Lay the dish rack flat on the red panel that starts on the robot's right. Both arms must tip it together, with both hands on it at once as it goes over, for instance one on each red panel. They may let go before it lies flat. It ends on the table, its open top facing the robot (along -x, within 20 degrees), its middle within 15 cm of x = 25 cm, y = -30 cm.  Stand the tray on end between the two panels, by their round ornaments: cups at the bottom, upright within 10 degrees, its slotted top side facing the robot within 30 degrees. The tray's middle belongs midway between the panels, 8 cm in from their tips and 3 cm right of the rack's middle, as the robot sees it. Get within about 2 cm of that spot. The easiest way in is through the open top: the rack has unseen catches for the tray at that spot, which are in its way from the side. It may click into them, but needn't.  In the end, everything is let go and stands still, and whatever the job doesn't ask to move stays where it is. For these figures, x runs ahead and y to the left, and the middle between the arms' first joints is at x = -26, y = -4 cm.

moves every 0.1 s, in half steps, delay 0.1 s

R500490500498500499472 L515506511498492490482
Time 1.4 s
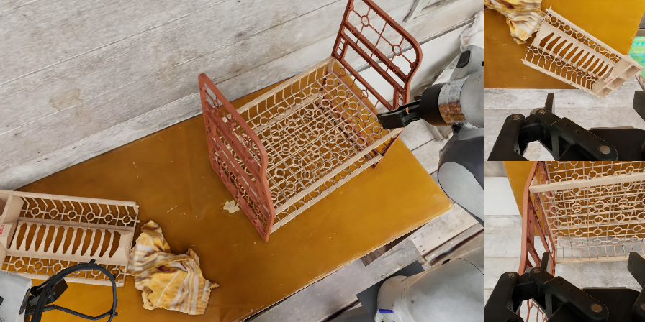C565 R579673362478586546411501455088e632633219 L406679270480589541412502453088e485633144

R500480500496498498472 L529512519497486481482
R500464500495498498472 L554522537493476466482
R500450500491496496489 L571526551491468457500
R499440502490494493500 L580524561489464451500
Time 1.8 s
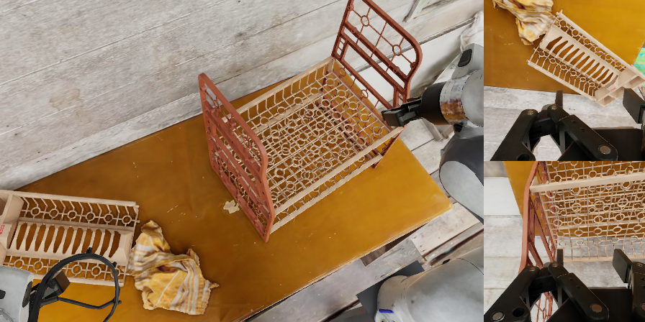C565 R579670361478586545411501455060e632633219 L412682273488591539418513444070e484630147

R497438507488492493500 L580522566488462449500
R496440518486492492500 L580522566486462448500
R496446529485492494500 L580522566487462446500
R498452539484492493500 L580522566487462446500
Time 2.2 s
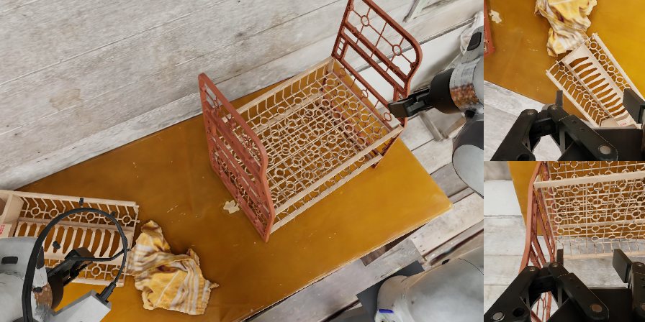C565 R579662362480589542412502453060e631629223 L424687281505594534436529429070e479622154

R500456546484492493500 L583522565487462446500
R500458550484492493500 L583522565487462446500
R501460553485492494500 L583522565487462446500
R501462553485492494500 L583520565487462446500
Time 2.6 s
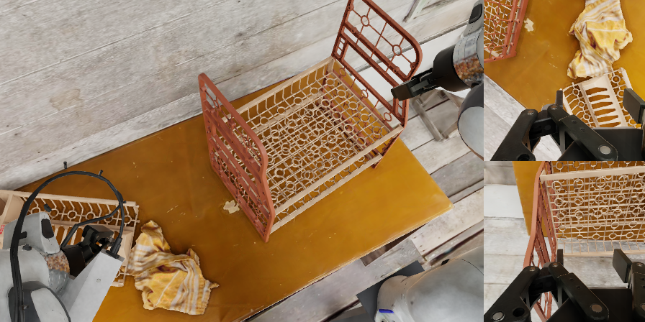C565 R580657367481591536413502450060e629622231 L436692290524592532461539416070e473615163

R503464554487492494500 L583520565488462447500
R503466554487494494500 L582520567488462449500
R503466554487494494500 L581522569488462449500
R503468554487494494500 L580524570489460449500
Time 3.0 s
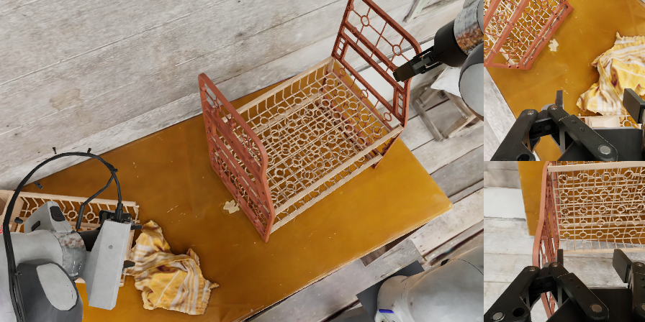C565 R581654375483593532414501449060e627616240 L449696297543584533490540409070e468611171

R503468554487492494500 L580526572489460449500
R502468555487492494500 L578530571489460449500
R502468555487492494500 L579534568489460451500
R499470556487494494500 L578538565489460451500
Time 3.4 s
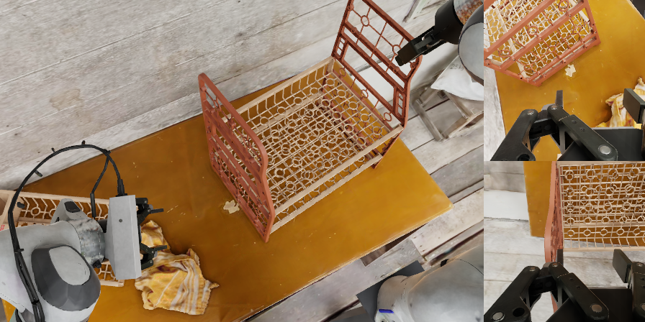C565 R582650382484595527416501446060e623611249 L461700307557572539518535408070e464608179

R499470556487494494500 L579540563487458451500
R497472556486494496500 L579542563487458451500
R497472557488494497500 L579546563487460451500
R497474557488492497500 L581552564486460452500
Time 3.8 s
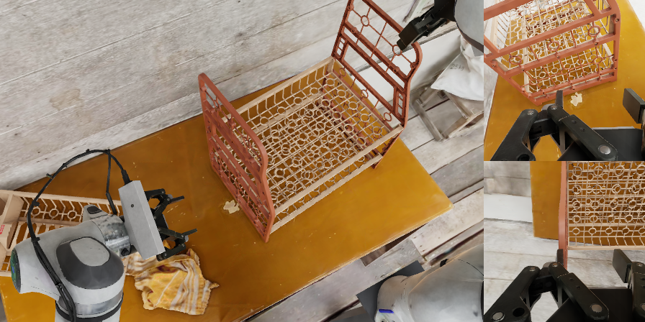C565 R583648389487597523416502445060e620608259 L474705317566557548545521413070e460606189

R494478559487492499500 L582558567488460453500
R493488551489494500500 L574570561490468463500
R491498546489494500500 L565578557493474471500
R488506532493496501500 L544576550496484485500
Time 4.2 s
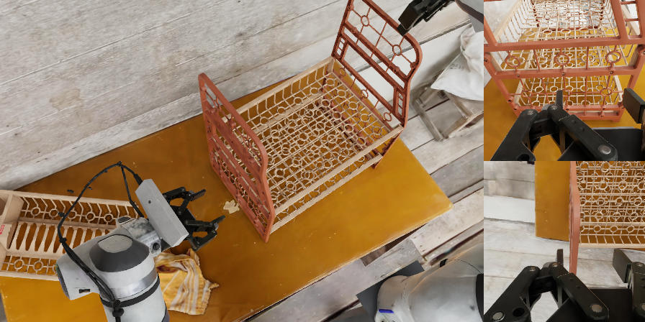C565 R583647397489598519418502443060e616606268 L486714324569544558563503423070e459606202

R487508520495496502500 L528572545499492493500
R489506510 L518554539
R488500508 L512538532
R490496507 L511518525
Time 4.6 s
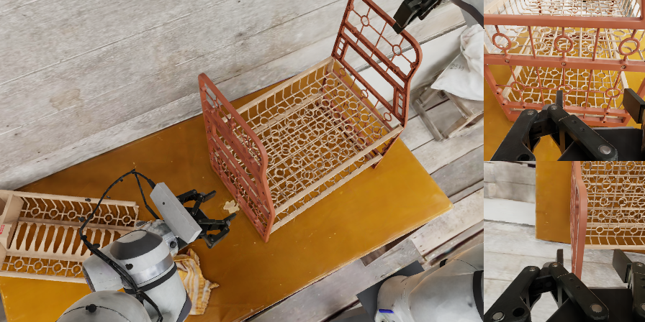C565 R583650399490598517418501443060e614606271 L489725328568544559566499425070e458607214

R490494507 L510504517
R490494507 L508494512
R490494507 L507490510
R490494507 L507490510
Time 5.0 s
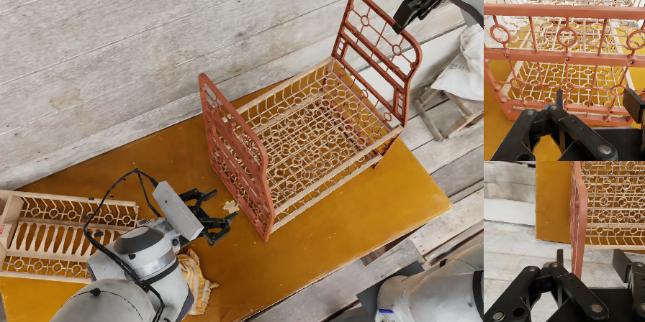C565 R583650399490598517418501443060e614606271 L489726329568544559566499425070e458608218

R490494507 L508492508
R493494506 L508492508
R495494507 L508492508
R498496505 L508492508
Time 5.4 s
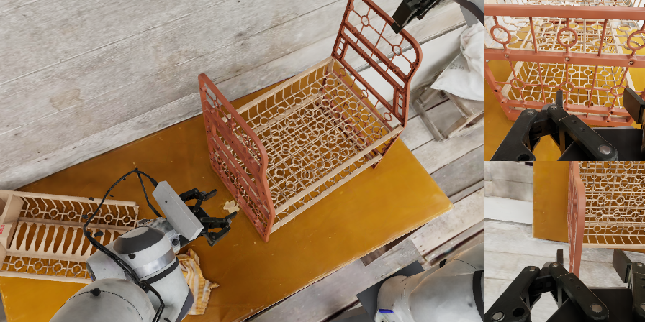C565 R582649399488598517418500442060e614606272 L489726329568544559566499425070e458608218

R498498504 L508492508
L506494507
L505496504
hold
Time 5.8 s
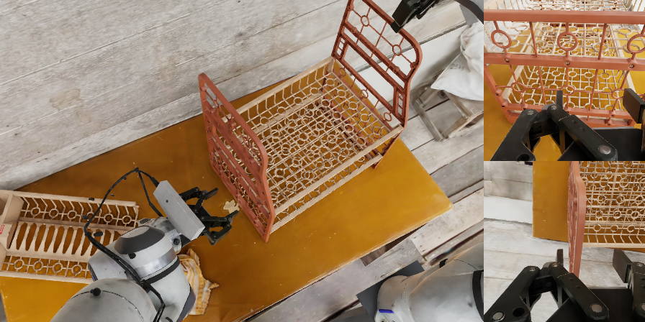C565 R582650399488598517419500442060e614606272 L490725330568542560566500425070e458608218

hold
hold
hold
hold
hold
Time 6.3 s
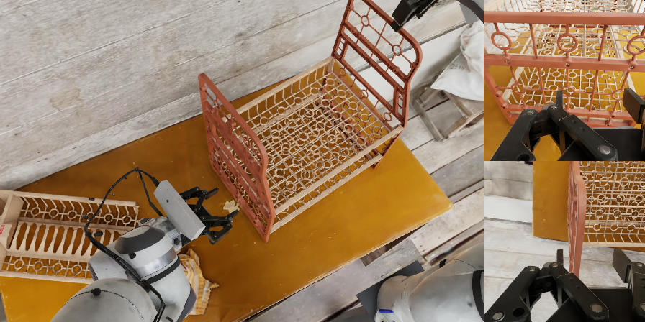C565 R582649399487598517419500442060e614606272 L490725330568542560566500425070e458608218

hold
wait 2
R498518510498500499490 L516512522
R496534520498500499490 L532522540
R495546526498498499490 L545532552
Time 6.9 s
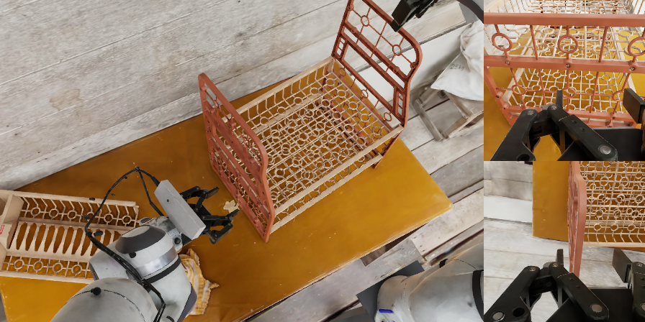C565 R582650400488598516419499442050e613606273 L492725332568541561566501425070e459608220

R495542526 L536534547497500501500
R494546519 L530536542
R494544513 L521534536496498505500
R493544506 L517528531498498505500
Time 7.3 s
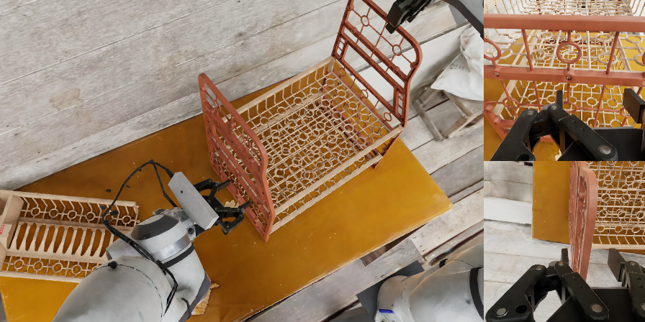C565 R581656404488598515419499441050e612606276 L499729338569540560566499425070e460610227

R496538500 L514520524498498505500
R496534498 L511516520
R497530497 L508514517
R497528497 L506514516
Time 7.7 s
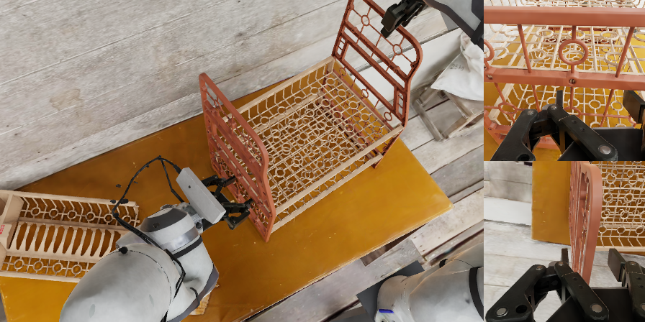C565 R580661405489598515419499441050e611606277 L501731341569541560566500425070e460612231

R497528497 L507514514
R496528498 L507514514
R496528498 L507514514
R497522497 L503512512
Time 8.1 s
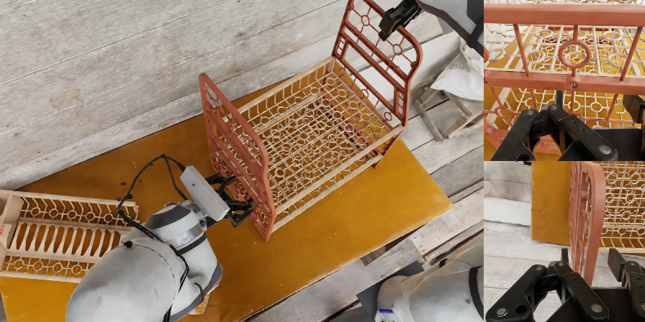C565 R580663405488598515419499441050e611606277 L503732342569541560566500425070e461613233

R499518497 L499510508
R500512496 L496508505
R500510496 L492506503
R498510495 L493504501
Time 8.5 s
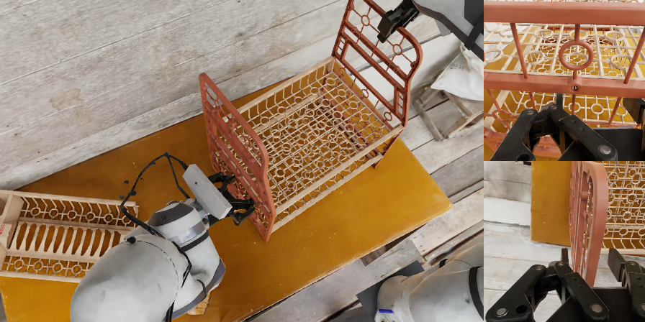C565 R580664405488598515419499441050e611606277 L504733343569541560566499425070e461613234

R498510495 L493504501
R498510495 L493504501
R498510495 L493504501
R498510495 L493504501
R498508495 L496504500
R499504493
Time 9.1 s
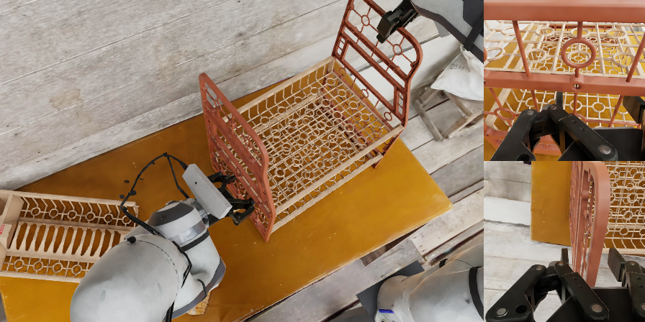C565 R580666406488598515419499441050e611606277 L503733343568542560566500425070e461613234

R500498491
R501496492
R501494492
R501494492
R501494492502500501460 L500498500500500500460
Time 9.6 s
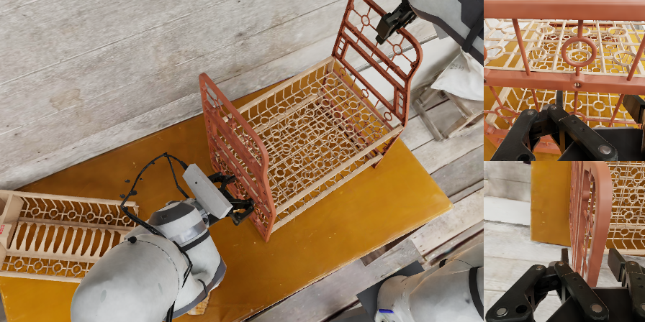C565 R580666406488598515419499441050e611606277 L503734343568543560566500425070e461613234

R501496492502500501460 L500498500500500500460
R501496492502500501460 L500500500500500500460
R501496492502500501467 L502500501500500500460
R500496491502500501482 L502500501500500500460
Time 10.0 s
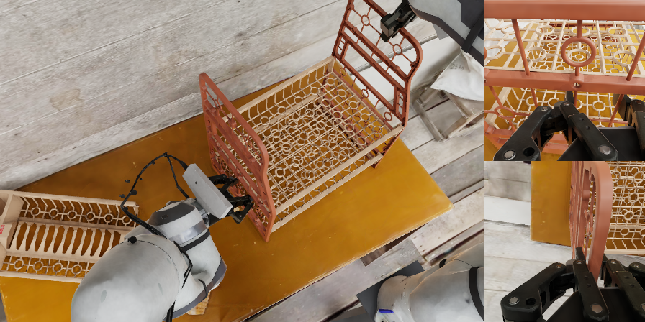C565 R580666406488598515419500441008e611606277 L503734343568543560566500425049e461613234

R500496491502500501492 L502500501500500500460
R500498491502500501495 L502500501500500500460
R500498491502500501495
R503490493501500503495 L500488500
R505482493500500504495 L496474498497500503490
R512468499497500507495 L495446496495500507490
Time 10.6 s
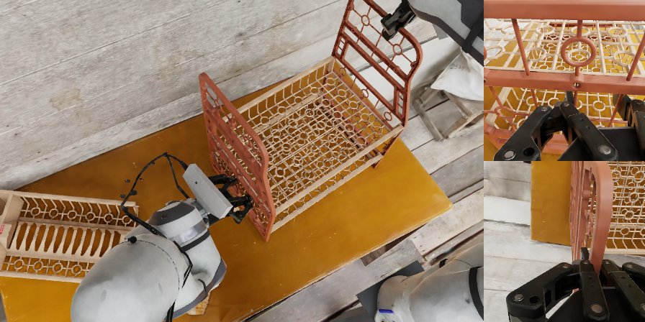C565 R580666406488598516419499442005e612606277 L503734343568543560566500425049e461613233

R517454501493500510495 L492416494492500509490
R526448501489502515495 L482378490489502515490
R532446501485504520495 L472348485486504518490
R534462497481506524495 L462334483484508521490
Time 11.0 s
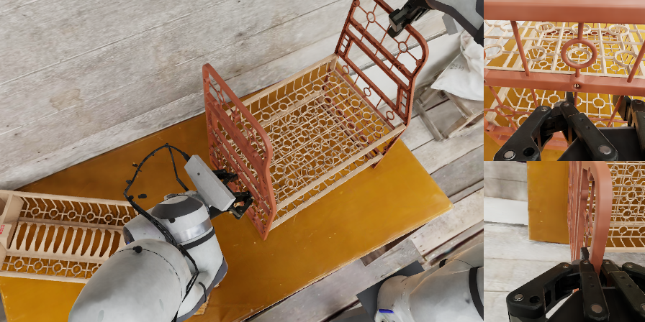C565 R583663406481597513417491444005e612606278 L502724344565552556565502424049e462610226

R533478495479506528495 L455332483483508523490
R532500488478508530495 L453336484482510525490
R530516482477510532495 L452342485482512527490
R525532472476510535495 L452348490481514529490
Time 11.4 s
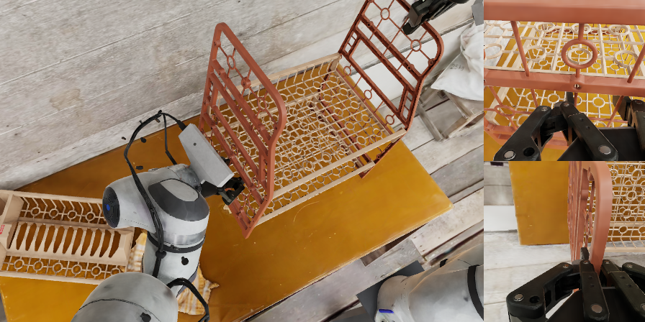C565 R590662405466594506417473451005e614606280 L496703343557567547560505420049e461606211

R523546462473512536495 L453354492478516530490
R517562451475514537495 L455364493477516532490
R513572445476514540495 L458372497478518536490
R505580439478514540495 L462384501479518539490
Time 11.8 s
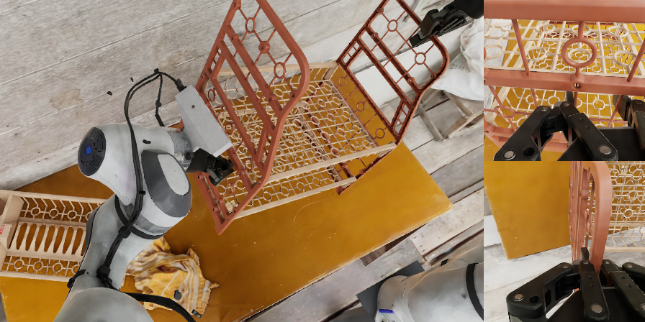C565 R594670400448586500421452462005e615606281 L490684343548580535551507414049e461606205

R501586433480514541495 L466392503478518540490
R493592427481514542495 L473406508480518541490
R487596425482516540495 L473420512479518543490
R478600425484518541495 L477436518481516544490
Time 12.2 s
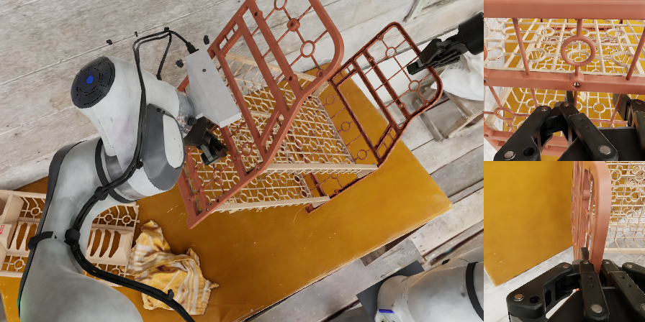C565 R596686391431572496431433474005e617606280 L487668343534591525542509409049e461606208

R472602424487518540495 L478444521481516544490
R465602426489518541495 L481454522483516543490
R460602428489516539495 L485460520483514543490
R454602432490514537495 L490470518484512541490
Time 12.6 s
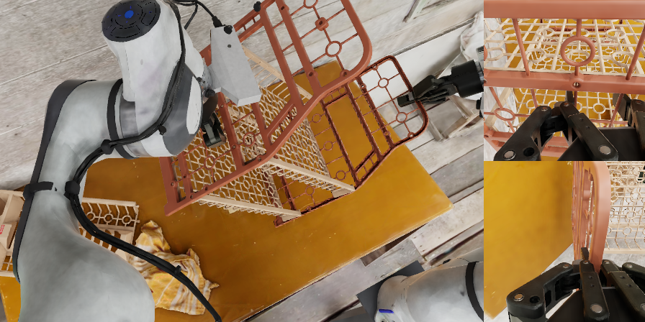C565 R593703381418557500444418485005e618607281 L487661345516597516530511405049e462607216

R449604436490512537495 L494478515484510541490
R447606442493512536495 L498486514487508540490
R444608445493510536495 L501492513489508539490
R441606446493508536495 L505498509489506539490
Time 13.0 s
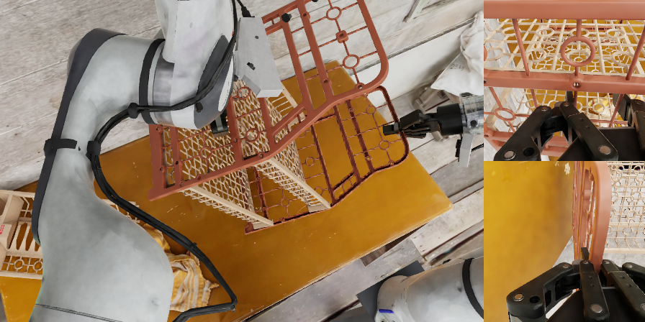C565 R587721371409542506458410493005e615608290 L488658347499599511519511403049e463609224

R438606447493508536495 L508502506490506537490
R440596454494506534495 L509504504491504535490
R442586459494504533495 L507506503493502532490
R448566469497502527495 L504506502495500526490
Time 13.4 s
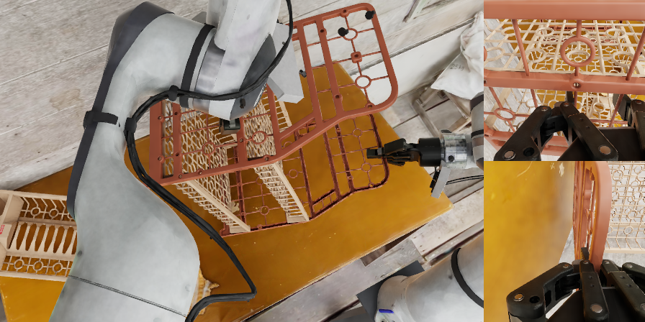C565 R580737364405528512472404497005e609613308 L490659348484598509511511401049e466612229

R453548477498500523495 L499504502495498522490
R464522487499498517495 L496498500498496514490
R474500495501496513495 L491492500500494511490
R479486502502494510495 L487488501500492509490
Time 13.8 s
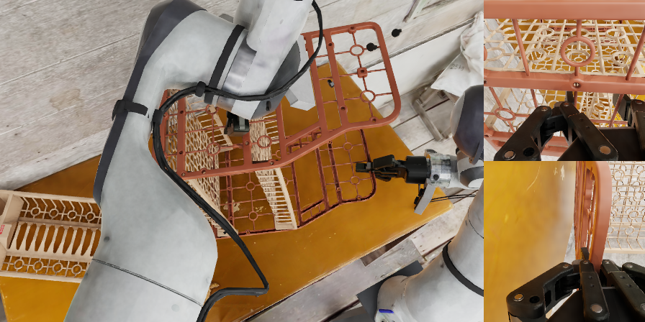C565 R577746360404522514477403500005e604620321 L492662348478597508508510401049e467613232

R482478505502494510495 L485486500500492509490
R481478503502494510495 L485486500500492509490
R482480501500494509495 L485488500499492508490
R480480500500494509495 L483488499499492508490
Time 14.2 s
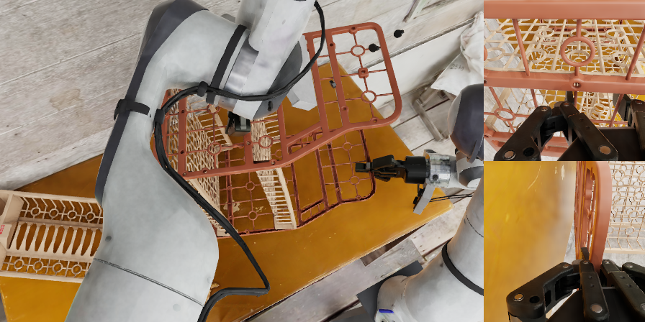C565 R577745361403522514478403499005e604621322 L492661348478597508508510401049e467613232

R480480500500494509495 L483490499499492508490
R480480500500494509495 L483490499499494508490
R480480500500496509495 L483490499499494508490
R480480500500496509495 L483490499499494508490
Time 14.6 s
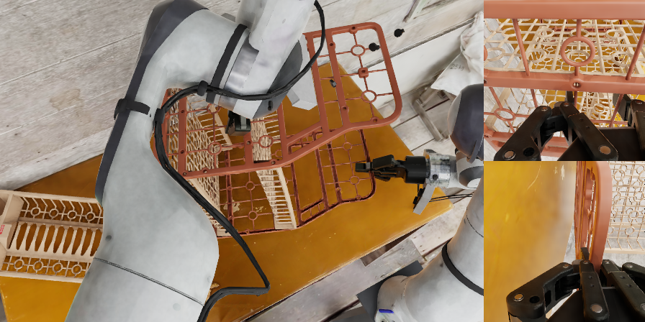C565 R577745361403522514478403499005e604621322 L492661348478597508508510401049e467613232

R483480499500496509495 L483490499499494508490
R483480499500496509495 L483492499499494508490
R485480500500496509495 L483492499499494508490
R485482500501496507495 L485494500499494506490
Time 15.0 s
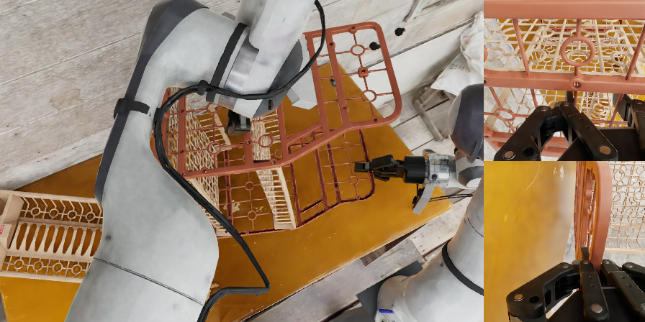C565 R576745361403521513478402499005e604621322 L492661348478597508508510401049e467613232

R487482501501496507495 L485496500499494506490
R487482501501496507495 L485496500501494507490
R487482501501496507495 L485496500501494507490
R487482501501496507495 L485496500499494506490
R487482499501496507495 L485496500499494506490
R487484499501496507495 L485496500499494506490
R490486498499496506495 L485498500499494506490
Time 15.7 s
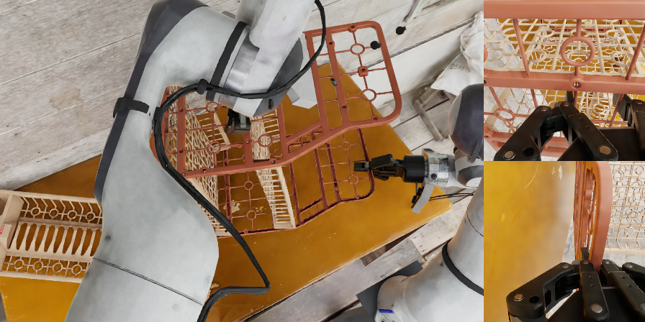C565 R576745361403520513479402499005e604621322 L492660348478597508509510401049e467613232

R491488496 L487500501499494506490
R493488495 L489502500499494506490
R495490496 L491502500500496504490
R495490496 L493502501
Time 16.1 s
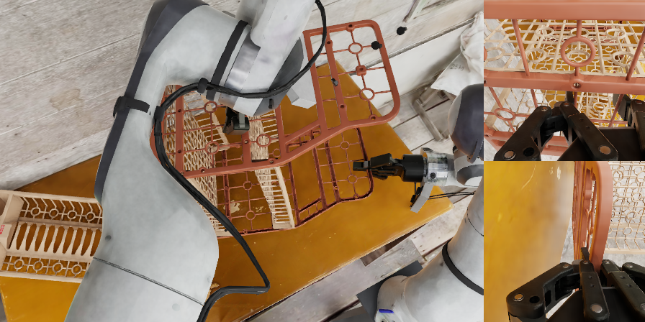C565 R575744361403520512480402498005e604621322 L491660348476597507509510401049e467613233

R495490496 L495500502
R495490496 L495500502
R495490496 L495500502
R496490494 L495500502
R496492494 L495502502
R498492495 L497502501
R498494495
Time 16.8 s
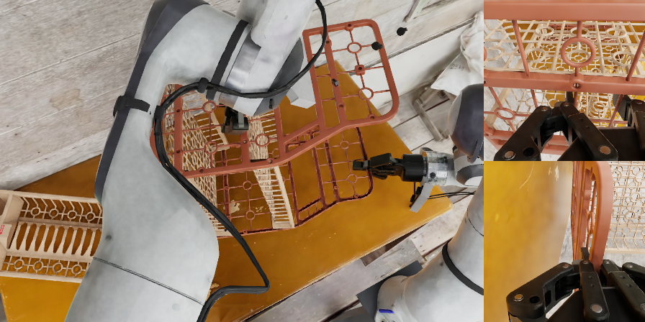C565 R575744361403519512481402498005e604621322 L490660348475597507510510401049e467613233

R500494496
R500494496
R498494495
R499494493
R499494493
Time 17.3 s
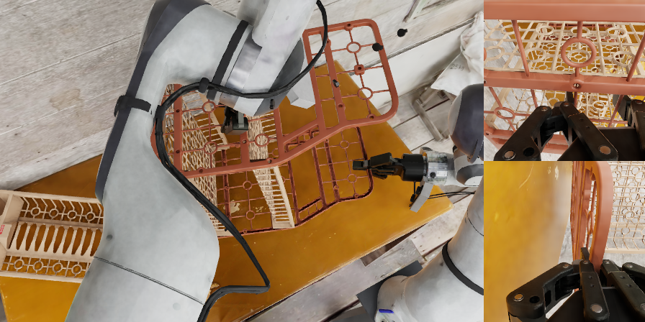C565 R575744362403519512481402498005e604621322 L490660348475596507510510401049e467613233

R499494493
R499494493
R499494493499498502540
R499496493499498502540
R513494490499498502540
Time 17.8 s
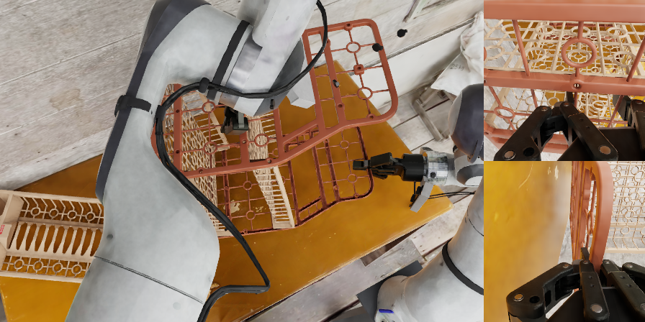C565 R574742361402517512483402498017e605621322 L491660348474596507512510401049e468613233

R534500493499500497540 L497494501
R573500493498502495530 L493488501
R605498494499504493518 L488484501
R622498495500506491505 L494484508501508503490
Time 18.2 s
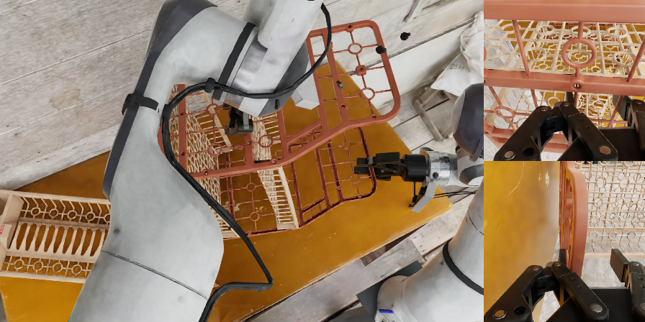C565 R578739359401514509486401498059e607621322 L492662348474596506512510401049e468614234

R624500496500506491500 L502488516501514507490
R613498497498500490500 L517496531502526516490
R604494498497494492500 L526500544500536524490
R595488502494484493500 L532504551502546525490
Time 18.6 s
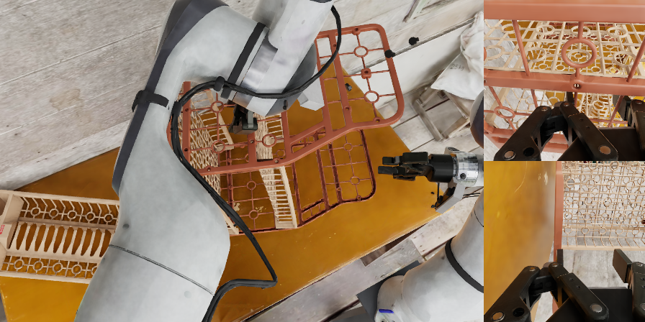C565 R593735358401513509487401496060e613621322 L496663351470595509504511401049e470616237

R592484505492478492500 L533504554500550524490
R588484508490474493500 L525500552501552518490
R586486509490472493500 L516494553502552514490
R581488509490472493500 L510488552503554512490
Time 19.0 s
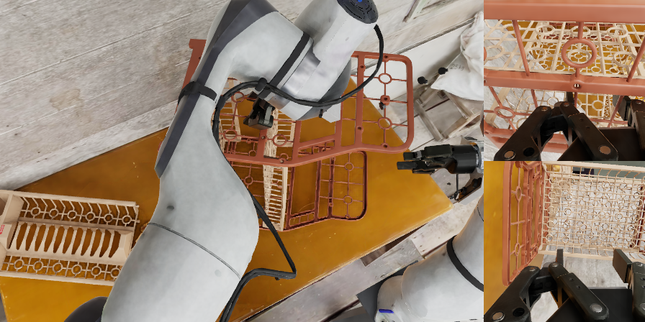C565 R602726358401511497489401495060e617622322 L504668358465592517480510402049e473619242

R578490510490472493500 L507484549504554511490
R574492511490472493500 L506482546503556508490
R573490513490472493500 L506484542503556508490
R571490514492472494500 L503486543503556508490
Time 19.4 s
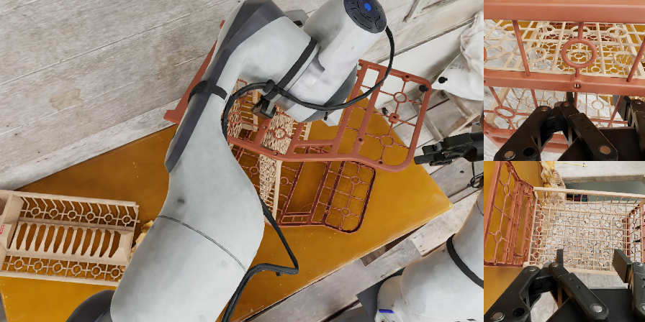C565 R611719357402509482492400496060e619624325 L509668365469591527457511411049e474620243

R572488516492470494500 L503488543501556507490
R572488516491470496500 L501490546501556507490
R572488516491470496500 L500490550502556505490
R566494518492474494500 L501490557502556505490
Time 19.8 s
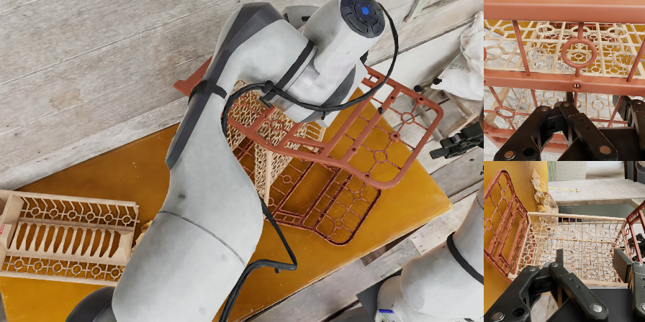C565 R619711358406506467495400497060e621628328 L514669372476591534435511425049e474621245

R560500518493476495500 L503490563503556503490
R552506516496482494500 L501490577501556503490
R544512515496484494500 L501490592502556501490
R534520513499490493500 L499498591500548500490
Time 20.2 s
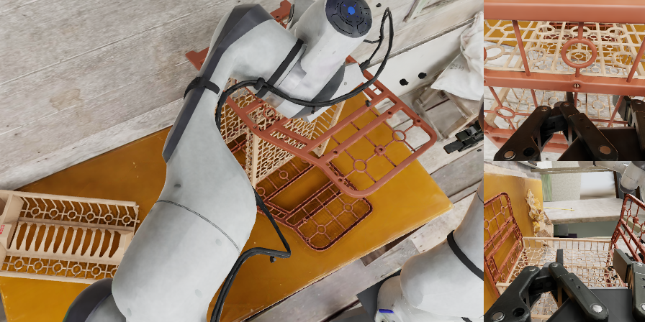C565 R624706359410504457496400499060e623631331 L516671381483590540418509444049e473625249

R526526511499494493500 L499506587501542498490
R520530509501498494500 L498514560502530496490
R516532507501498494500 L496516538502520496490
R516532507501500494500 L494516515501514498490
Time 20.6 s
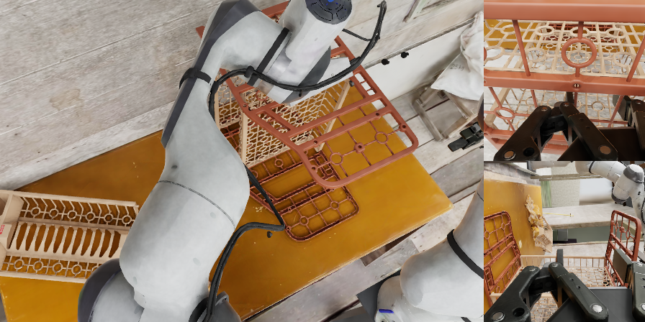C565 R626706359411504455496400500060e624632332 L517674392490590543411511456049e473630256

R515532506501498494500 L492518503498512499490
R514530508501500492500 L493516497497510501490
R514530508501498492500 L491514496497510501490
R516530509501500492500 L491514496497510501490
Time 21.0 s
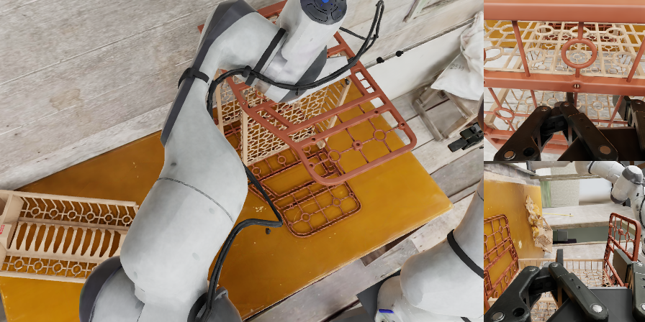C565 R626706359411503455496400500060e624633332 L517674393490590543411511456049e473631257

R516530509501500492500 L491514496497510501490
R514530508501500492500 L491514496497510501490
R514530508501500492500 L491514496497510501490
R514530508501500492500 L490514493497508501490
R514530508501500492500 L490514493496506500490
R514530508501500492500 L491514490
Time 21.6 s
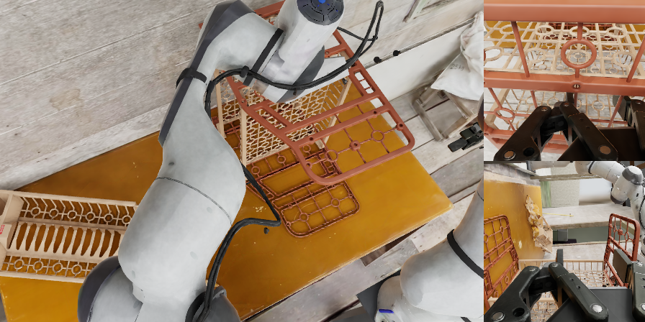C565 R626706359411503455496400500060e624633333 L517674394492589544409512459049e473631257

R514530508501500492500 L492514488
R513526506 L492514488
R509516504 L492514488
R504508502 L492514488
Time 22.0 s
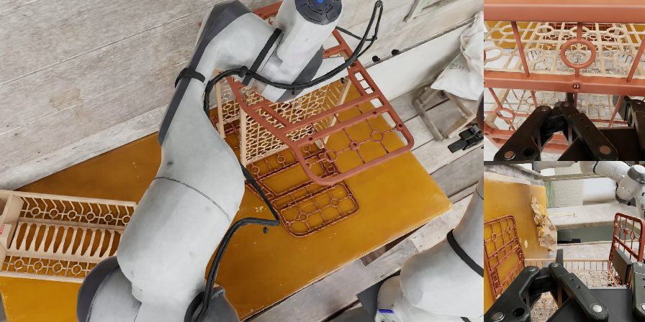C565 R627709360411506455493400500060e624634334 L517674394492589544409512460049e472631257

L492514488
L492514488
L492514488
L492514488
L492514488497502503514
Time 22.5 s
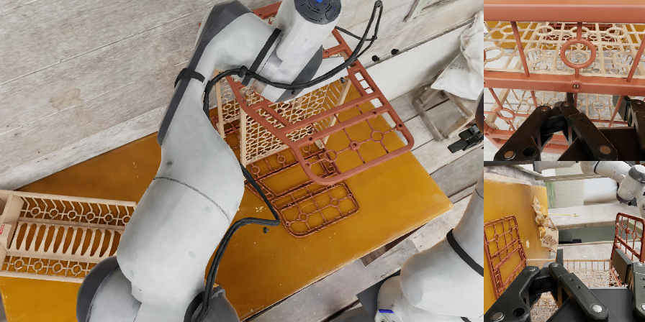C565 R628710360411506455493400501060e625635334 L517674394492590544409512460049e472631257

L492512488497502503514
L492512488497502503514
L492510488497500503510
L491488485
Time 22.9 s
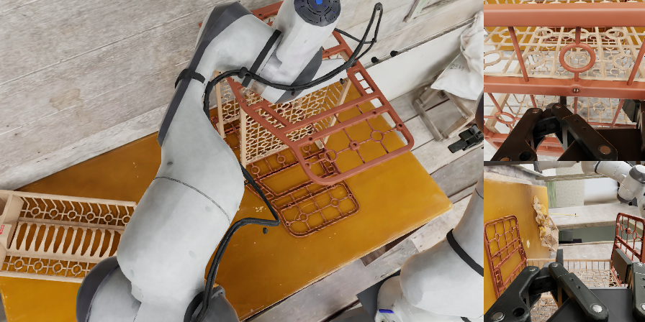C565 R628710360411507455493400500060e625635334 L517675393493590544408511461063e472631257

L493474482
L493448477
L493424471
L486396463497500503500
L480378456494502504500
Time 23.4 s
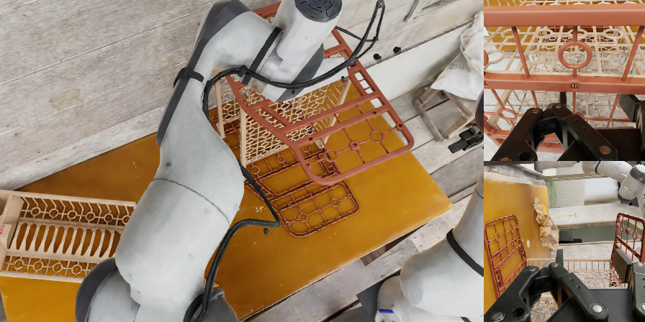C565 R628710360411507455492400500060e625635334 L517670392493590543408511462063e472630256

L443392440488512508500
L411414430481522513500
L381442423476528516500
L362460417474532519500
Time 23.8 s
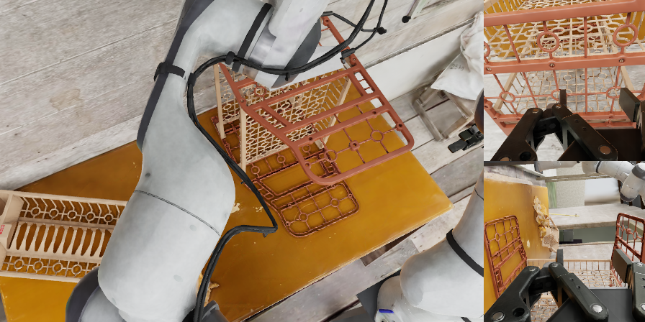C565 R628710360411507455492400500060e624635334 L508657384493593537404504472063e469626252

L357476413471534520500
L360484406471534522500
L370494408471534522500
L378502409471536522500
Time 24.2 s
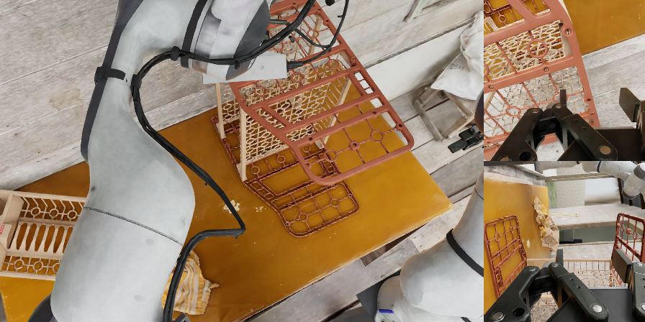C565 R628710360411507455492400500060e624634334 L486656375490596525401491492063e463621246

L386514417471536520500
L389522420471536520500
L391528426471536520500
L394532429471534522500
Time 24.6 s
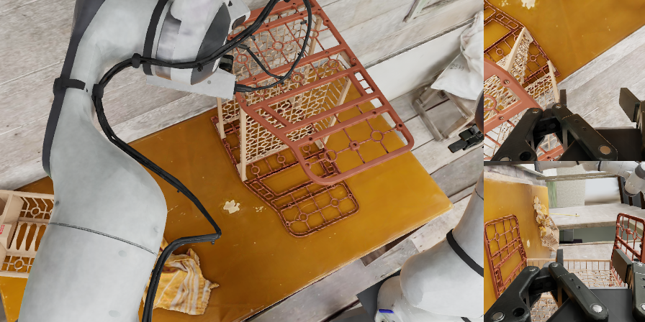C565 R628710360411507455492400500060e624634334 L470661367484598514403482516063e459617241

L396536433472534523500
L397538435472534523500
L394540438473536525500
L393540440475536528500
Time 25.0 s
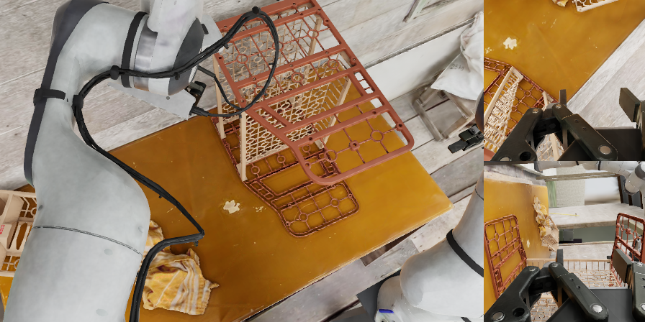C565 R628710360411507455492400500060e624634334 L457670360479598503410479538063e457616239

L393542444475536528500
L396542448475536528500
L398544453476538529500
L399546458477538527500
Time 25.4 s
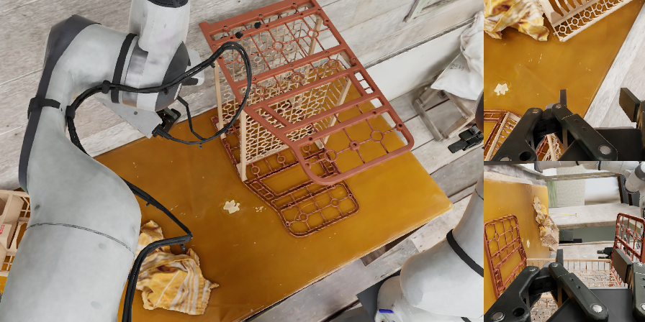C565 R628710360411507455492400500060e624634334 L443681353469595494422478559063e455615238

L400548458479538528500
L402548459479538528500
L403550462477538527500
L403548462477540527500
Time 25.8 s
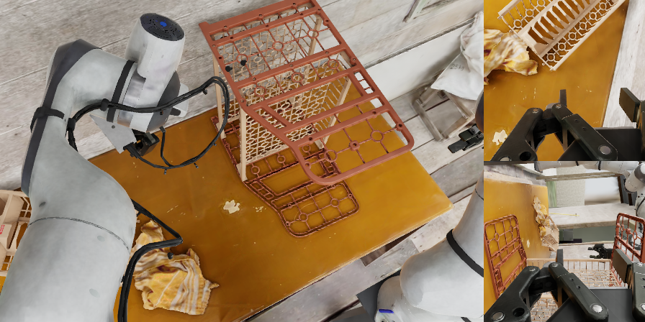C565 R628710360411507455492400500060e624634334 L430694349458590489439481577063e454615237

L404550464477540527500
L403550466477540527500
L403552468477540527500
L404554471478540525500
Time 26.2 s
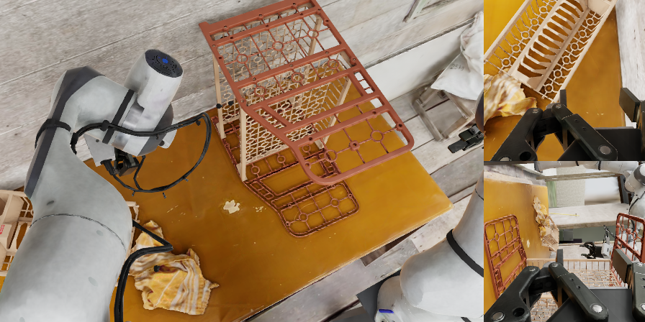C565 R628710360411507455492400500060e624634334 L418706344446583487459488590063e452615237

L402558474478540525500
L402562479478540525500
L400568484478540525500
L398574488476540524500
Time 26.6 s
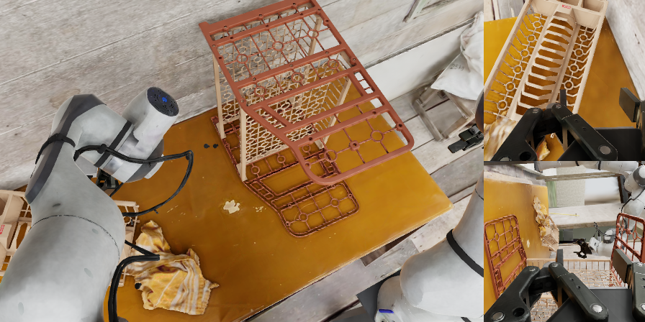C565 R628710360411507455492400500060e624634334 L405719338435576489480497598063e450616238

L396582493477538523500
L393588499477536523500
L403586512486528518500
L413582525492518514500
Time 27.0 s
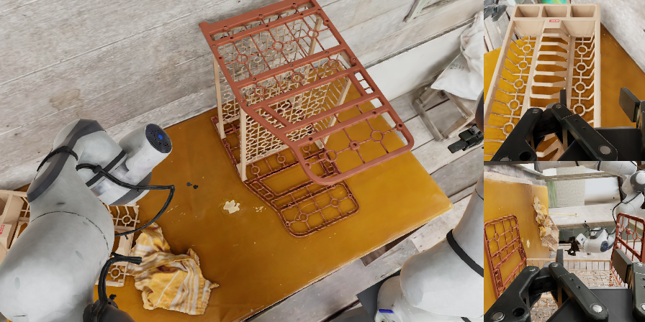C565 R627710360411507455492400500060e624634334 L392735335428569493499510600063e445620243

L428564534498510510500
L438548541502504510500
L449524545507502510500
L456510546509500510500
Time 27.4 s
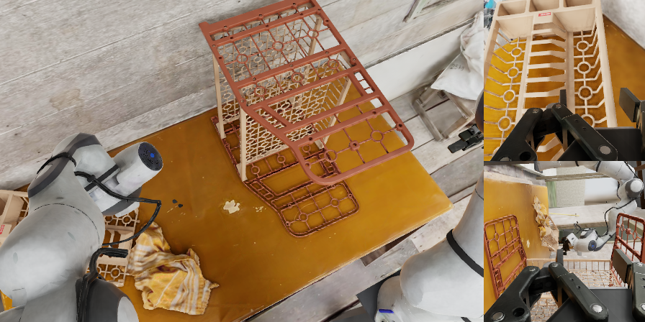C565 R627710360411507455492400500060e624634334 L385748335427568493504515599063e441625249

L463494540509500510500
L467484536509498510500
L470478533510498511500
L471476531510498511500
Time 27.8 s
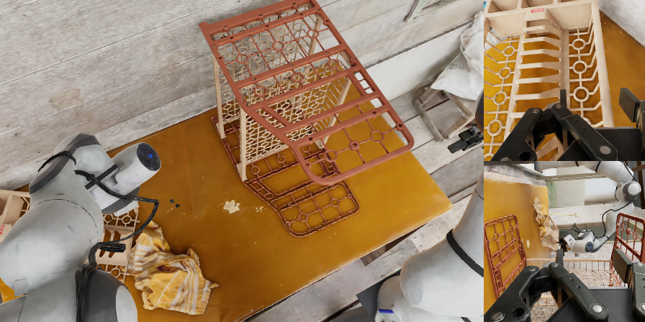C565 R627710360411507455492400500060e624634334 L384750337427568493504515599063e440627251

L472476529509500510500
L473476527509500510500
L473476527509500510500
L473476527509500510500
L473476525509498510500
L473478525509498510500
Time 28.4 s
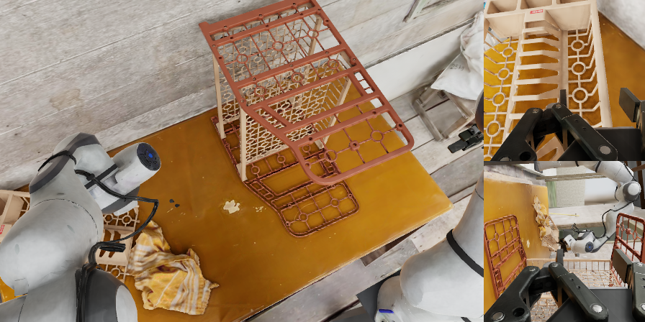C565 R627710360411507455492400500060e624634334 L383749337426567494504514599063e440627251

L479482523508498508500
L482486521506500507500
L485486520506500507500
L486488518506500507500
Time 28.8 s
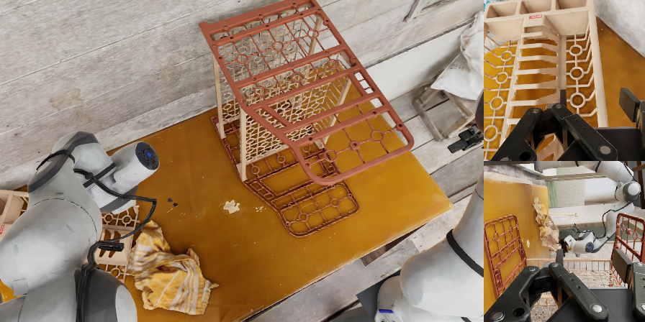C565 R627710360411507455492400500060e624634334 L382749338426567494504513599063e439627251

L486488518506498507500
L486488518506498507500
L486488518506498507500
L486488518504498506500
L486486518504500506500
L486486518504500506500
L486486518504500506500
L486486518504500506500
L479492519504500506483
L474500519504500506483
L475510517503500503484
L476518514
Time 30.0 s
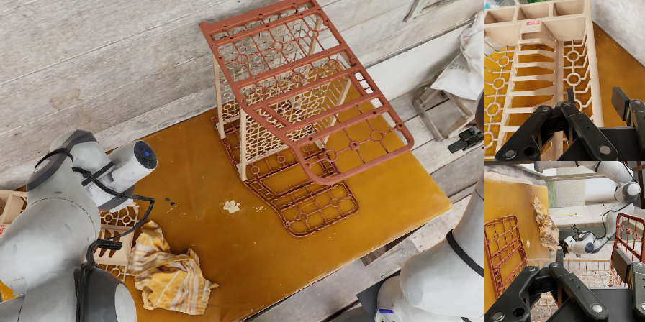C565 R627710360411507455492400500060e624634334 L380748340425566495504512599046e439628252

L478520515
L476518514
L470520513
L465524511
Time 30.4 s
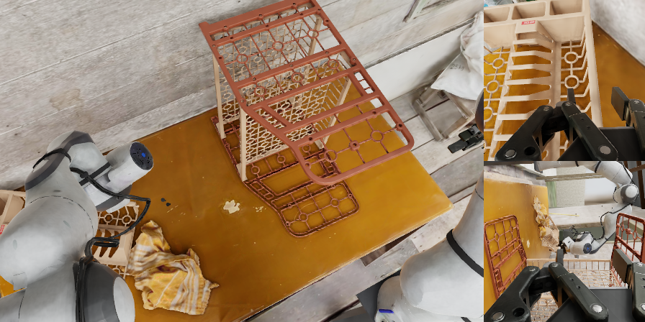C565 R627710360411507455492400500060e624634334 L377751341425566495504512599046e437631254

L459528508
L458530506
L461528505
L469522506
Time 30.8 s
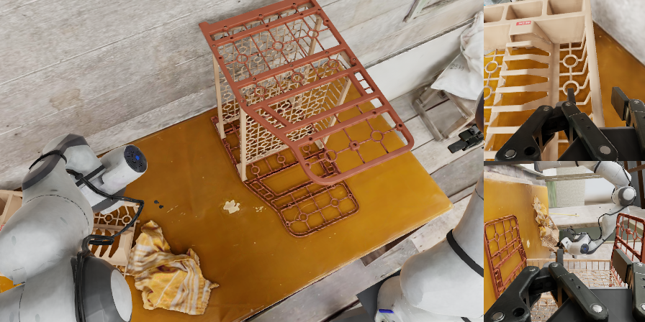C565 R627710360411507455492400500060e624634334 L372756340425566495504512599046e436633256

L474516508
L479512508
L479510508
L480510506
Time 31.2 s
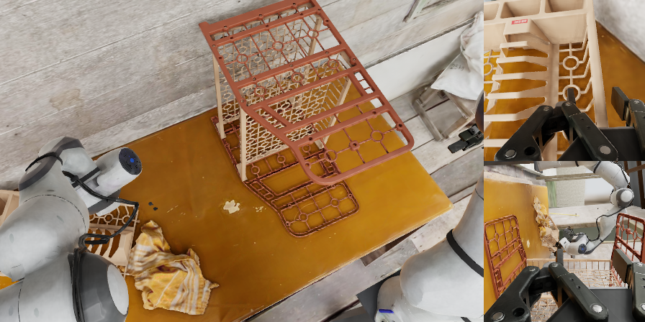C565 R627710360411507455492400500060e624634334 L369759341425566495504512599046e434636257

L478510506
L480510506
L484506506
L489504506
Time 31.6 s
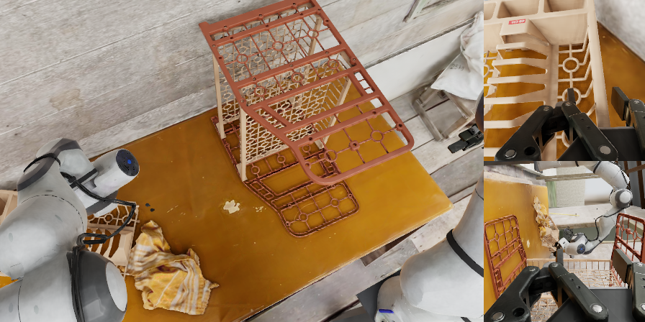C565 R627710360411507455492400500060e624634334 L367760341425566495504512599046e433637258

L491500505
L493498506
L493496506
L493496506
L493498506
L494498504
L494498504
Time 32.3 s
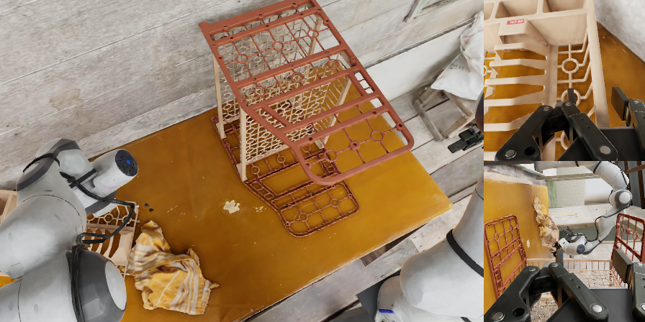C565 R627710360411507455492400500060e624634334 L366760341425566495504512599046e433637258

L497500503
L497500503
L497500503
L497500503
L497500503
L497500503
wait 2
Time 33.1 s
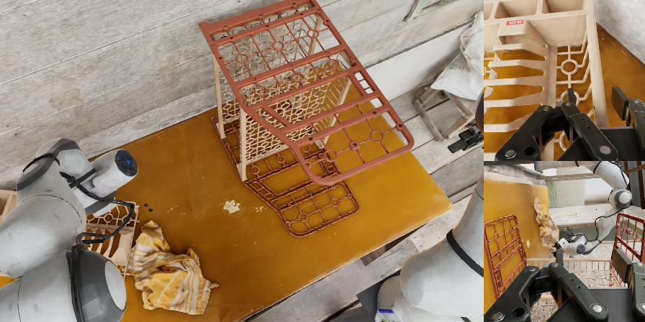C565 R627710360411507455492400500060e624634334 L366760341424565496504511599046e433637258

hold
hold
L500500500500502500460
L500500500500502500460
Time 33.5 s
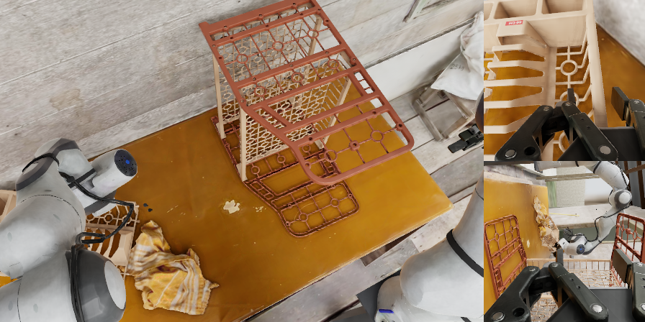C565 R627710360411507455492400500060e624634334 L366760341424565496504511599046e432638258

L499500497500502500460
L499500497500500500471
L500502496500500500486
L500502496500500500486
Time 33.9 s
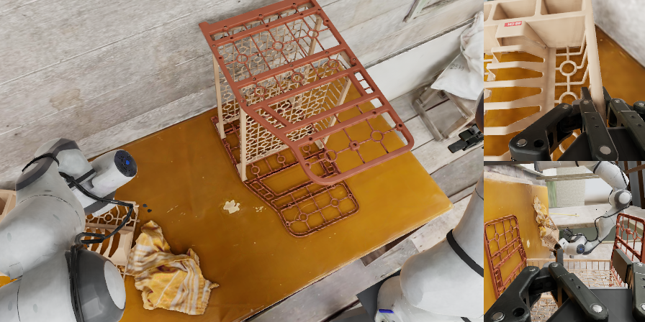C565 R627710360411507455492400500060e624634334 L365760342424565496505511599014e432637258

L502490496502500501486
L503478497
L508454492
L513432490
L521398481500500500490
L533372471
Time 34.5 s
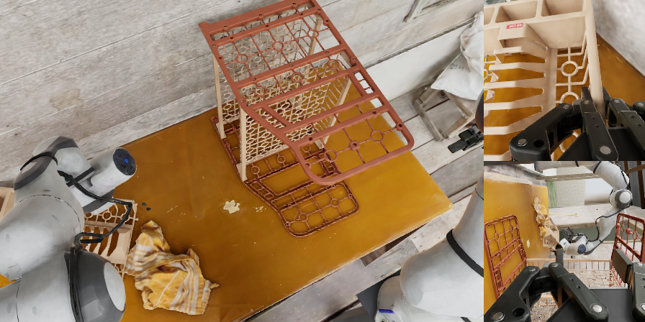C565 R627710360411507455492400500060e624634334 L365755343423564498505509600013e434635256

L544354460493498497490
L548344451490498498490
L548342445487498499490
L548346440487498499490
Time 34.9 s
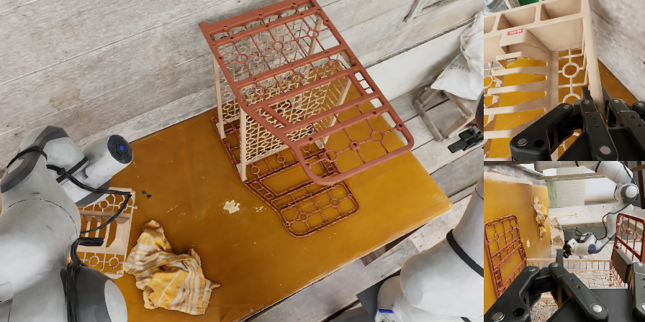C565 R627710360411507455492400500060e624634334 L368736343424565499505508600013e438626249

L545372441487498499490
L539394445489498500490
L533434451490498498490
L526466457490498498490
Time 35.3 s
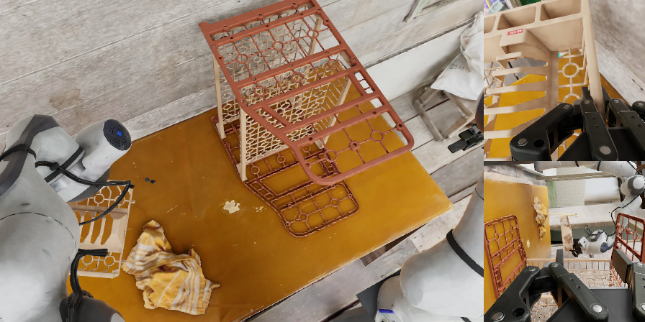C565 R627710360411507455492400500060e624634334 L371720341423564498505509599013e442619241

L523484462490498498490
L520492465490498498490
L519490467490498498490
L519486471492498499490
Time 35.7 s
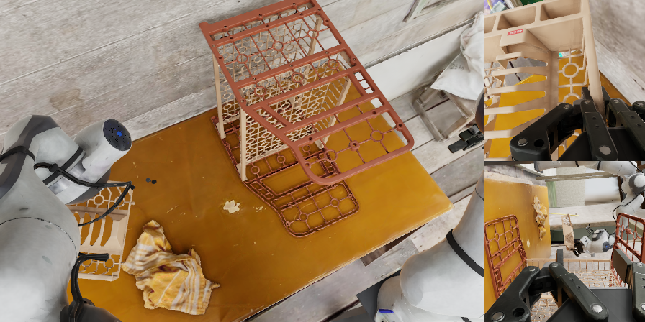C565 R627710360411507455492400500060e624634334 L372720339423564498505510599013e443618239

L518484473493498497490
L518484473493498497490
L518484473493498497490
L518484473492498499490
L518484473492498499490
L516484474494498499490
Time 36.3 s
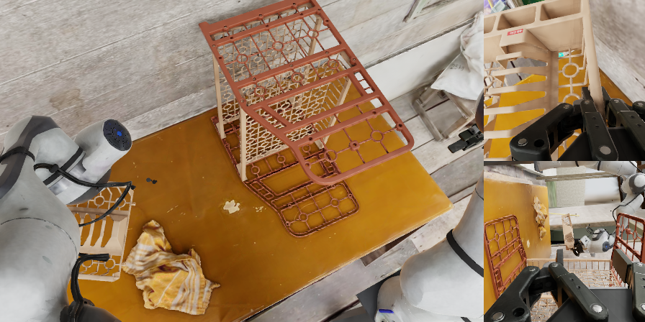C565 R627710360411507455492400500060e624634334 L372720339424565497505511599013e443618239

L515484476494498499490
L514486478495498498490
L514486478495498498490
L514486478
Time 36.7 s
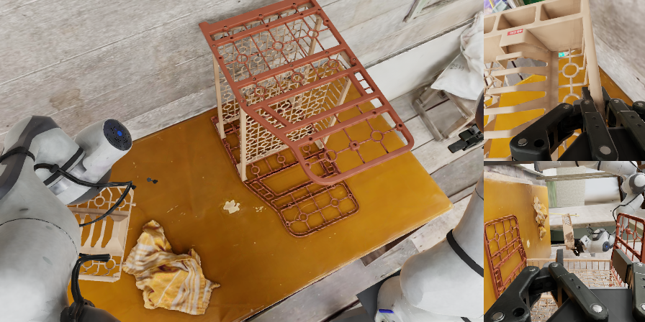C565 R627710360411507455492400500060e624634334 L372720338424565496505511599013e443618239

L513484480
L513486480
L513486480
L513486480
L513486480
L513486480
L513486481
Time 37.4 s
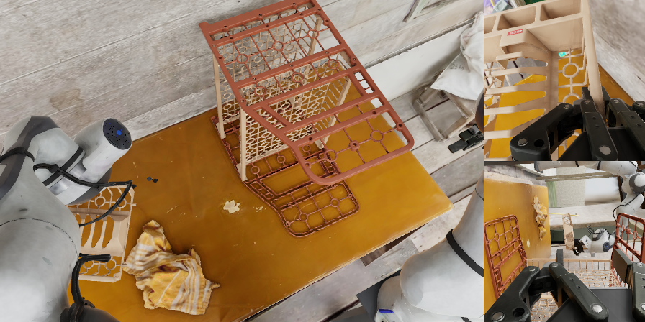C565 R627710360411507455492400500060e624634334 L373719337424565495504512599013e443617238

L508488486
L506494492
L502498496
hold
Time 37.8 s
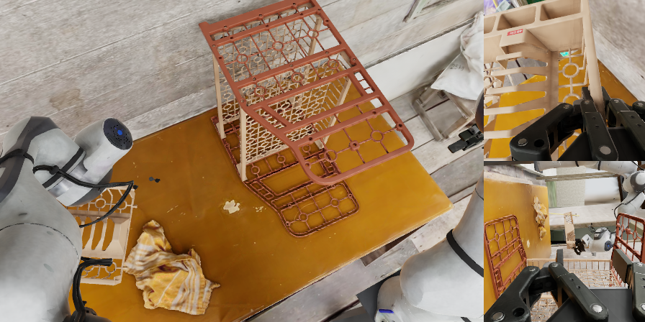C565 R627710360411507455492400500060e624634334 L374717336424565495504513599013e444616237

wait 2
L519496491503494497490
L537490481507488494490
L572474462514478489490
L596460446520468485490
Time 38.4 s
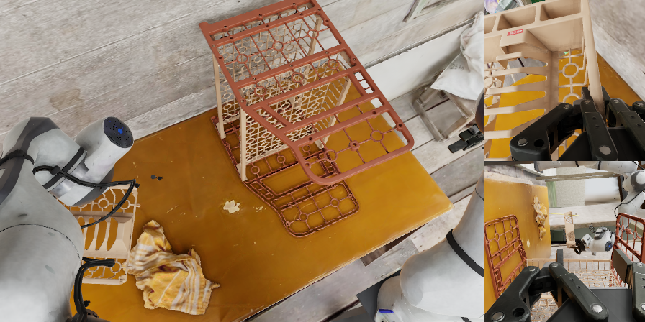C565 R627710360411507455492400500060e624634334 L378717334427568492500511599013e446615234

L614448434525462483490
L619444428528462482490
L618446425530462481490
L614450425530460481490
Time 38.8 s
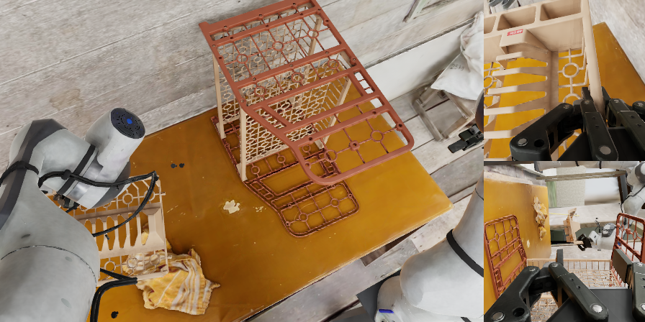C565 R627710360411507455492400500060e624634334 L397710325438578488482501598013e453610224

L612452425530460481490
L612454429530460481490
L613456432533462480490
L615458433533462480490
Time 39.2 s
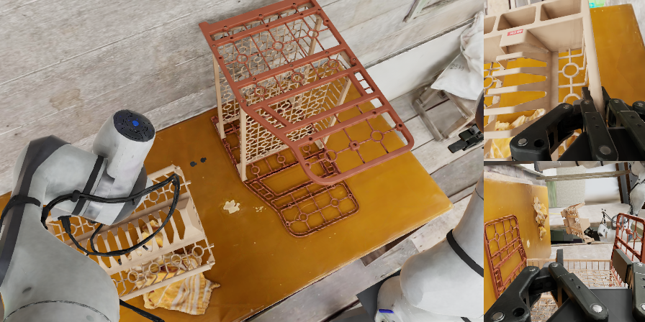C565 R627710360411507455492400500060e624634334 L415704314451586488463492592013e460606209

L614458434534462478490
L614460434536462479490
L612462438536462479490
L612464440537464479490
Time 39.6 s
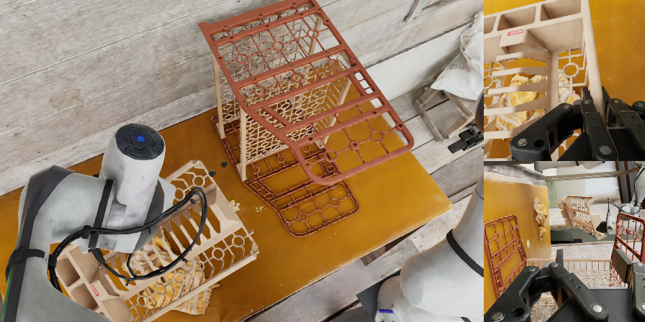C565 R627710360411507455492400500060e624634334 L434699305465594493445485583013e466606193

L612468444540464478490
L612470449540464478490
L613476458544464480490
L612480464546466481490
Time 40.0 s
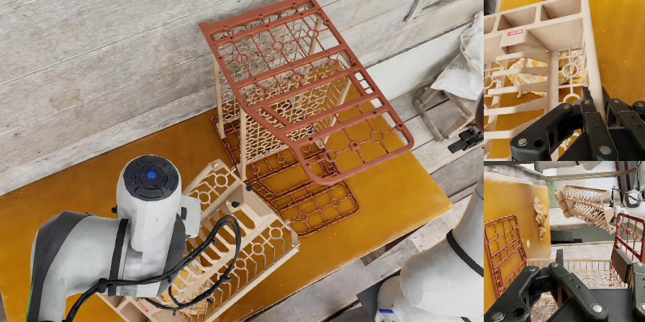C565 R627710360411507455492400500060e624634334 L452696295477597503430482569013e470610175

L613488471547464482490
L612492475547464482490
L611498481548462484490
L611502486548462484490
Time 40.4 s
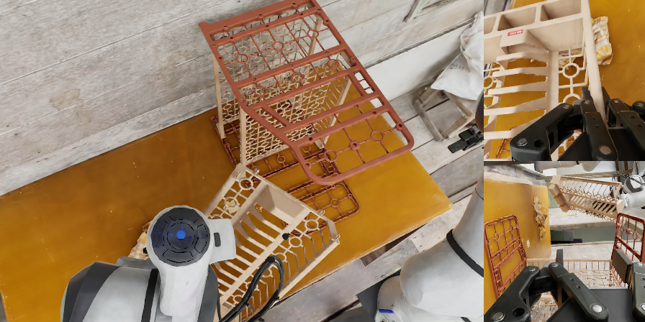C565 R627710360411507455492400500060e624634334 L471696290485597519419477553013e471617159

L612508493548460486490
L614512500548460486490
L617520508548460486490
L619524513546460485490
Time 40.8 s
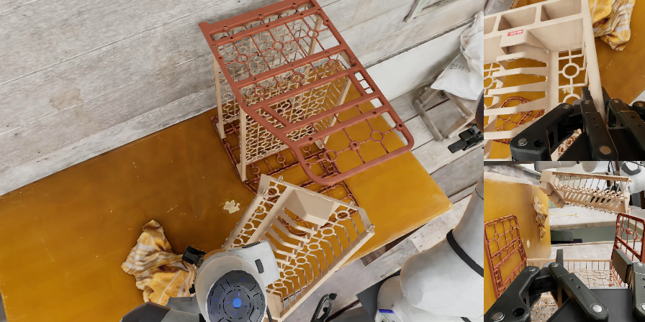C565 R627710360411507455492400500060e624634334 L488701287485592535409473532013e474624149

L625530520545460483490
L628534526543460482490
L631540536541462481490
L632546547537464479490
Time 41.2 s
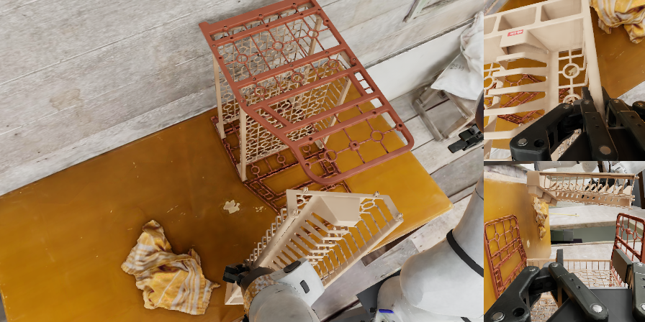C565 R627710360411507455492400500060e624634334 L506709287482584550404474509013e481629147

L636554558532468477490
L646558566527472473490
L647556569520478469490
L645552568517484466490
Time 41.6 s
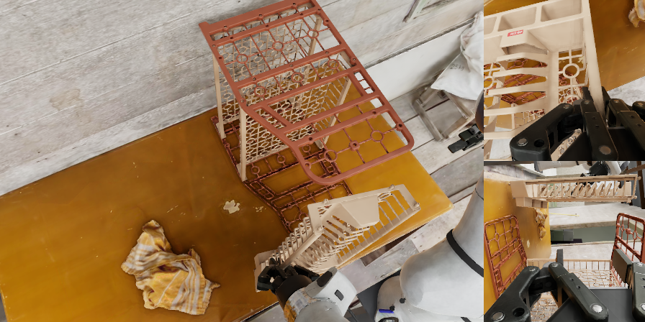C565 R627710360411507455492400500060e624634334 L521720292478576561403479490013e495633150

L632542562513488466490
L622534556510492467490
L606520547508496471490
L593514537506498472490
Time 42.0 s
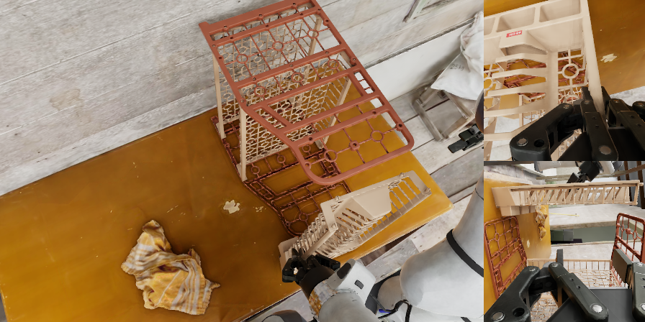C565 R627710360411507455492400500060e624634334 L533728300481574565402489483013e507635159

L575504524503500477490
L562498514502502481490
L553492508501502483490
L550490505500502485490
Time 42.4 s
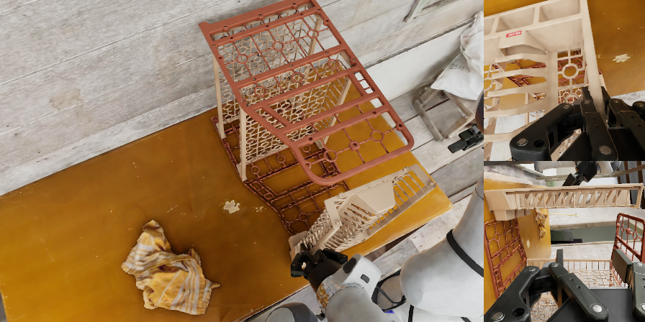C565 R627710360411507455492400500060e624634334 L537729302482573566402492482013e511636162

L548490506500502485490
L548490506500504485490
L548490506500504485490
L548490506500504485490
L548490506500502485490
L548490506500502485490
L541490507500502485490
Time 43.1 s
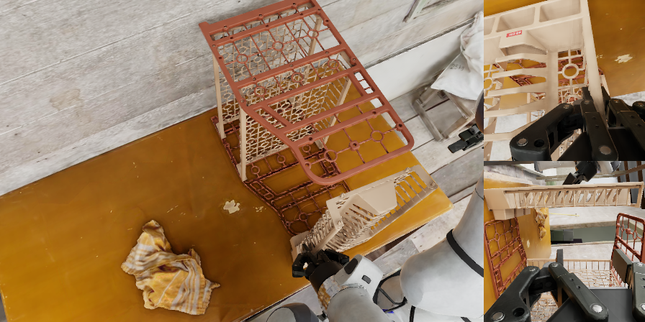C565 R627710360411507455492400500060e624634334 L538730302483573566402493483013e511636162

L535488509499502487490
L531488509499500487490
L531486509501500487490
L531486509501500487490
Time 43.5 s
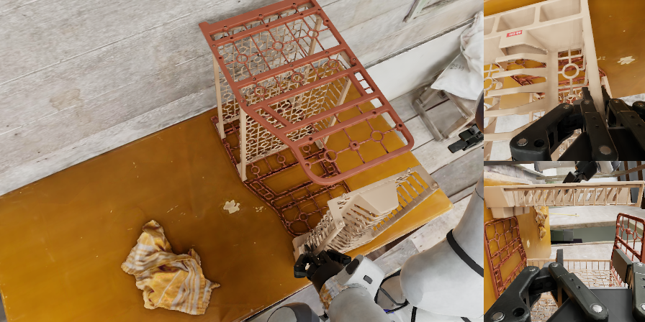C565 R627710360411507455492400500060e624634334 L539730302484574565402494483013e511636163

L531486509501502487490
L531486509501502487490
L531486509501502487490
L531486509500500489490
L529486508500500489490
L525488507500500489490
L521488507501500492490
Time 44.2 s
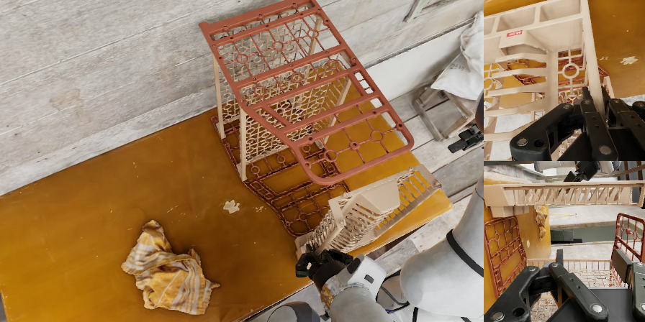C565 R627710360411507455492400500060e624634334 L540730302486574565401495484013e511635163

L519490506501500492490
L519488506501500492490
L519488506501500492490
L519490506501500492490
L519490506501500492490
L519490506501500492490
L519490506501500492490
L519490506501500492490
L515492505501500494490
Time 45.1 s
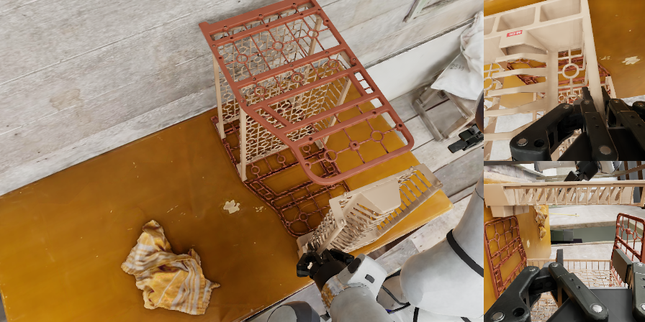C565 R627710360411507455492400500060e624634334 L541729302487574566401497484013e511634164

L511494505
L505496502
L502496501
hold
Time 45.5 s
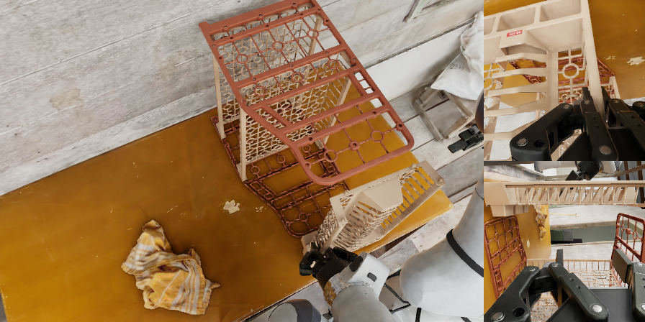C565 R627710360411507455492400500060e624634334 L543729303489575566401499484013e510634165

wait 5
L498502505
L496508509503498503490
L494512513505498504490
L495516517507498505490
L491514526507500505490
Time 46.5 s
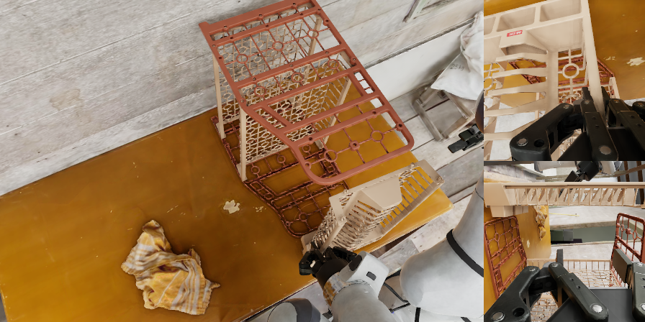C565 R627710360411507455492400500060e624634334 L543730303488575566401499483013e511634166

L487510536505500504490
L481504544505500504490
L478502549504500506490
L479504552502502505490
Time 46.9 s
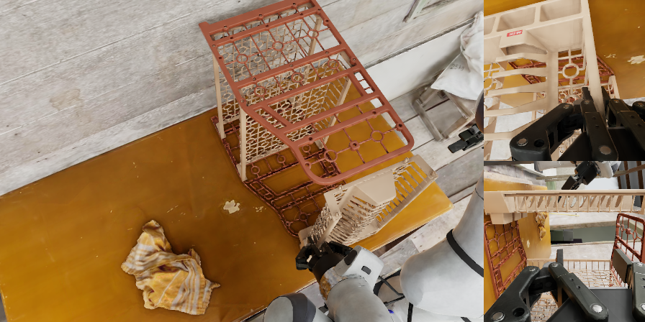C565 R627710360411507455492400500060e624634334 L540730308488573567402500482013e514634170

L481504553502504505490
L482506551500504504490
L483508549498504505490
L484508546498506505490
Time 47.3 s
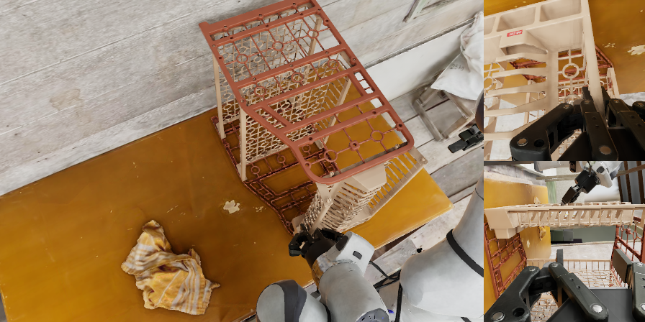C565 R627710360411507455492400500060e624634334 L536730316486572568402500481013e517634175

L486508546497506503490
L486508546497506503490
L486508546497506503490
L487504545497506503490
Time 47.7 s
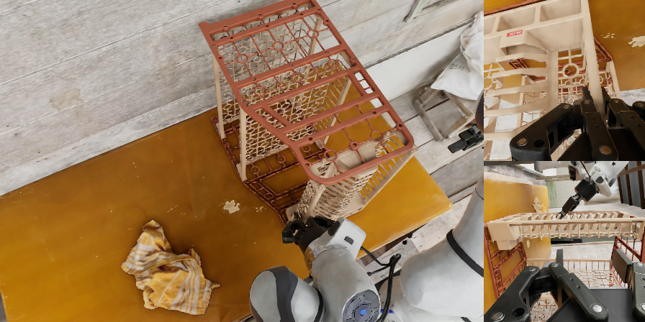C565 R627710360411507455492400500060e624634334 L533730323486572568402499480013e518634182

L489504545497506503490
L489504545497506503490
L489504545497506503490
L490506543497506503490
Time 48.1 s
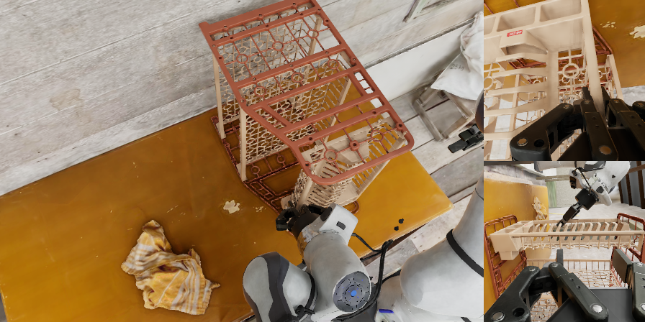C565 R627710360411507455492400500060e624634334 L530729330486572568402499480013e519633189

L491506540497506503490
L493504536497506503490
L496504524497506503490
L497502521498506504490
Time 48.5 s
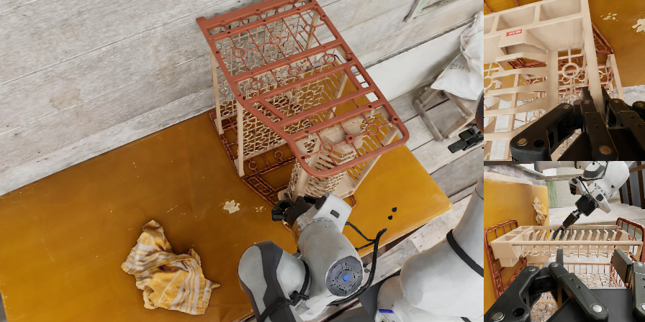C565 R627710360411507455492400500060e624634334 L528730335486572567402499480013e519632195

L498502519498508504490
L497502521498508504490
L494502524498506504490
L491502526498506504490
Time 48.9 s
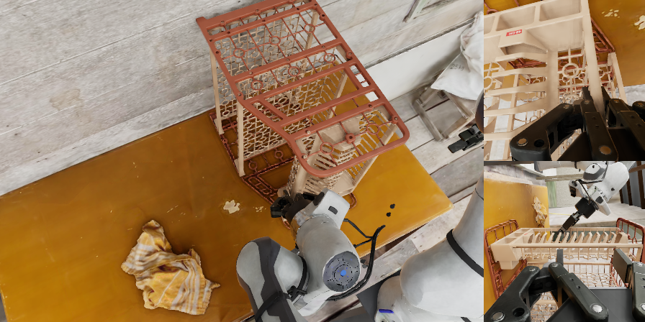C565 R627710360411507455492400500060e624634334 L528730336487572568402500481013e519631197

L491502525498504504490
L491502520498504504490
L491502516498504505490
L490502518499504506490
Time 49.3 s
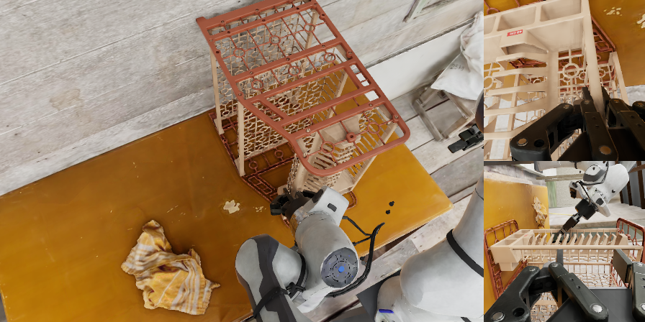C565 R627710360411507455492400500060e624634334 L528730337487573567402500481013e518631198

L490502518499504506490
L490502518499504506490
L490502518499504506490
L490502518499504506490
L490502518499504506490
L490502518499504506490
L490502518499504506490
L490502518499504506490
L490502518499504506490
L490502518499504506490
L494502508498502504533
L498502499500500500533
L498500499500500500533
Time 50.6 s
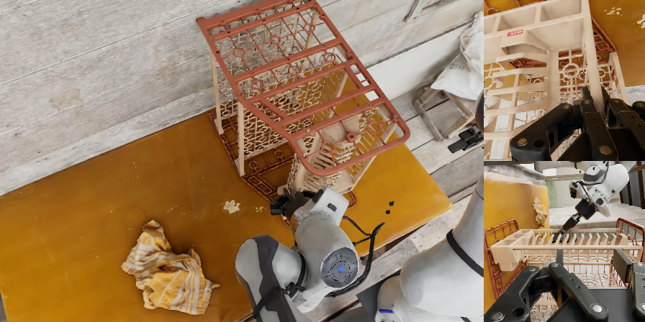C565 R627710360411507455492400500060e624634334 L528730338488573568402501481024e518631198

L500502496500500500522
L503494484497500501508
L503486473
L512464442
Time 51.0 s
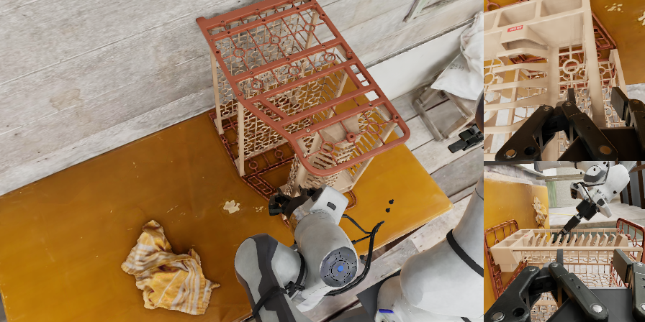C565 R627710360411507455492400500060e624634334 L528727338488572569402502481046e517630196

L517448411
L523440379495500502500
L524436360
L513462390
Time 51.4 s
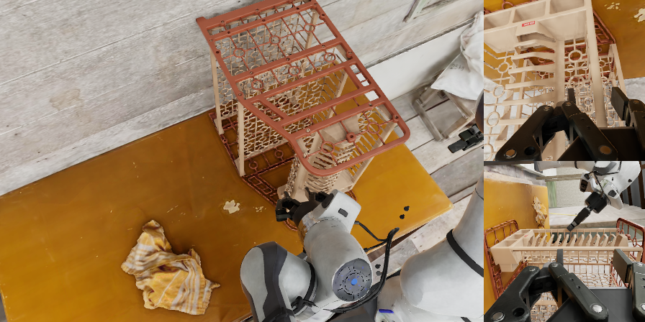C565 R627710360411507455492400500060e624634334 L533717327489572568402503482046e513628185

L496484430
L481502470499496506500
L472508490500494509500
L472508494500494509500
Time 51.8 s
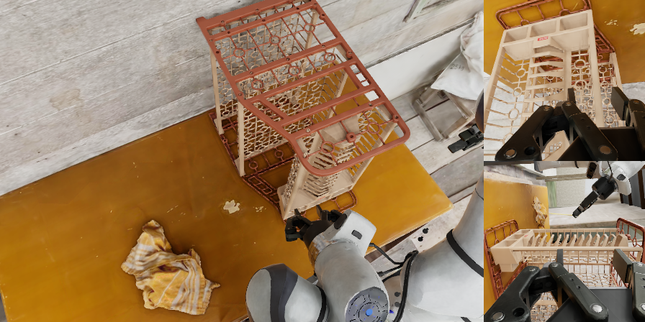C565 R627710360411507455492400500060e624634334 L535714319492574567402504483046e508626175

L476506494500496509500
L478506495500496509500
L479506493502496510500
L479506493500496509500
L479506493500496509500
L479506493500496509500
L479506493502496510500
L481506494502496510500
L483504495503496508500
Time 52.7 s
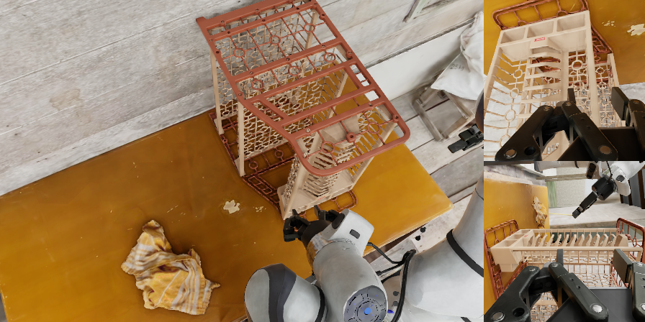C565 R627710360411507455492400500060e624634334 L534714319491574567402503482046e508626175

L485502495503498508500
L485502495503498508500
L486502496503498508500
L486502496503498508500
L486502496503498508500
L487502494503498508500
L486502496503498508500
L489502495502498505500
L491502496502498505500
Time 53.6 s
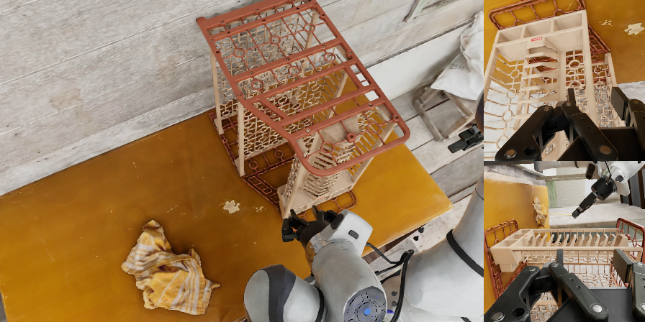C565 R627710360411507455492400500060e624634334 L534714319489573567402502482046e508627175

L492502494
L493504495
L493504495
L493504495
L493504495
L493504495
L493502495
L497502497
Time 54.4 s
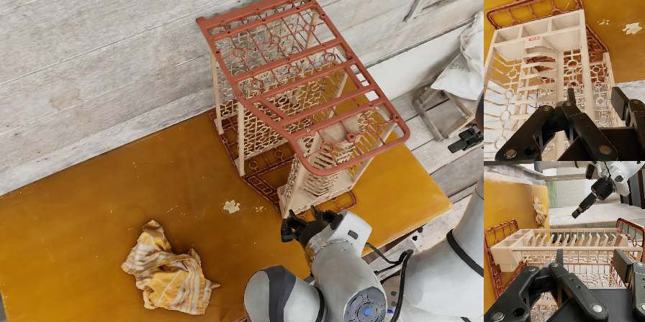C565 R627710360411507455492400500060e624634334 L533714319488573567402501481046e509628174

L500502496
L502502496
L502502496
L502502496
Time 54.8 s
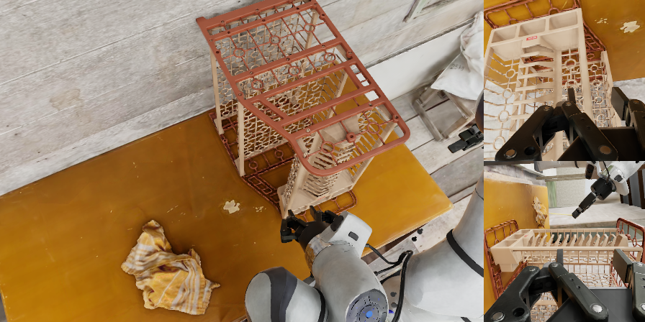C565 R627710360411507455492400500060e624634334 L532714319487572568402500481046e510629173

L502502496
L502502496
L502502496
L502502496
L502502496
L503502497
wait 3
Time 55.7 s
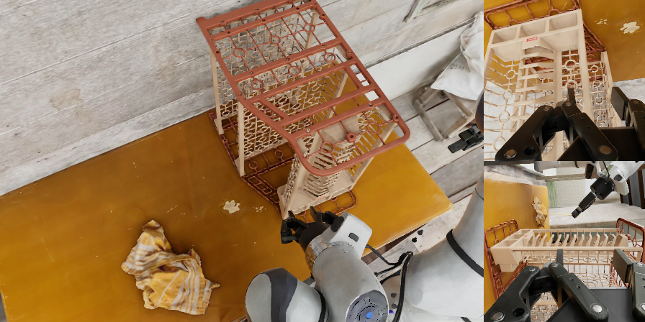C565 R627710360411507455492400500060e624634334 L532715319487573568402500481046e510629173

hold
hold
hold
hold
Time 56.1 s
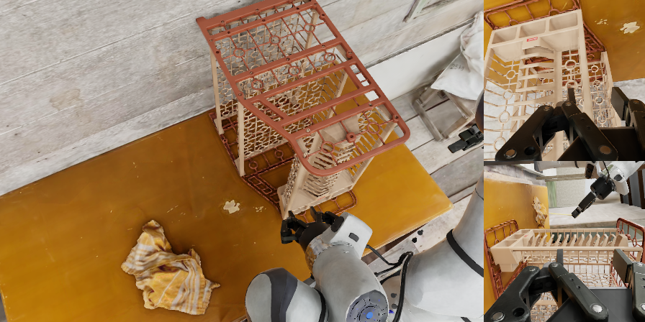C565 R627710360411507455492400500060e624634334 L533715319487573568402500481046e510629173

hold
hold
hold
hold
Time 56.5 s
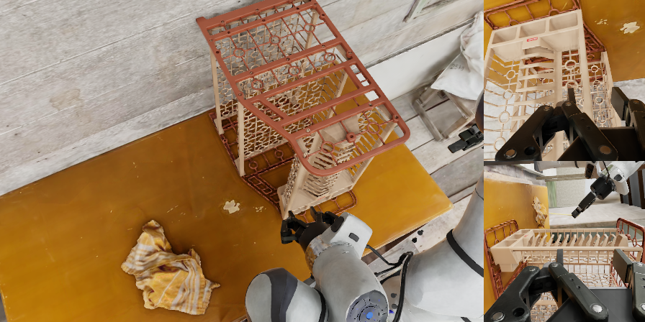C565 R627710360411507455492400500060e624634334 L533715319487573568402500481046e510629173

done
